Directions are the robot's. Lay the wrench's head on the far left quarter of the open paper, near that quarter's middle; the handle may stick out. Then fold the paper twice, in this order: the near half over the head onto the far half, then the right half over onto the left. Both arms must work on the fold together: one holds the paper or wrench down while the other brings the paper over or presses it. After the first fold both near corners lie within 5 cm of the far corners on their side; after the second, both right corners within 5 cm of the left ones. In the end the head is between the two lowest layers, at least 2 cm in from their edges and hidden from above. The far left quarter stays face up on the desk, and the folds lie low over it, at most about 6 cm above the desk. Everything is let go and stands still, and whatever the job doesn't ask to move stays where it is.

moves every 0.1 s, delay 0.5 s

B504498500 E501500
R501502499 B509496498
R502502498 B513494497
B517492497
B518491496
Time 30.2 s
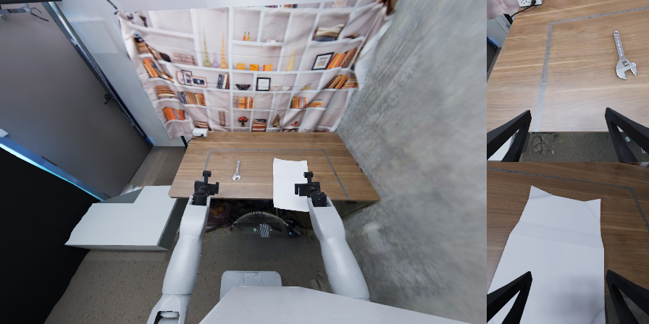C550 R594685360510563577599485499090e582653211 L447685363494563578599513497090e453653212 E500551

B518491496
B518491496
B518491496
B518491496
B518491496
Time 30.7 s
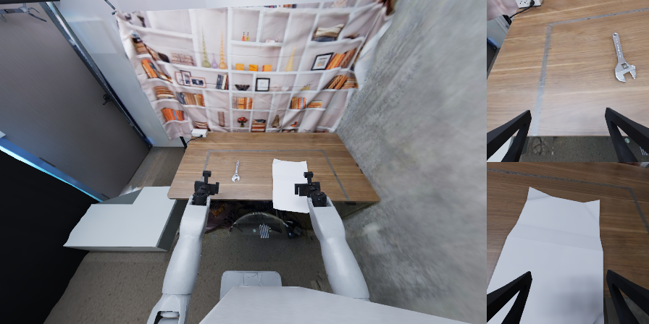C550 R595685360510563577599485499090e583653209 L448685361493563578599513498090e454653210 E500551

B518490496
B518490497
B518490496
B518491496
B518491496
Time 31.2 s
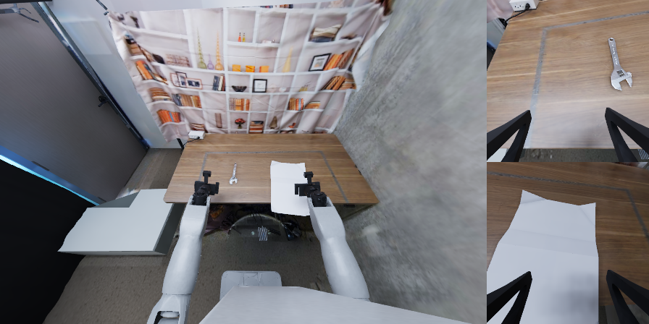C550 R592685360510563577599485499090e580653210 L445685362494563578599513497090e451653212 E500551

B517491496
B517491496
B517491496
B518491496
B518491496
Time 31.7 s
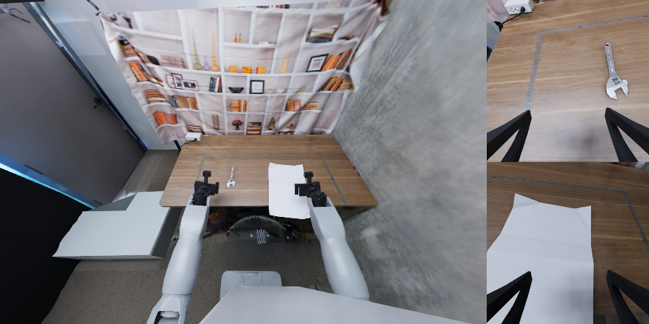C551 R592686358511563577599485499090e580654208 L446686360494563578599513497090e451654209 E500551

B518491496
B518491497
B518491497
B518490496
B518490496
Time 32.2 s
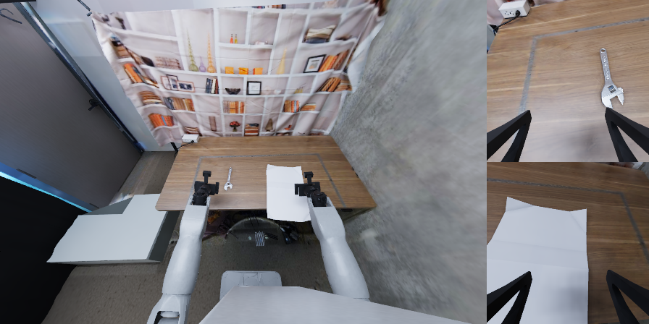C550 R590684358511563577599485498090e577652208 L444684362494563578599513496090e447652211 E500551

B518490496
B518491496
B518491496
B518491496
B518491496
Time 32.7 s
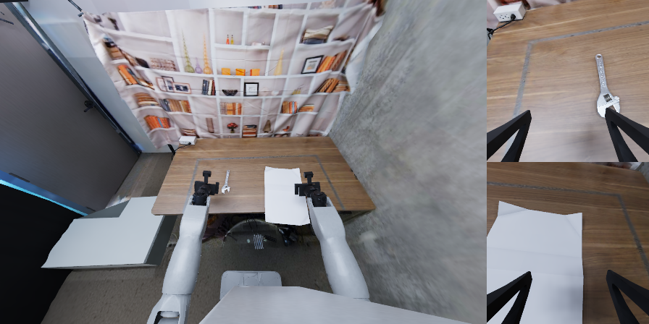C550 R596682361511563577599485499090e583650211 L449682363494563578599513497090e454650213 E500551

B518491496
B518491496
B518491496
B518491496
B518491496
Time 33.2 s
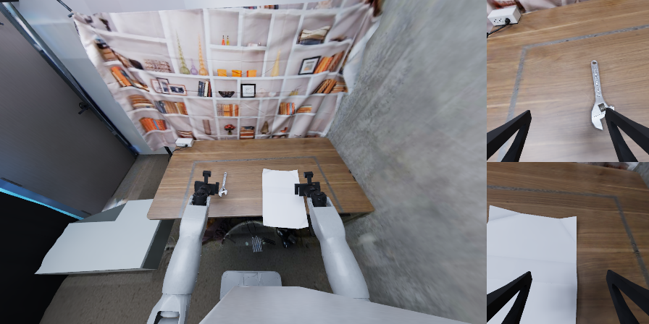C551 R592684358511563577599485499090e579652208 L445684361494563578599513497090e450652210 E500551

B518491496
B518491496
B518490496
B518490496
B518490497
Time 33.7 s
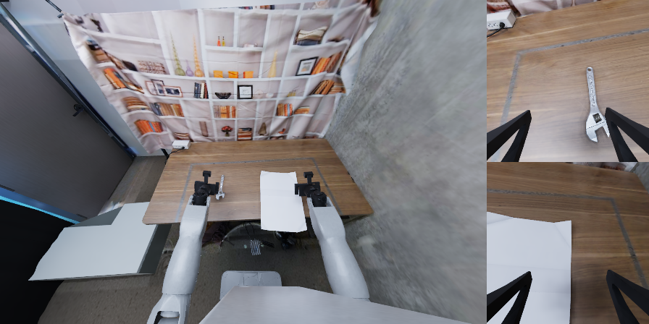C550 R593686361511563577599485499090e580653211 L446686363494563578599513497090e451653213 E500551

B518491497
B518491496
B518491496
B518491496
B518491496
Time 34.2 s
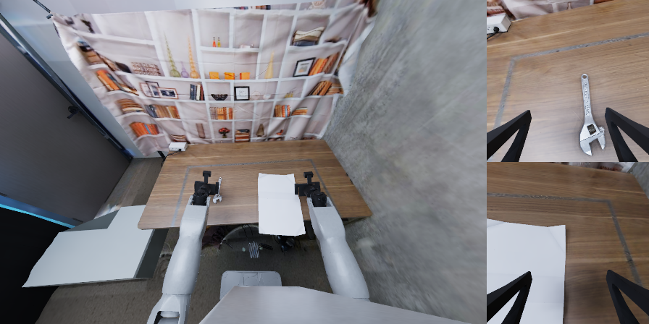C550 R595685357510563577599485499090e582653207 L448685359494563578599513497090e453653208 E500551

B518491496
B518491496
B518491496
B518491496
B518491496
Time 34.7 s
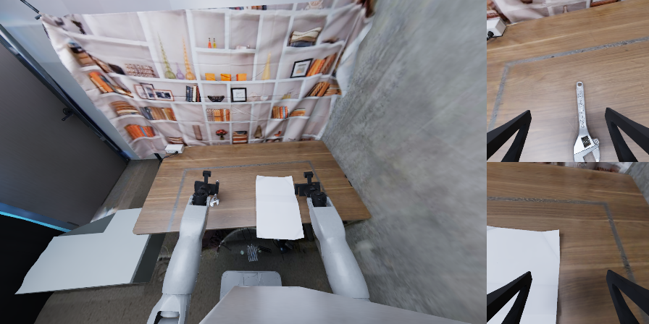C549 R593683361512563576599485497090e577651211 L446683367496563578599513495090e448651216 E500551

B513493497
B509495499
B504497499
hold
hold
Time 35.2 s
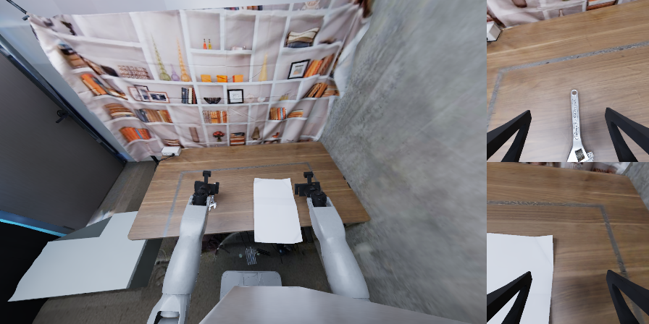C551 R595689357510563577599485499090e583656206 L448689359493563578599513498090e454657207 E500551

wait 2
R498503487502494495500 L500503499497507502500
R497504474503488490500 L500505499494514504500
R499509463503485487492 L494506499493518506500
R503513460502486487492 L486504501494517507500
R501510462503486487493 L488503501494517507500
R497507463504485487500 L493505500493517507500
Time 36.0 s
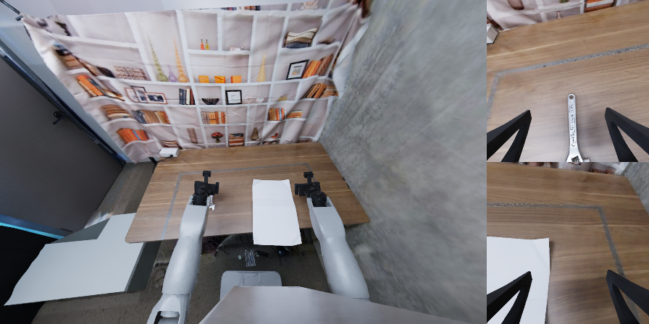C550 R592684358510561578599483500090e583652204 L448685361497563577599513493090e446652211 E500551

R496507464504485487495 L494505500493517507500
R499509463503485487500 L492504501493517507500
R499509463503485487494 L490502503494517507500
R498507464503485487500 L490501504495517506500
R498507464503485487494 L491501503494517506500
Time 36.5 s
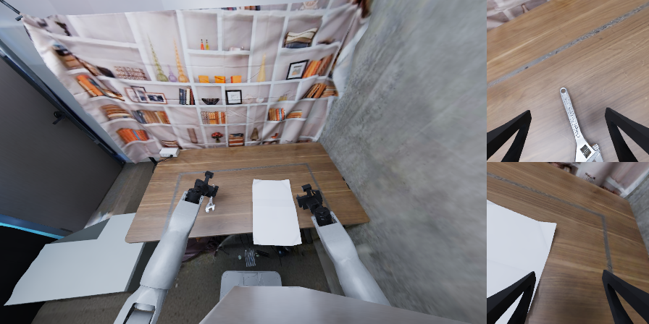C550 R590687341503554584590461522078e598646188 L448689359515573567590518460090e425646216 E500551

R498507464503485488500 L492502503494517506500
R498507464504486488495 L492502504494517506500
R498508463504486487500 L491501505495517506500
R496508463503485487495 L492500505495517506500
R496508463503485487500 L492500505495517506500
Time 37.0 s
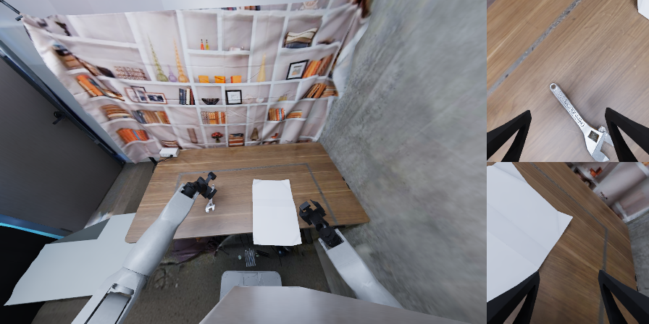C550 R588690325492549587571441540069e614636175 L448693357527583550571518432090e407637226 E500551

R498506465504485488494 L493501505494517506500
R497507464503485488500 L494501505494517505500
R497508463503485488494 L495500506495517505500
R497507464503485488500 L495500505495516505500
R497507464503485488495 L495502504494517505500
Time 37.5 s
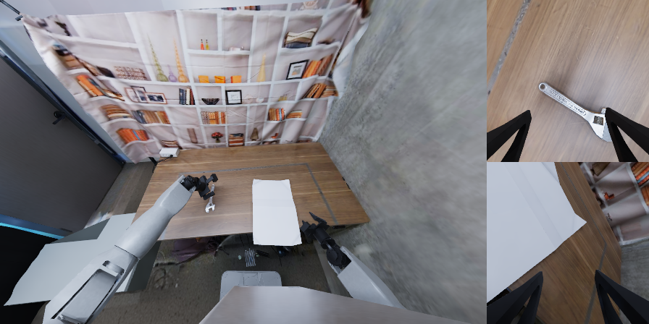C550 R586693309481546587544425549060e627624167 L448696356532590530544513411090e398628238 E500551

R497507465504485487500 L496502504494517505500
R496512465504486488495 L497502505497517505500
R496518464503486488500e520481509 L501501505499517504500
R499514478501491493500e517487512 L502501503499510502500
R504522490500496496500 L502501503501508502494
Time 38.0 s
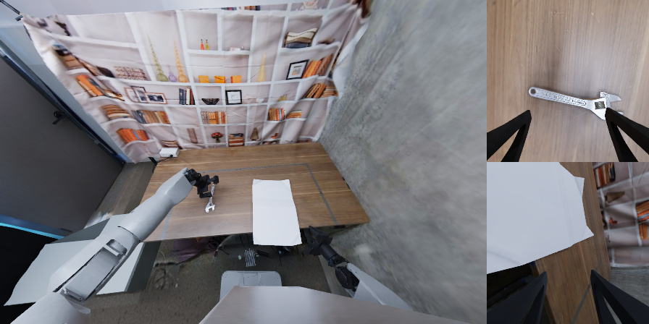C550 R584696292469545583514415551051e639613164 L446699355530595508513504401090e397622250 E500551

R506528501502499497500 L500503500502511503494
R502534501502499498500 L499504499502512503500
R495523498 L499502500502507501500
R499508502e499505506 L499502502503510502500
R500500502e504499506 L498504501504516504500
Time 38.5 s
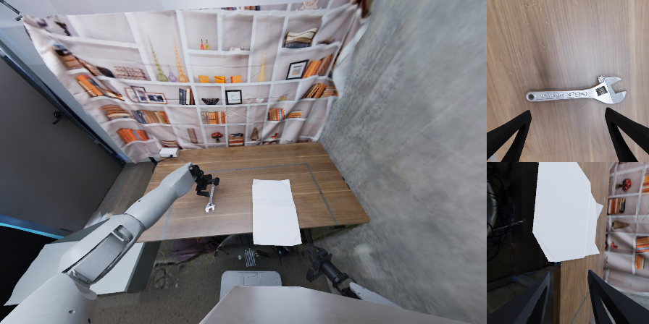C550 R582703277460548578491413549046e645606165 L445700357524597499490502400087e399619257 E500551

R503498504 L498505501504519505492
R503498505 L498504501504518504492
R501499503 L497503502505518504492
L497504501505518504500
L496504500504518505494
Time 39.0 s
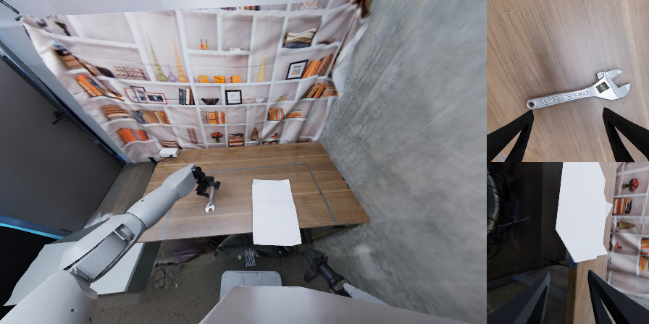C550 R581714276460548578489413548046e642611167 L446703356519598498468505405084e399619259 E500551

L498504500504518504495
L499504501504519504493
L498504501504519504500
L497504501505518505494
Re504498504 L498503501505518504500
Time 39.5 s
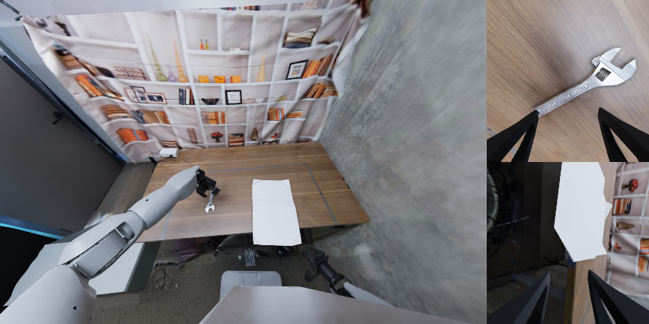C550 R582713277460548578489413548046e643611168 L444707355511599500439507421071e398617260 E500551

Re505497505 L498504500504519504494
L498504500504519504500
L497504501504518505493
L498504500504518504495
L498504500504518504493
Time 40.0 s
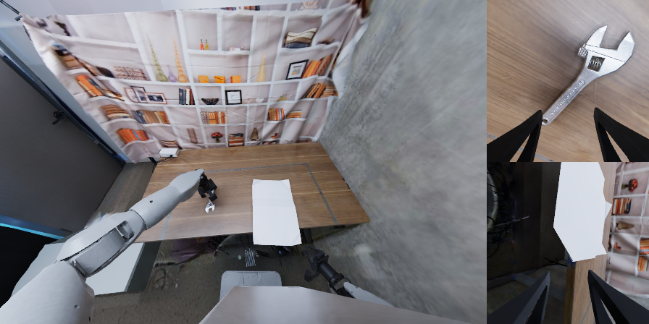C550 R582713277461547579490412547046e643611168 L444710355505600506416508446060e397616261 E500551

L497504500504518504500
L497504500504518505494
L497504501504518505500
L498501501502511503500e495490505
L498498501501503501500e496492505
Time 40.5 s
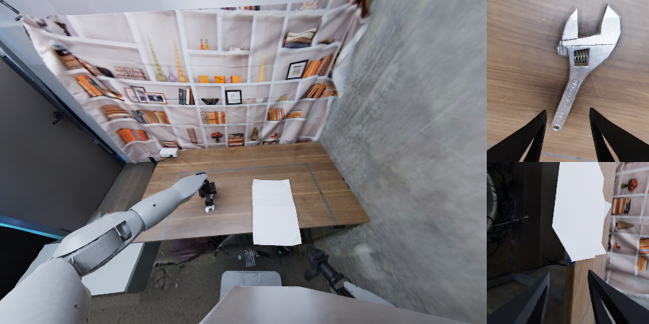C550 R582713278460547579489413547046e644610169 L444713355501599512403504477050e396614262 E500551

L498495504
L498495505
L499498502
hold
hold
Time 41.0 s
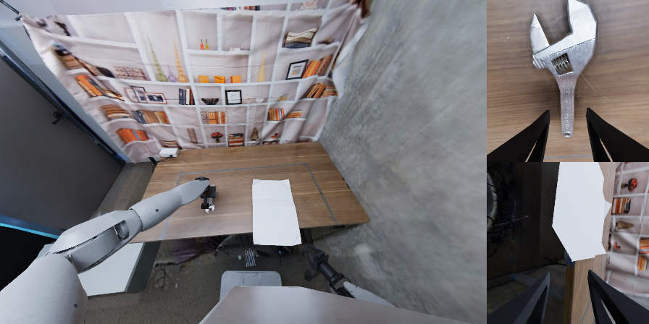C550 R582713277460547579489412547046e644610169 L444716354499599515400499500044e394611262 E500551

L500506501500500500495
L500510502500500500495
L501511502
L504510501
L505507500
L504506500e502496507
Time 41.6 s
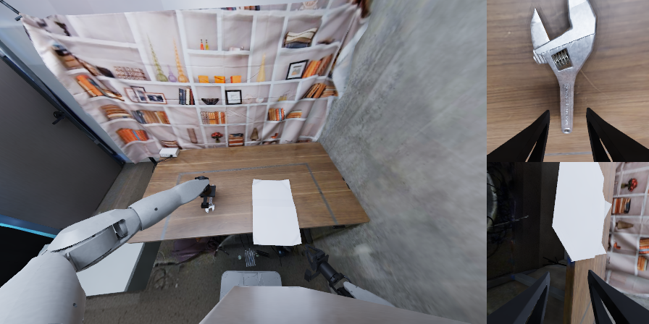C550 R582713277460547579489413547046e644610169 L444714355499599517400499500042e394611263 E500551

L502507500e502495508
L501506502
L501502506
L503501504501500499461
L504501501500500499461
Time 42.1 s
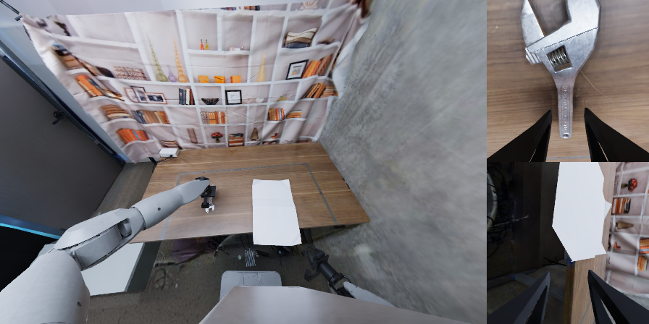C550 R582713277460547579489413547046e644610169 L444719355499598517400499500039e395611264 E500551

L502501500500500500476
L501501500500500500478
L501501500500500500478
L502500500500500500478
L501500500
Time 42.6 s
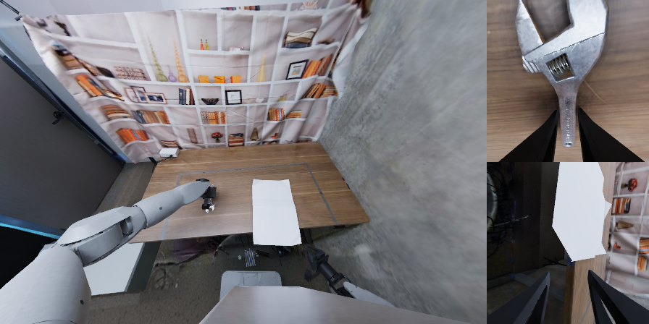C550 R582713277460547579489413547046e644610169 L444720356500599517400500500023e396611265 E500551

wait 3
L506480501500498500490
L510460502500495500490
L525463505500489498490
L529475511501484499490
L534491510501482500490
L543498504500483499490
L546500502500483498490
L542499504500483499490
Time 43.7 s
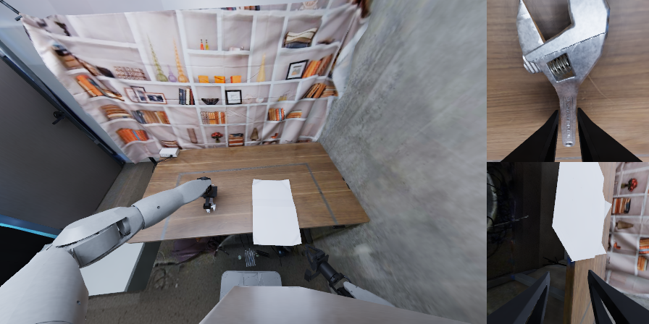C550 R582713277460547579489413547046e644610169 L448711355498599516400499491023e396611266 E500551

L538497506500482499490
L538495509501482499490
L539496508501482499490
L539497506500482499490
L541497506500483498490
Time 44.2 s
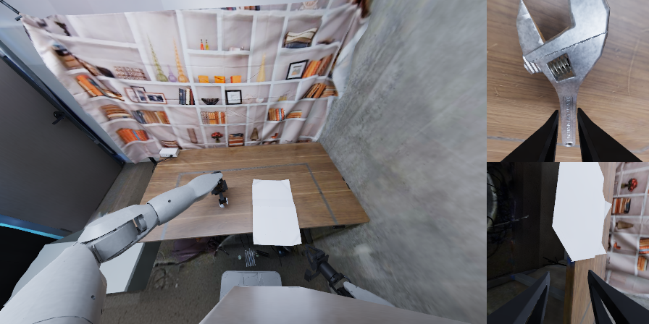C550 R582713277460547579489413547046e644610169 L464709358491599515409498459023e407617269 E500551

L541496507500483499490
L539496507500482499490
L540495507500482499490
L541494507501482499490
L541494508501482499490
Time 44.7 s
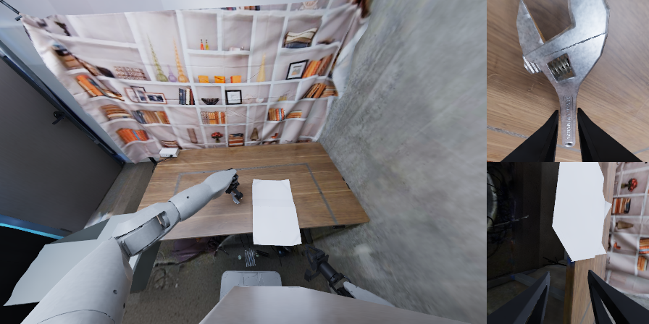C550 R582713277460547579489413547046e644610169 L480709361486598512428498431023e422623274 E500551

L539495508501484499490
L534495508500486499490
L525495507500489499490
L516501505501493499490
L510506504501496500490
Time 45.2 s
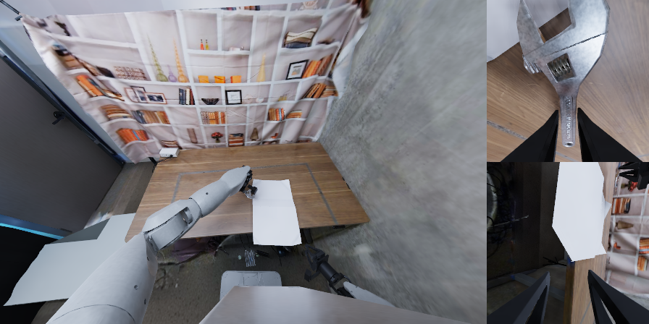C550 R582713277460547579489413547046e644610169 L497708363483598507455498411023e440626277 E500551

L506509503500497500490
L504508502500497500490
L505505503500497500490
L507503503
L507503503501498499490
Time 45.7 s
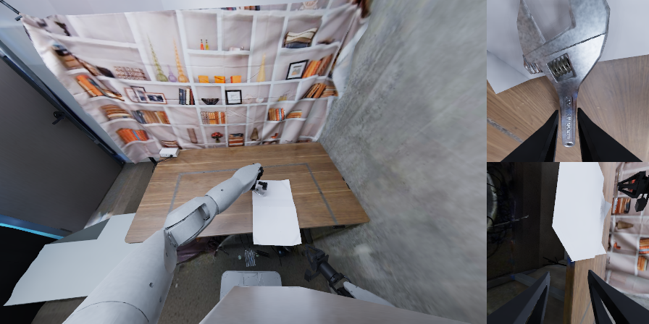C550 R582713277460547579489413547046e644610169 L509709364484599504470499405023e453627280 E500551

L506503504
L504502503
L503500501
L502498501
L501497502
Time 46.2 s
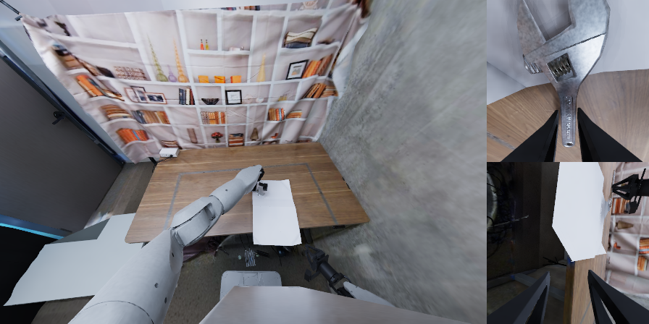C550 R582713277460547579489413547046e644610169 L510713365482598503475498403023e458627280 E500551

L501497502
L501498502
L500498502
L500498502
L500499502
hold
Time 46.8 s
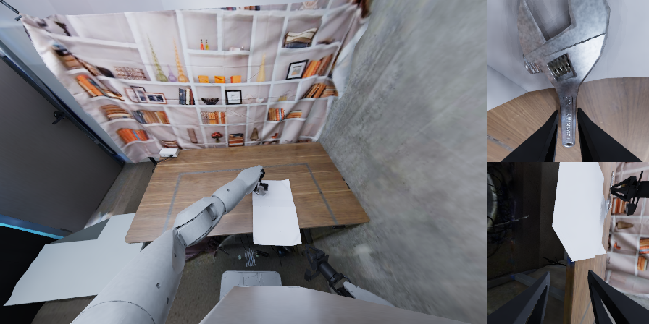C550 R582713277460547579489413547046e644610169 L511714365482598503476499403023e459627280 E500551

hold
hold
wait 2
L501505503
L502508505
L505508506
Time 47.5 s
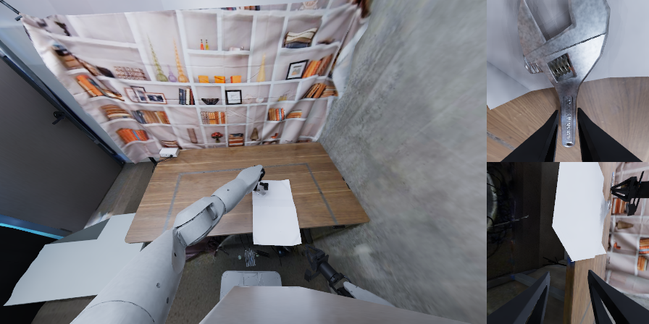C550 R582713277460547579489413547046e644610169 L510714365483598503476499403023e460627280 E500551

L505507504
L505504503
L504504501
L502506501
L501507500
L501506499
L502503499500499500514
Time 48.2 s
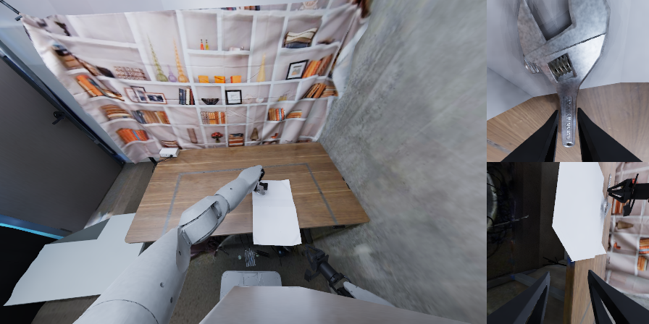C550 R582713277460547579489413547046e644610169 L511718368483598503476499403023e464626281 E500551

L502502499500499500514
L502502499500500500513
L501502498
L500502498
L499502497
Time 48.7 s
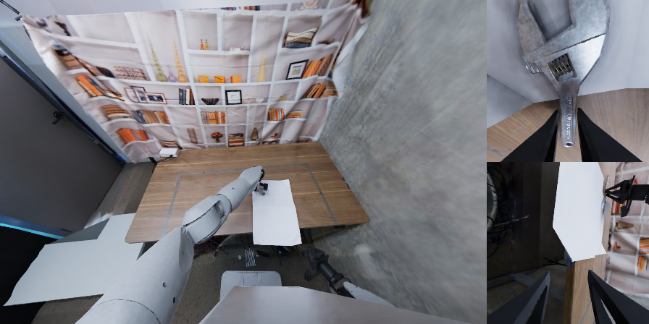C550 R582713277460547579489413547046e644610169 L511720368483598503476499403023e467626281 E500551

L499502498
L499502498
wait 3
L500489498500499498500
L500478495500499497500
L499482492500496490496
L496494491501494484500
L495504487500493482494
L494510481498494483500
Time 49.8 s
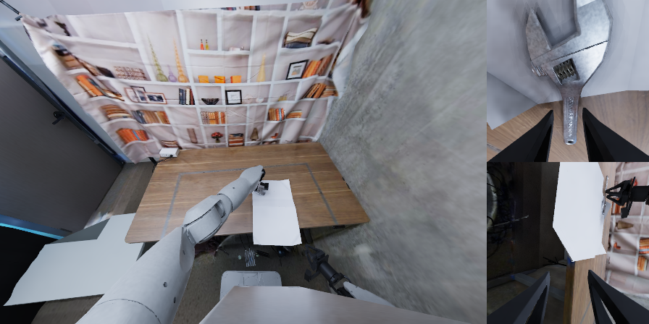C550 R582713277460547579489413547046e644610169 L513718368484599504476500403035e465626280 E500551

L499509480498494483494
L502506483500494482500
L503504484500495482494
L502505484500495482500
L500506483499494482494
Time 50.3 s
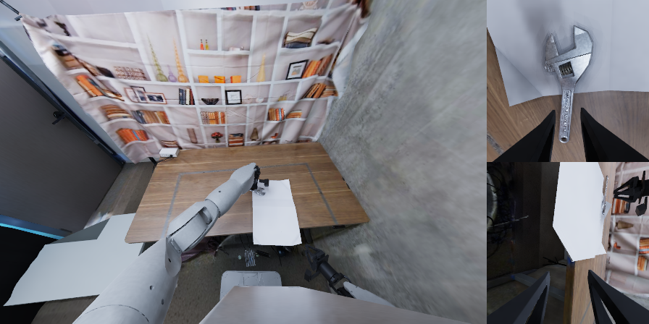C550 R580713279460547579489413547046e642610171 L513713366510599503486504401029e452632276 E500551

L500506483499494482500
L502506482499494482494
L503505483500494482500
L503505483500494482494
L503505483500494482500
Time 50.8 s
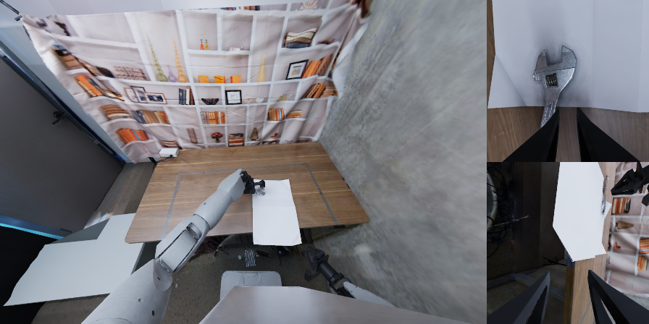C550 R580713279460547579489413547046e642610171 L515713360541591506499507400019e445639263 E500551

L503506484499494482500
L504506484499494482500
L505509487500496485500
L505512489500497490500
L504513492499498494500
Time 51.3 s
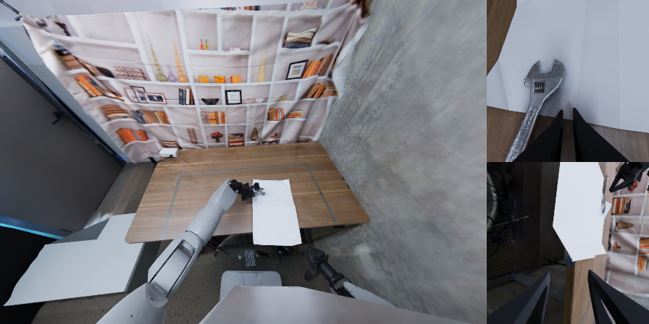C550 R580713279460547579489413547046e642610171 L517714354568573512512504401010e443645250 E500551

L503506496500499496500
L502504499
L501504501
L501506502
L501507501
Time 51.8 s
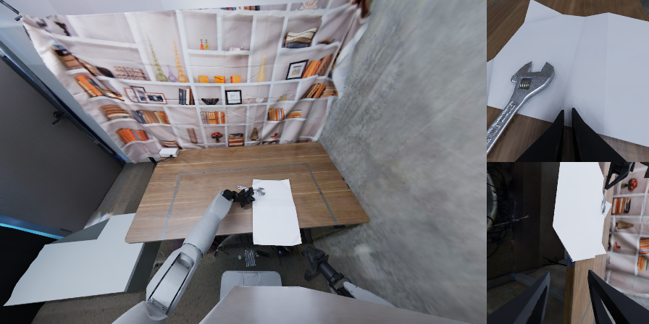C550 R580713279460547579489413547046e642610171 L517719348581557516520499402010e444648242 E500551

L501506501
L501505501
L500505501
L500504501
L500504501
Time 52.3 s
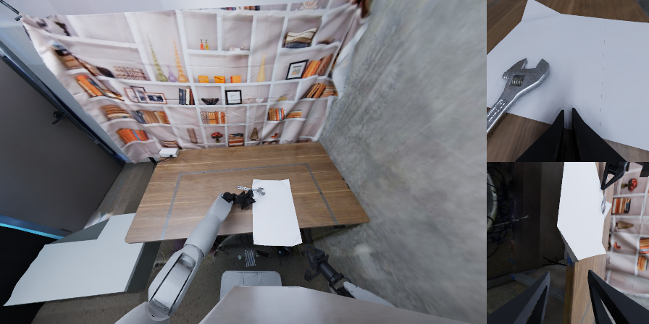C550 R580713279460547579489413547046e642610171 L518720348583554516520500402010e446648242 E500551

L499504501
L499504500
L499504500
L499503501
L499503501
L499503500
L499503500
L499503500
L499503500
R498503509500499500500 L499503500
R496506519 L499503500
R494506526 L499503500
R494504527501499500500 L499503500
R493502515 L499503500
R495503511500499500495 L499503500
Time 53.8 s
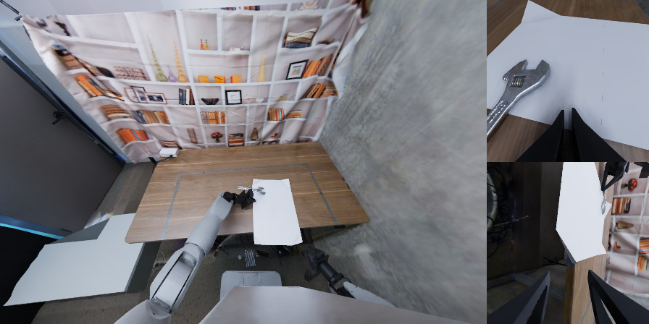C550 R580713280460547579489412547046e642611172 L518720349583553517520500402009e446648243 E500551

R496503511500500499495 L499503500
R495505511 L499503500
R495502508 L499503500
R497503503500500500480 L499503500
R500507498499500500480 L499503500
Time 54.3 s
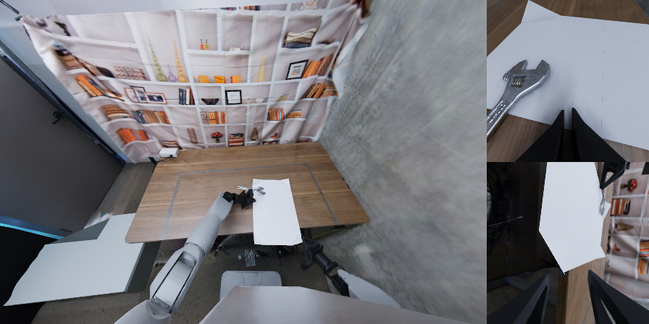C550 R580714288459546578489412546043e641616175 L520720347583553517520500402009e448648241 E500551

R501506497499500500491 L499503500
R500504497500499500490 L499503500
R499504498500499500489 L499503500
R499500498500500500487 L499503500
R498494500500500500494 L499503499
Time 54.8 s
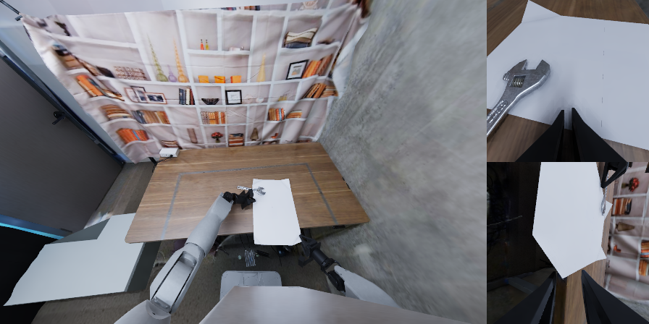C550 R579716290459547578488413547018e640618176 L520720347583553517520500402009e448648241 E500551

R498495499500500500495 L499503499
R497495501501499501495 L499502499
R498497502501500501495 L499502498
R499498502 L499502498
R499498501 L499502498
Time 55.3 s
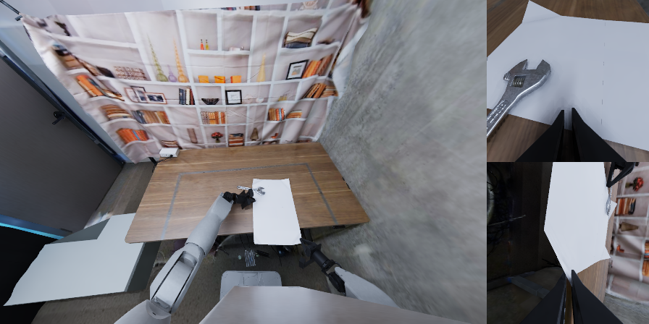C550 R580718289460549577487413548006e640618176 L520720347583554518521501402009e448648241 E500551

R499498501 L499502498
R500498501 L499502498
R499498502 L500502498
L500501498
hold
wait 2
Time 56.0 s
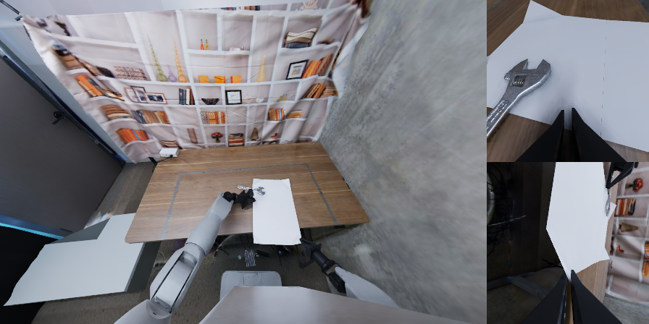C550 R580717289459548577487413548005e640618175 L520720348582554518521501402009e448648241 E500551

L500501498
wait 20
R499485500497496501496 L501503499
R498470501494493502496 L500504499
R496473501497493502496 L500504498
R501474506498496502500 L500504498
R501480505494499502500 L500504498
R499481502493499502500 L499504497
R498486502497498502500 L499504497
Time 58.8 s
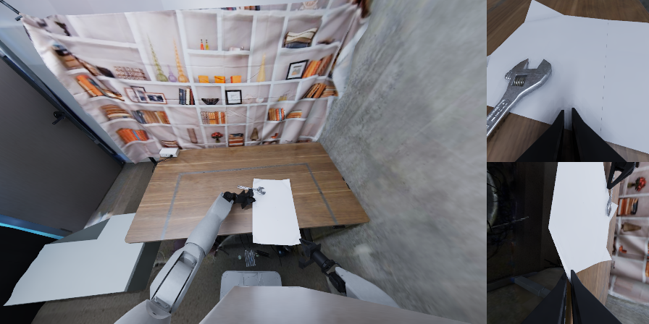C550 R578714288456552573488416552004e642616176 L520720348582554518521501402009e448648241 E500551

R499491499497499501500 L499504497
R502493500496500501500 L499504497
R501493500496500501500 L499504497
R502493502497500501500 L500504497
R501496499496500500500 L500504497
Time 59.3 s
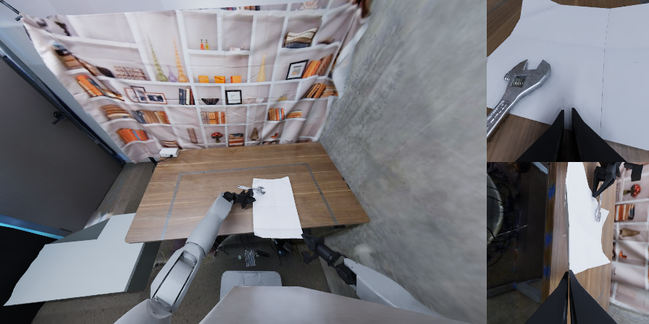C550 R578701292452553570489417555001e649609179 L520720348583553518521501402009e448648242 E500551

R502497498496500500500 L499504498
R501496498496500500500 L499504498
R502497499497499500500 L499504497
R502499498 L499504497
R502502497 L499504497
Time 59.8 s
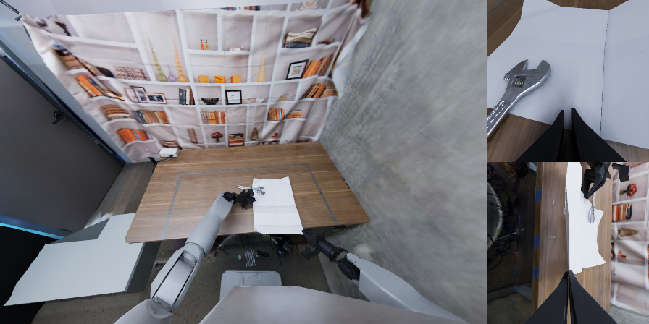C550 R577696295451554568492419559001e651607180 L520720348583553518521501402009e449648242 E500551

R502504496 L499504497
R502504496 L500504498
R502504496 L499504497
R502503497 L499504497
R502503498 L499504497
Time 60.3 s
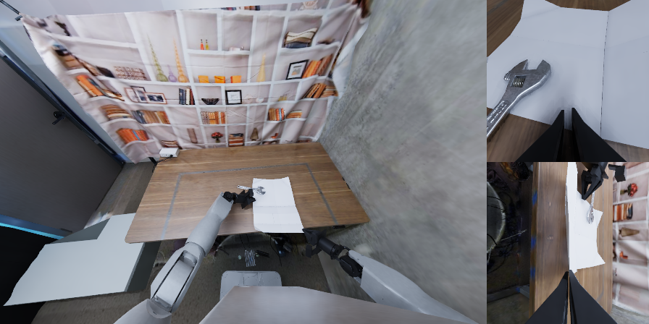C550 R577694296450555567493420560001e653605181 L520720348583553518521501402009e449648242 E500551

R501502498 L500504497
L500504497
L499504497
L499504497
L499504498
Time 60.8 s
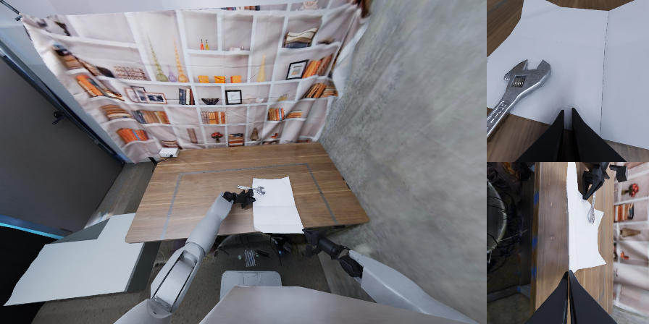C550 R577694295450556566493421561001e653605181 L520720348583553518521501402009e449648242 E500551

L500504497
L500503497
R502514496504499498500 L499504497
R504529492508497496500 L499504498
R505535490508497496500 L500504497
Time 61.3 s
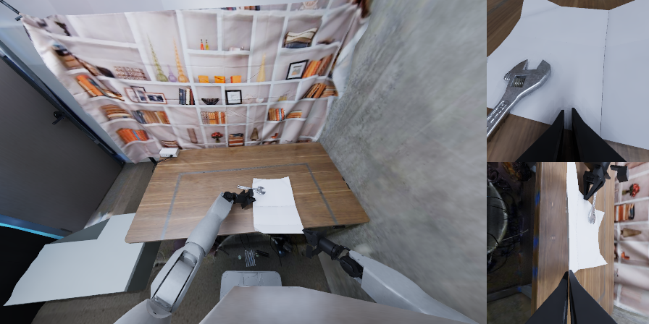C550 R577694295450556566493421561001e652606181 L520720348583553518521501402009e449648242 E500551

R503507501500501500500 L500504497
R501478512493503503500 L499504498
R501466517494502503500 L499504498
R501466521494502503500 L499504497
R499469521491504503500 L499504497
R501472521491504502500 L499504497
R500471526491504501500 L500503498
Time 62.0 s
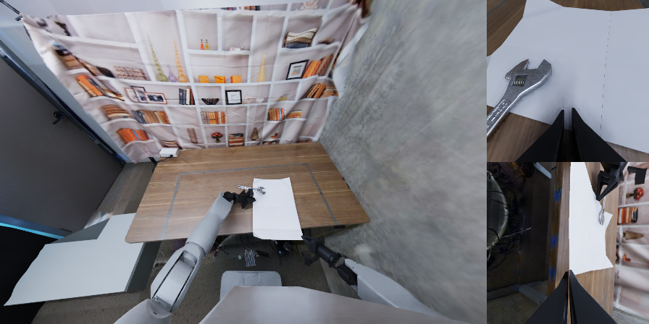C550 R578702290450557565491421561001e651608180 L520720348583553518521501402009e449648242 E500551

R500470530490503501500 L500504497
R500470531492502500500 L499504497
R500471534492501499500 L499504497
R499475532489501498500 L499504497
R499480528494501499500 L500504497
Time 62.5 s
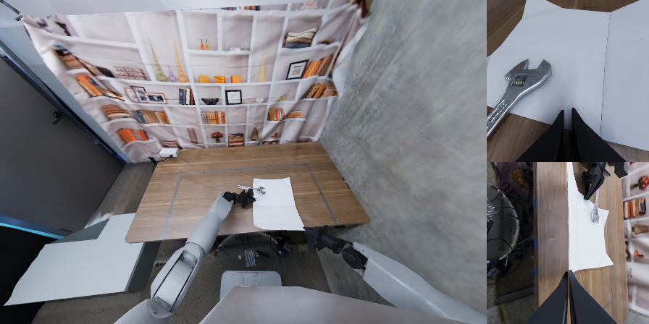C550 R578688298449565557498433574001e656603186 L520720348583553518521501402009e449648242 E500551

R500481527496502499500 L500504497
R500484526494502499500 L499504497
R500488523494502499500 L499504497
R500486529495502499500 L499504497
R500488524496501499500 L499504497
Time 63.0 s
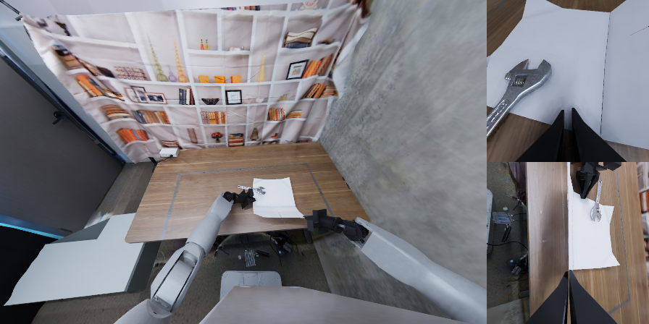C550 R577677311450574544498448585001e657605196 L520720348583553518521501402009e449648242 E500551

R500486526495501499500 L499504497
R499488528493502499500 L490494494
R500488529495502499500 L490494493
R500488533496502499500 L482487492
R499491524495501500500 L486488498
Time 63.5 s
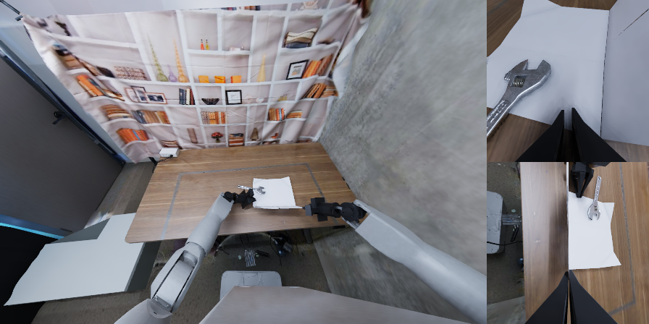C550 R576673318452580534498460592001e654609206 L520720348583553518521501402009e448648241 E500551

R499491526494502500500 L484485499
R500492531493502499500 L486471501502498498523
R499494526495502499500 L492471504502498497523
R497494531495502500500 L490468502502498497514
R497495531493501500500 L487465500502497498500
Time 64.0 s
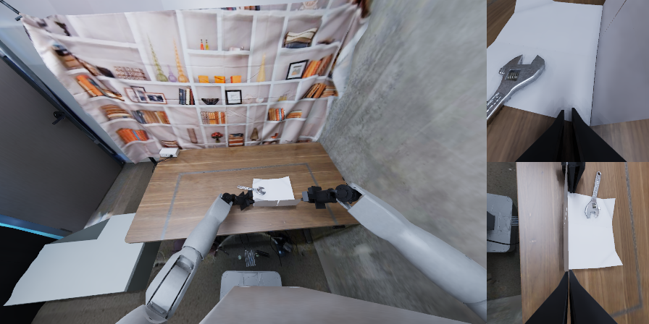C550 R576670327453585523498473596001e650614218 L516720343581556516520499402009e445648237 E500551

R499498525494501499500 L493468501503498498500
R498493520 L496482503502500498500
R497497520497501500500 L499476502501499498529
R499504527492501500500 L501459503502497497529
R501508534491502499500 L502452501503497497517
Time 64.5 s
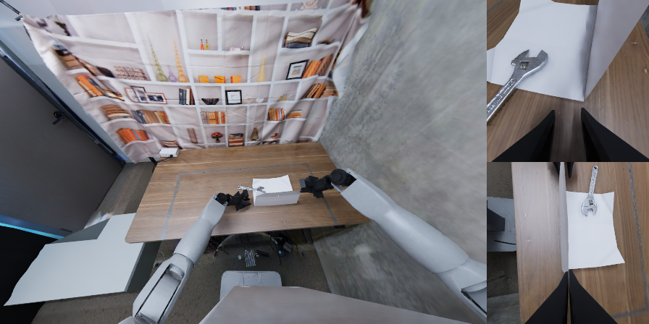C550 R577669337454588511500487599001e645617230 L510711342580557519524499403032e439649232 E500551

R496497532 L500465503503498497500
R498498524498501500500 L501471503503499497530
R497502519497500500500 L503473503502499498530
R499506517496501500500 L505472502502499498518
R500504516497501499500 L505472504502499497500
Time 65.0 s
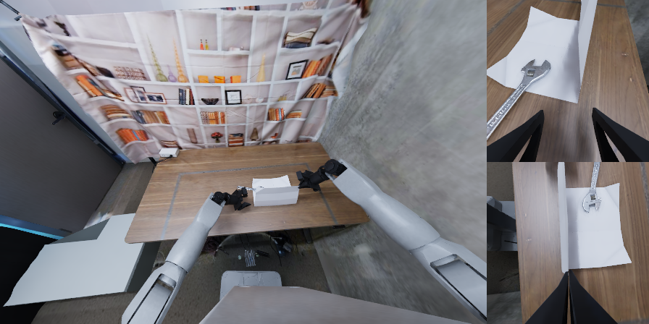C550 R576671349454589503502498600001e637619244 L507700342579557522528498404060e433649228 E500551

R499502513 L503476505502499497500
R499499513500500500500 L502479504502500497500
R499500511499501500500 L502481504502500498500
R499501509 L502481504502500498500
R499501509499500500500e498495511 L503480505503500498500
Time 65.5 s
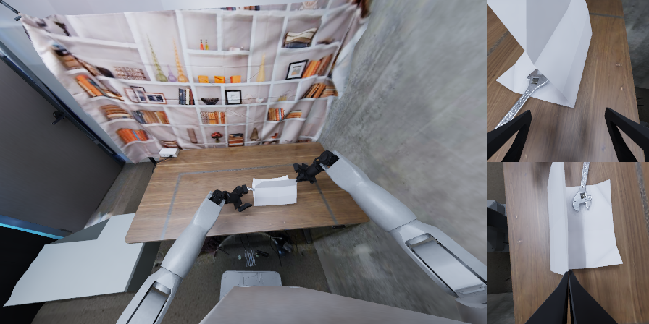C550 R576673357454589497503504600001e631620254 L508692341579557524530499405089e431649225 E500551

R499501509498500500500e498494512 L503480504503500497500
R500498508 L502484504502500497500
R500496506 L501488504
R499498503 L501488505
R499498503 L501488505502500498500
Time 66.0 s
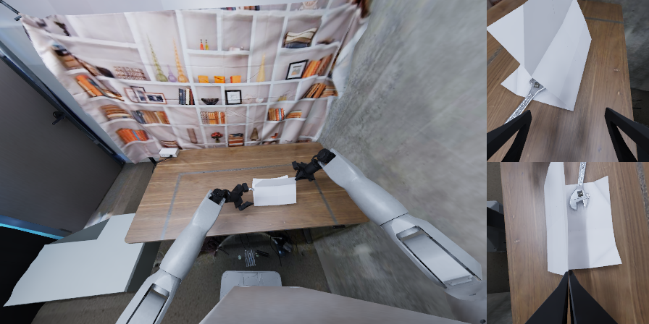C550 R576675361455589495503507600001e628620258 L508688341578557525531499405089e430649224 E500551

R499498503 L501488505502500498500
R499499502 L501491504
R499499501 L500495503
L500497502
L500497501
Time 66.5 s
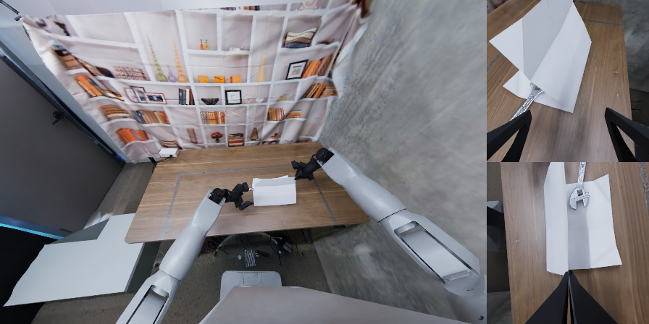C550 R576675362454589494503508600001e628618260 L509686341579556526532499405089e430649224 E500551

hold
hold
hold
hold
R500500500501500500514 L515499501500499500500
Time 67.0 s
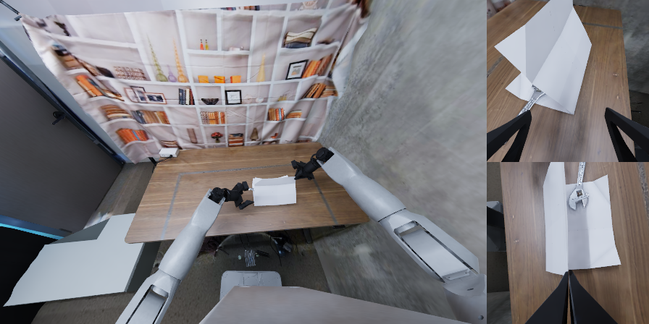C550 R576674362454589494503508600001e628618260 L509685341579555526532499405089e430649224 E500551

R500500500500500500514 L530497502500497500500
R501501500500500500511 L539495501500497499500
R501500500500500500518 L541495508500498498500
R500500500500500500517 L532499520500498499500
R514501505499501504521 L515502529
R528503510498503509512e505494503 L505503529
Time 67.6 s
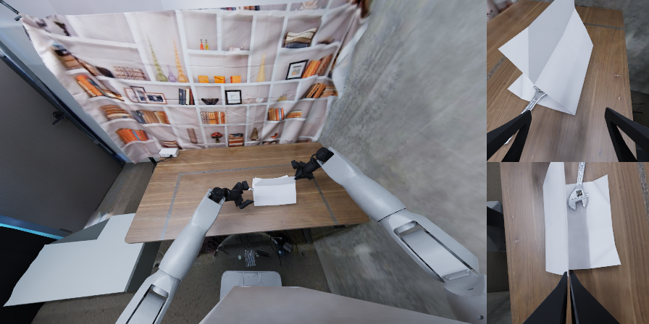C550 R575674362455589495503508600013e628618260 L511685343578556529535500406089e433649225 E500551

R538505513497505510507e505492505 L500506526
R537506511496508510507 L499515526
R531505509495510512507 L501521528
R516504504496506509500 L503514518
R508506499496508508500 L503515516
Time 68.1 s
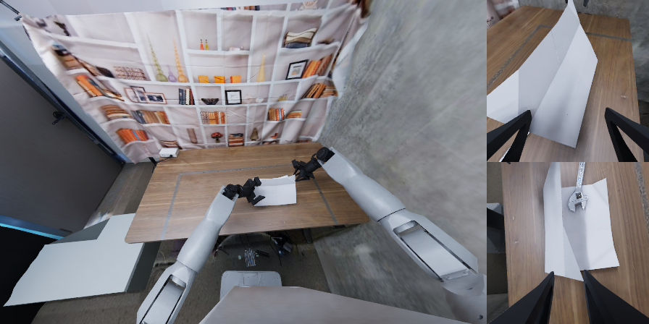C550 R577674364447585494503509600040e627618261 L525684350578554531537500407089e443650232 E500551

R502505498495510510500 L503521519
R501504499496507508500 L502521512
R504511495495508507505 L502519513
R501509496494512510505e502505491 L503522516
R500509495493514512505e502507488 L502530517
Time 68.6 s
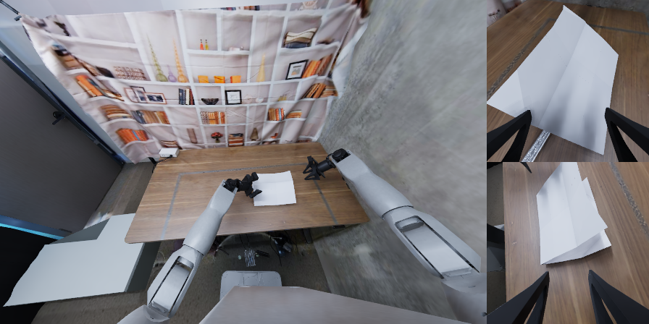C550 R592676368434575498515516598047e628617262 L523690362578554532537501407089e446648243 E500551

R503512493493513510500 L504528514
R503512493493514510500 L504516507
R502512493492514511500 L504505502
R501513493492514510505 L504499500
R498515494492515510505 L503500499
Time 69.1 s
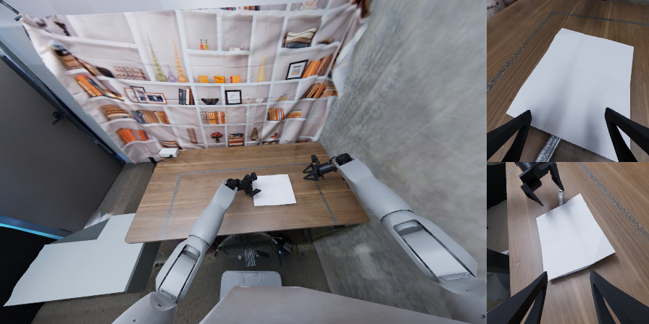C550 R590676368421562505527527592052e627620259 L522704369578554531537500407089e450646250 E500551

R496515493492515509500 L503501499
R496516492491514509500 L503501499
R495517493491514508500 L502500499
R496517495491515507500
R495518494491515506506
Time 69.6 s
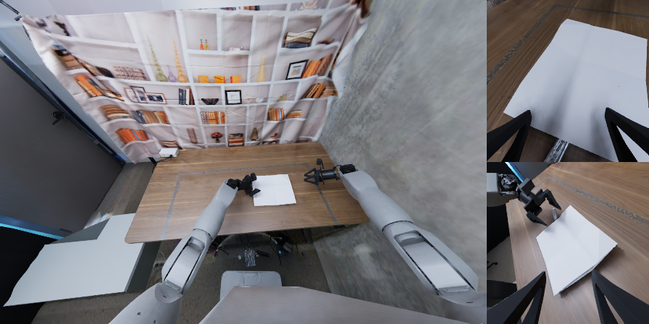C550 R593680367415548521544543579057e625625252 L522708371578554531537500407089e453644254 E500551

R494519493491515506506
R493520493490515505506
R492521494490515505500
R492521494490515505500
R491521494490515505500
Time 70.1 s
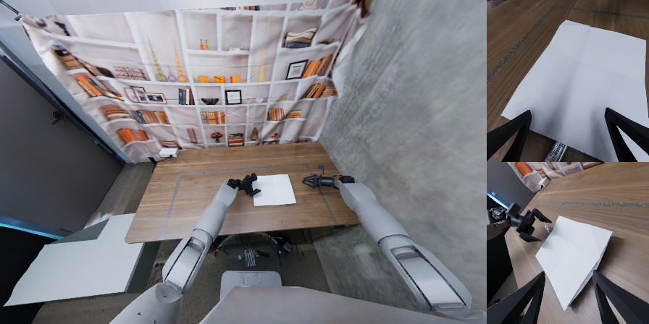C550 R593686366417541538556560557059e620633243 L523708371578554531537500407089e454644254 E500551

R489524494490515505500
R487524494491513505500
R488518495494508504500
R489514496496506503500
R493512499496505502500
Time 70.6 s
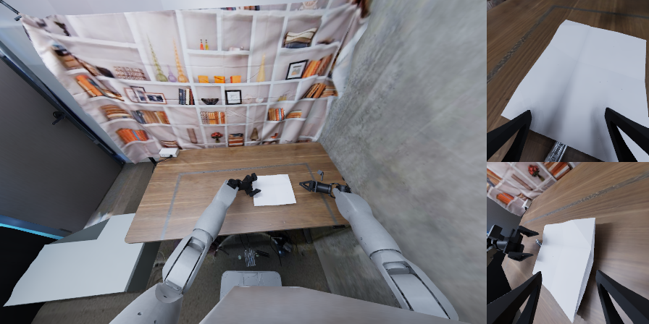C550 R592696365427543553564571529065e611640235 L523708371578554531537500407089e454644254 E500551

R495510499497505501500e497502497
R496508499498504501500e501500497
R499509497498503500500
R499510497497503500500
R498508499498503501500
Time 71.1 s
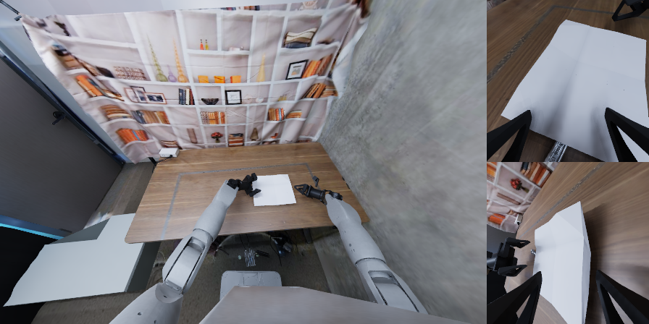C550 R587704364433545559562578512065e601645231 L523708371578554531537500407089e454644254 E500551

R497507499498503501500
R496507498498502501500
R496505498e504499498
R500503499e507498499
R501502498
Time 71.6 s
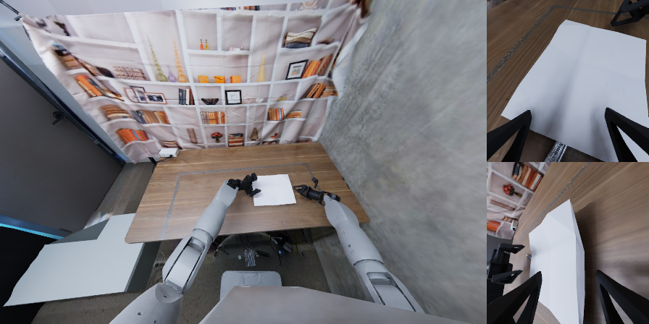C550 R587707364437546562563578505065e600646230 L523708371578554531537500407089e454644254 E500551

R506500500
R505500500
R502501500
hold
hold
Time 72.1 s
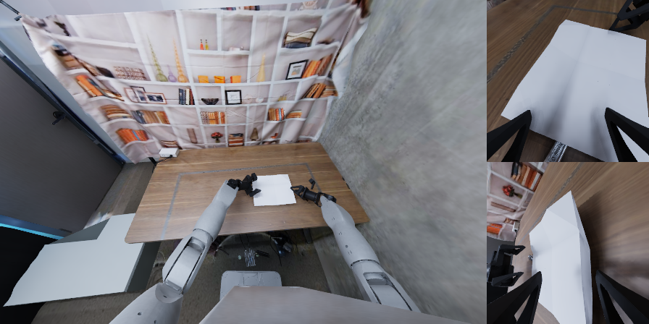C550 R583709364436546562560580503065e599646230 L523708371578554531537500407089e454644254 E500551

R491507501 L502512505
R482512502500501500500 L503524509
R475510503 L504526508
R468503504 L506516507
R466491505501500499500 L504506505
R470480506502500497500 L503500504
R474469504503501495500e495504485 L502499502
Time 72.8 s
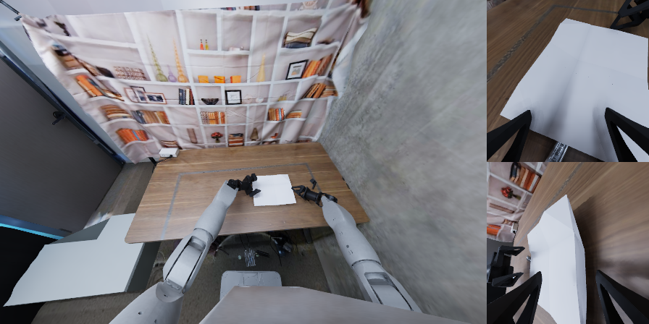C550 R585712364438548563562578502065e598647230 L523713372578555531537500407089e455644256 E500551

R479466501503502493500e498503482
R483477497502500496500
R480483495502500494500
R476483497502502490500
R475482497503501493500
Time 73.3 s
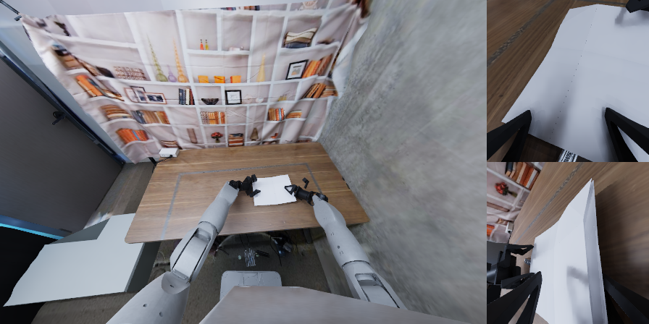C550 R572706368442550565566575501065e592649228 L524717374578554531537500407089e459641261 E500551

R465484497503500495500e491503492
R466488497502501492500e491502494
R471491496501500494500
R472491497502500494500
R467492499502500491500
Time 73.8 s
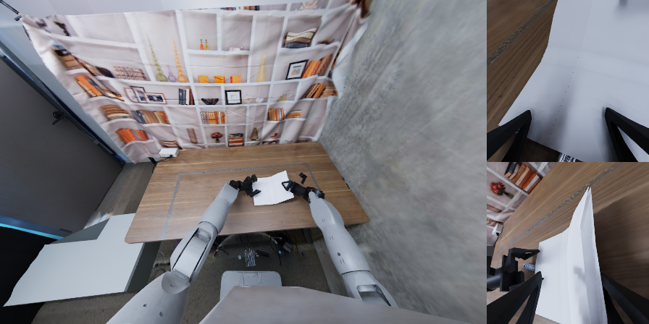C550 R563695367451555568576565502065e589650223 L524717374578554531537500407089e459641261 E500551

R468494497501500494500
R466494498501499497500 L487492496
R471498499502500494500e490501501 L475485493
R472499499502500494500e492501502 L469484491
R474500499501500496500 L460491492
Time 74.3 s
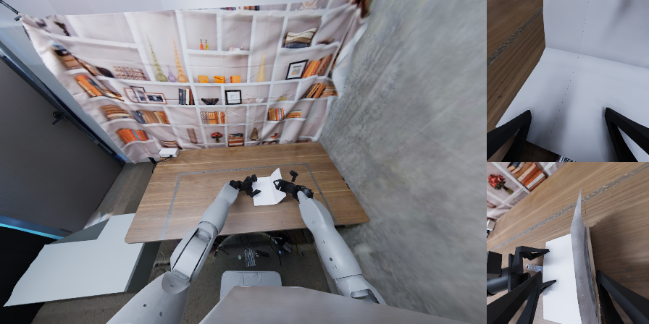C550 R552692367463561570586551501065e584651221 L524717374578554531537500407089e458642260 E500551

R479502501500500497500 L460494488
R476503501500500497500 L461495486
R481500501 L474497491
R481505500499499500500 L473496492
R483511500498499499500 L470493490
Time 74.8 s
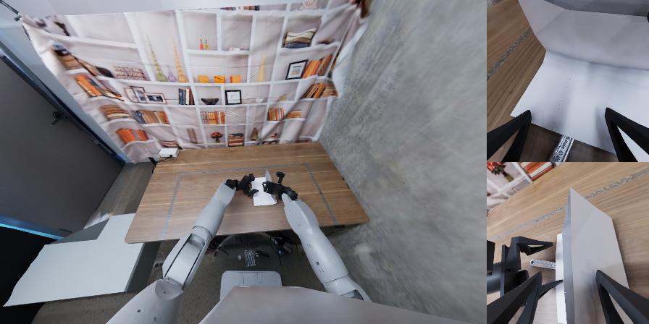C550 R536693364467563570590544502065e577652220 L516711372578554531536500407089e451644255 E500551

R480514501498498499500 L466489489
R487508501 L471497492
R489512501497499500500 L484502496
R488517501496498500500 L497501498
R487517501497498500500e497499511 L503499499
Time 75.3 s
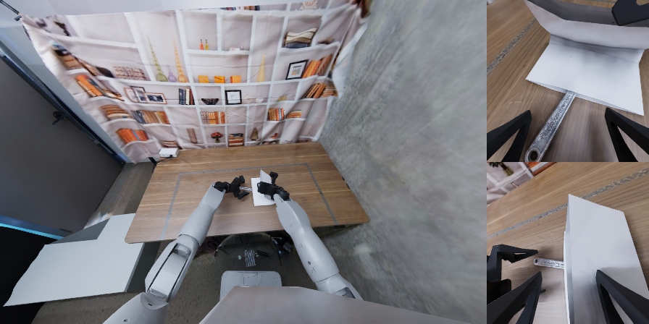C550 R527696364469565569591542502065e572652222 L503708367579554530536500407089e441645249 E500551

R491515501498498500500 L503498500
R495513501
R497512502498499500500
R498509501
R498505501
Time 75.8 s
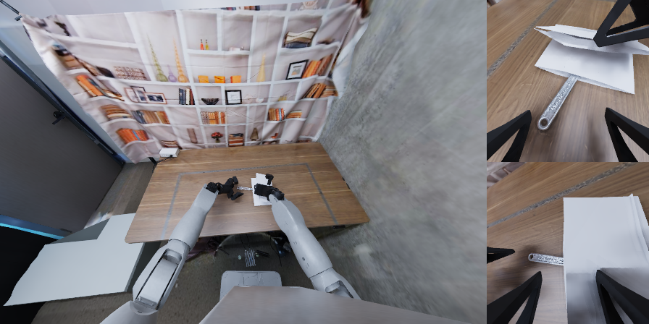C550 R523704364468569565592540502065e570652225 L494708365578555531537500407089e436645245 E500551

R497504501
R497506500
R497507500
R497507500
R497507500
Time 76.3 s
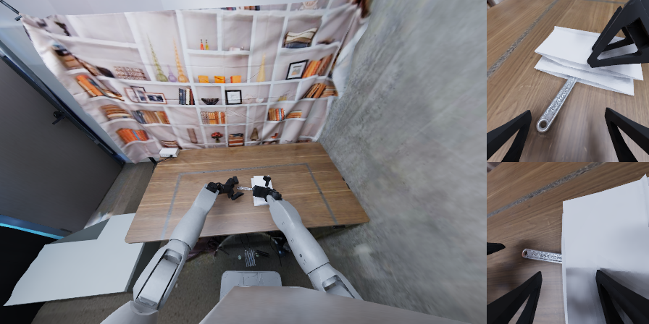C550 R522709364468570564592540502065e570652227 L495707365578555531537500407089e436645245 E500551

R498507499
R499506497
R499506497
R499505498
R499504498
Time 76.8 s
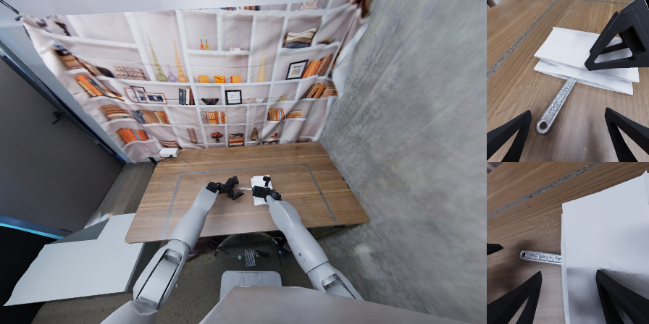C550 R522710365467569565591541503065e570652228 L495707365578555531537500407089e436645245 E500551

R499504498
R499504498
R499504498
R500504498
R500503498
R500502499
R499502499
R499502499
R500502499
R500502499
R500502498
R500502498
R500502498
R499502498
R500502498
R504484496501501501500
R508467493502501502500
R519459489504502504500
R529456491506502505500
R544463490505503504500
R547467487504503503500
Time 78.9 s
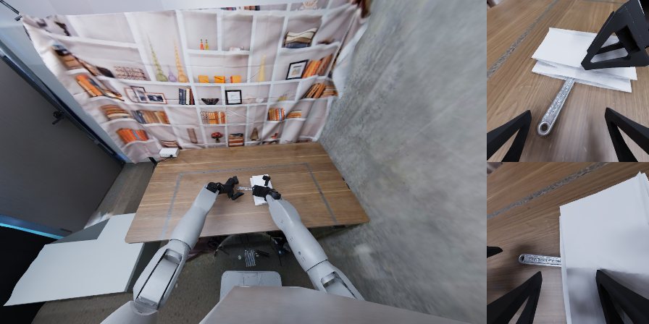C550 R522710366467569564591540503065e571652227 L495707365578555531537500407089e436645245 E500551

R527478491503501502500
R507488496
R498494501
R495492503
R497491503
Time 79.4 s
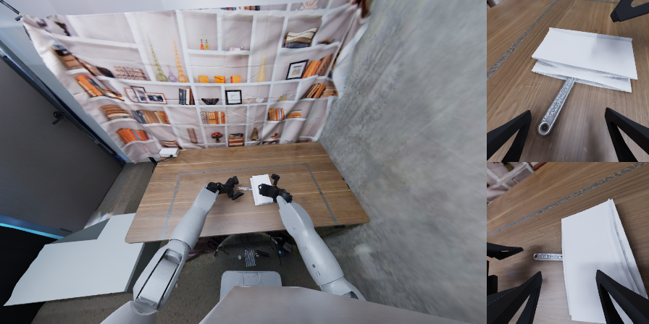C550 R536693359466564569589546501065e577652218 L495707365578555531537500407089e436645245 E500551

R499493503
R500494503
R501497502
R501498501
hold
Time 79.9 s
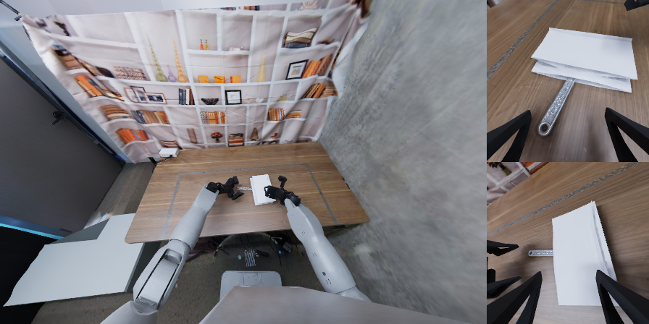C550 R539693357465564569589546502065e581652213 L495707365578555531537500407089e436645245 E500551

hold
hold
hold
hold
hold
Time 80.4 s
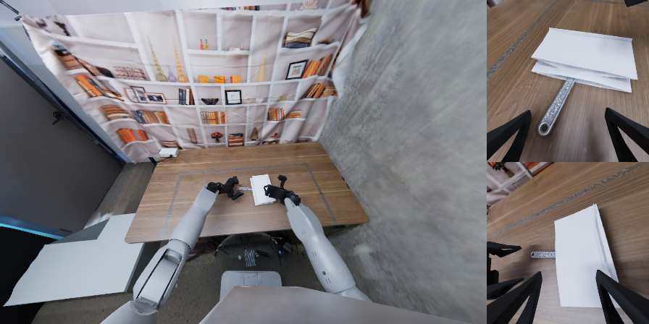C550 R538692357465563569589546503065e581652214 L495707365578555531537500407089e436645245 E500551

hold
hold
hold
hold
hold
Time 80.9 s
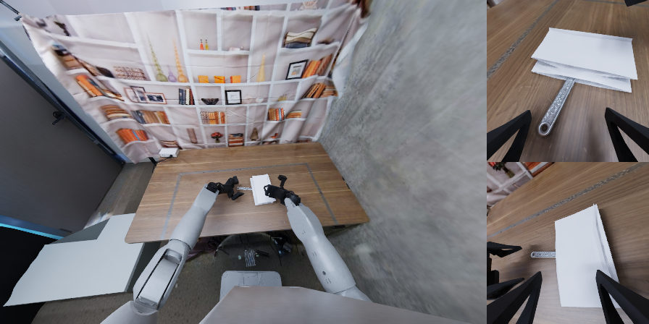C550 R538691357465563569589546503065e581652214 L495707365578555531537500407089e436645245 E500551

hold
hold
hold
hold
hold
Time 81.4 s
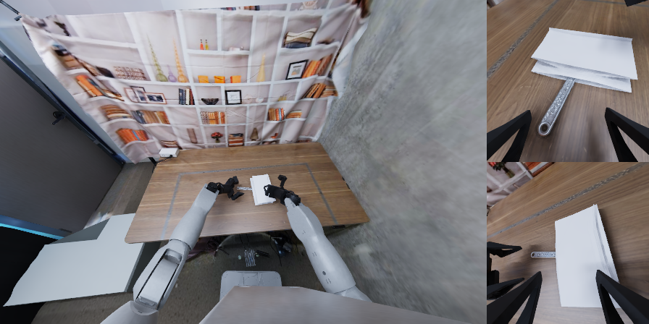C550 R538691357465563569589546503065e581652214 L495707365578555531537500407089e436645245 E500551

done
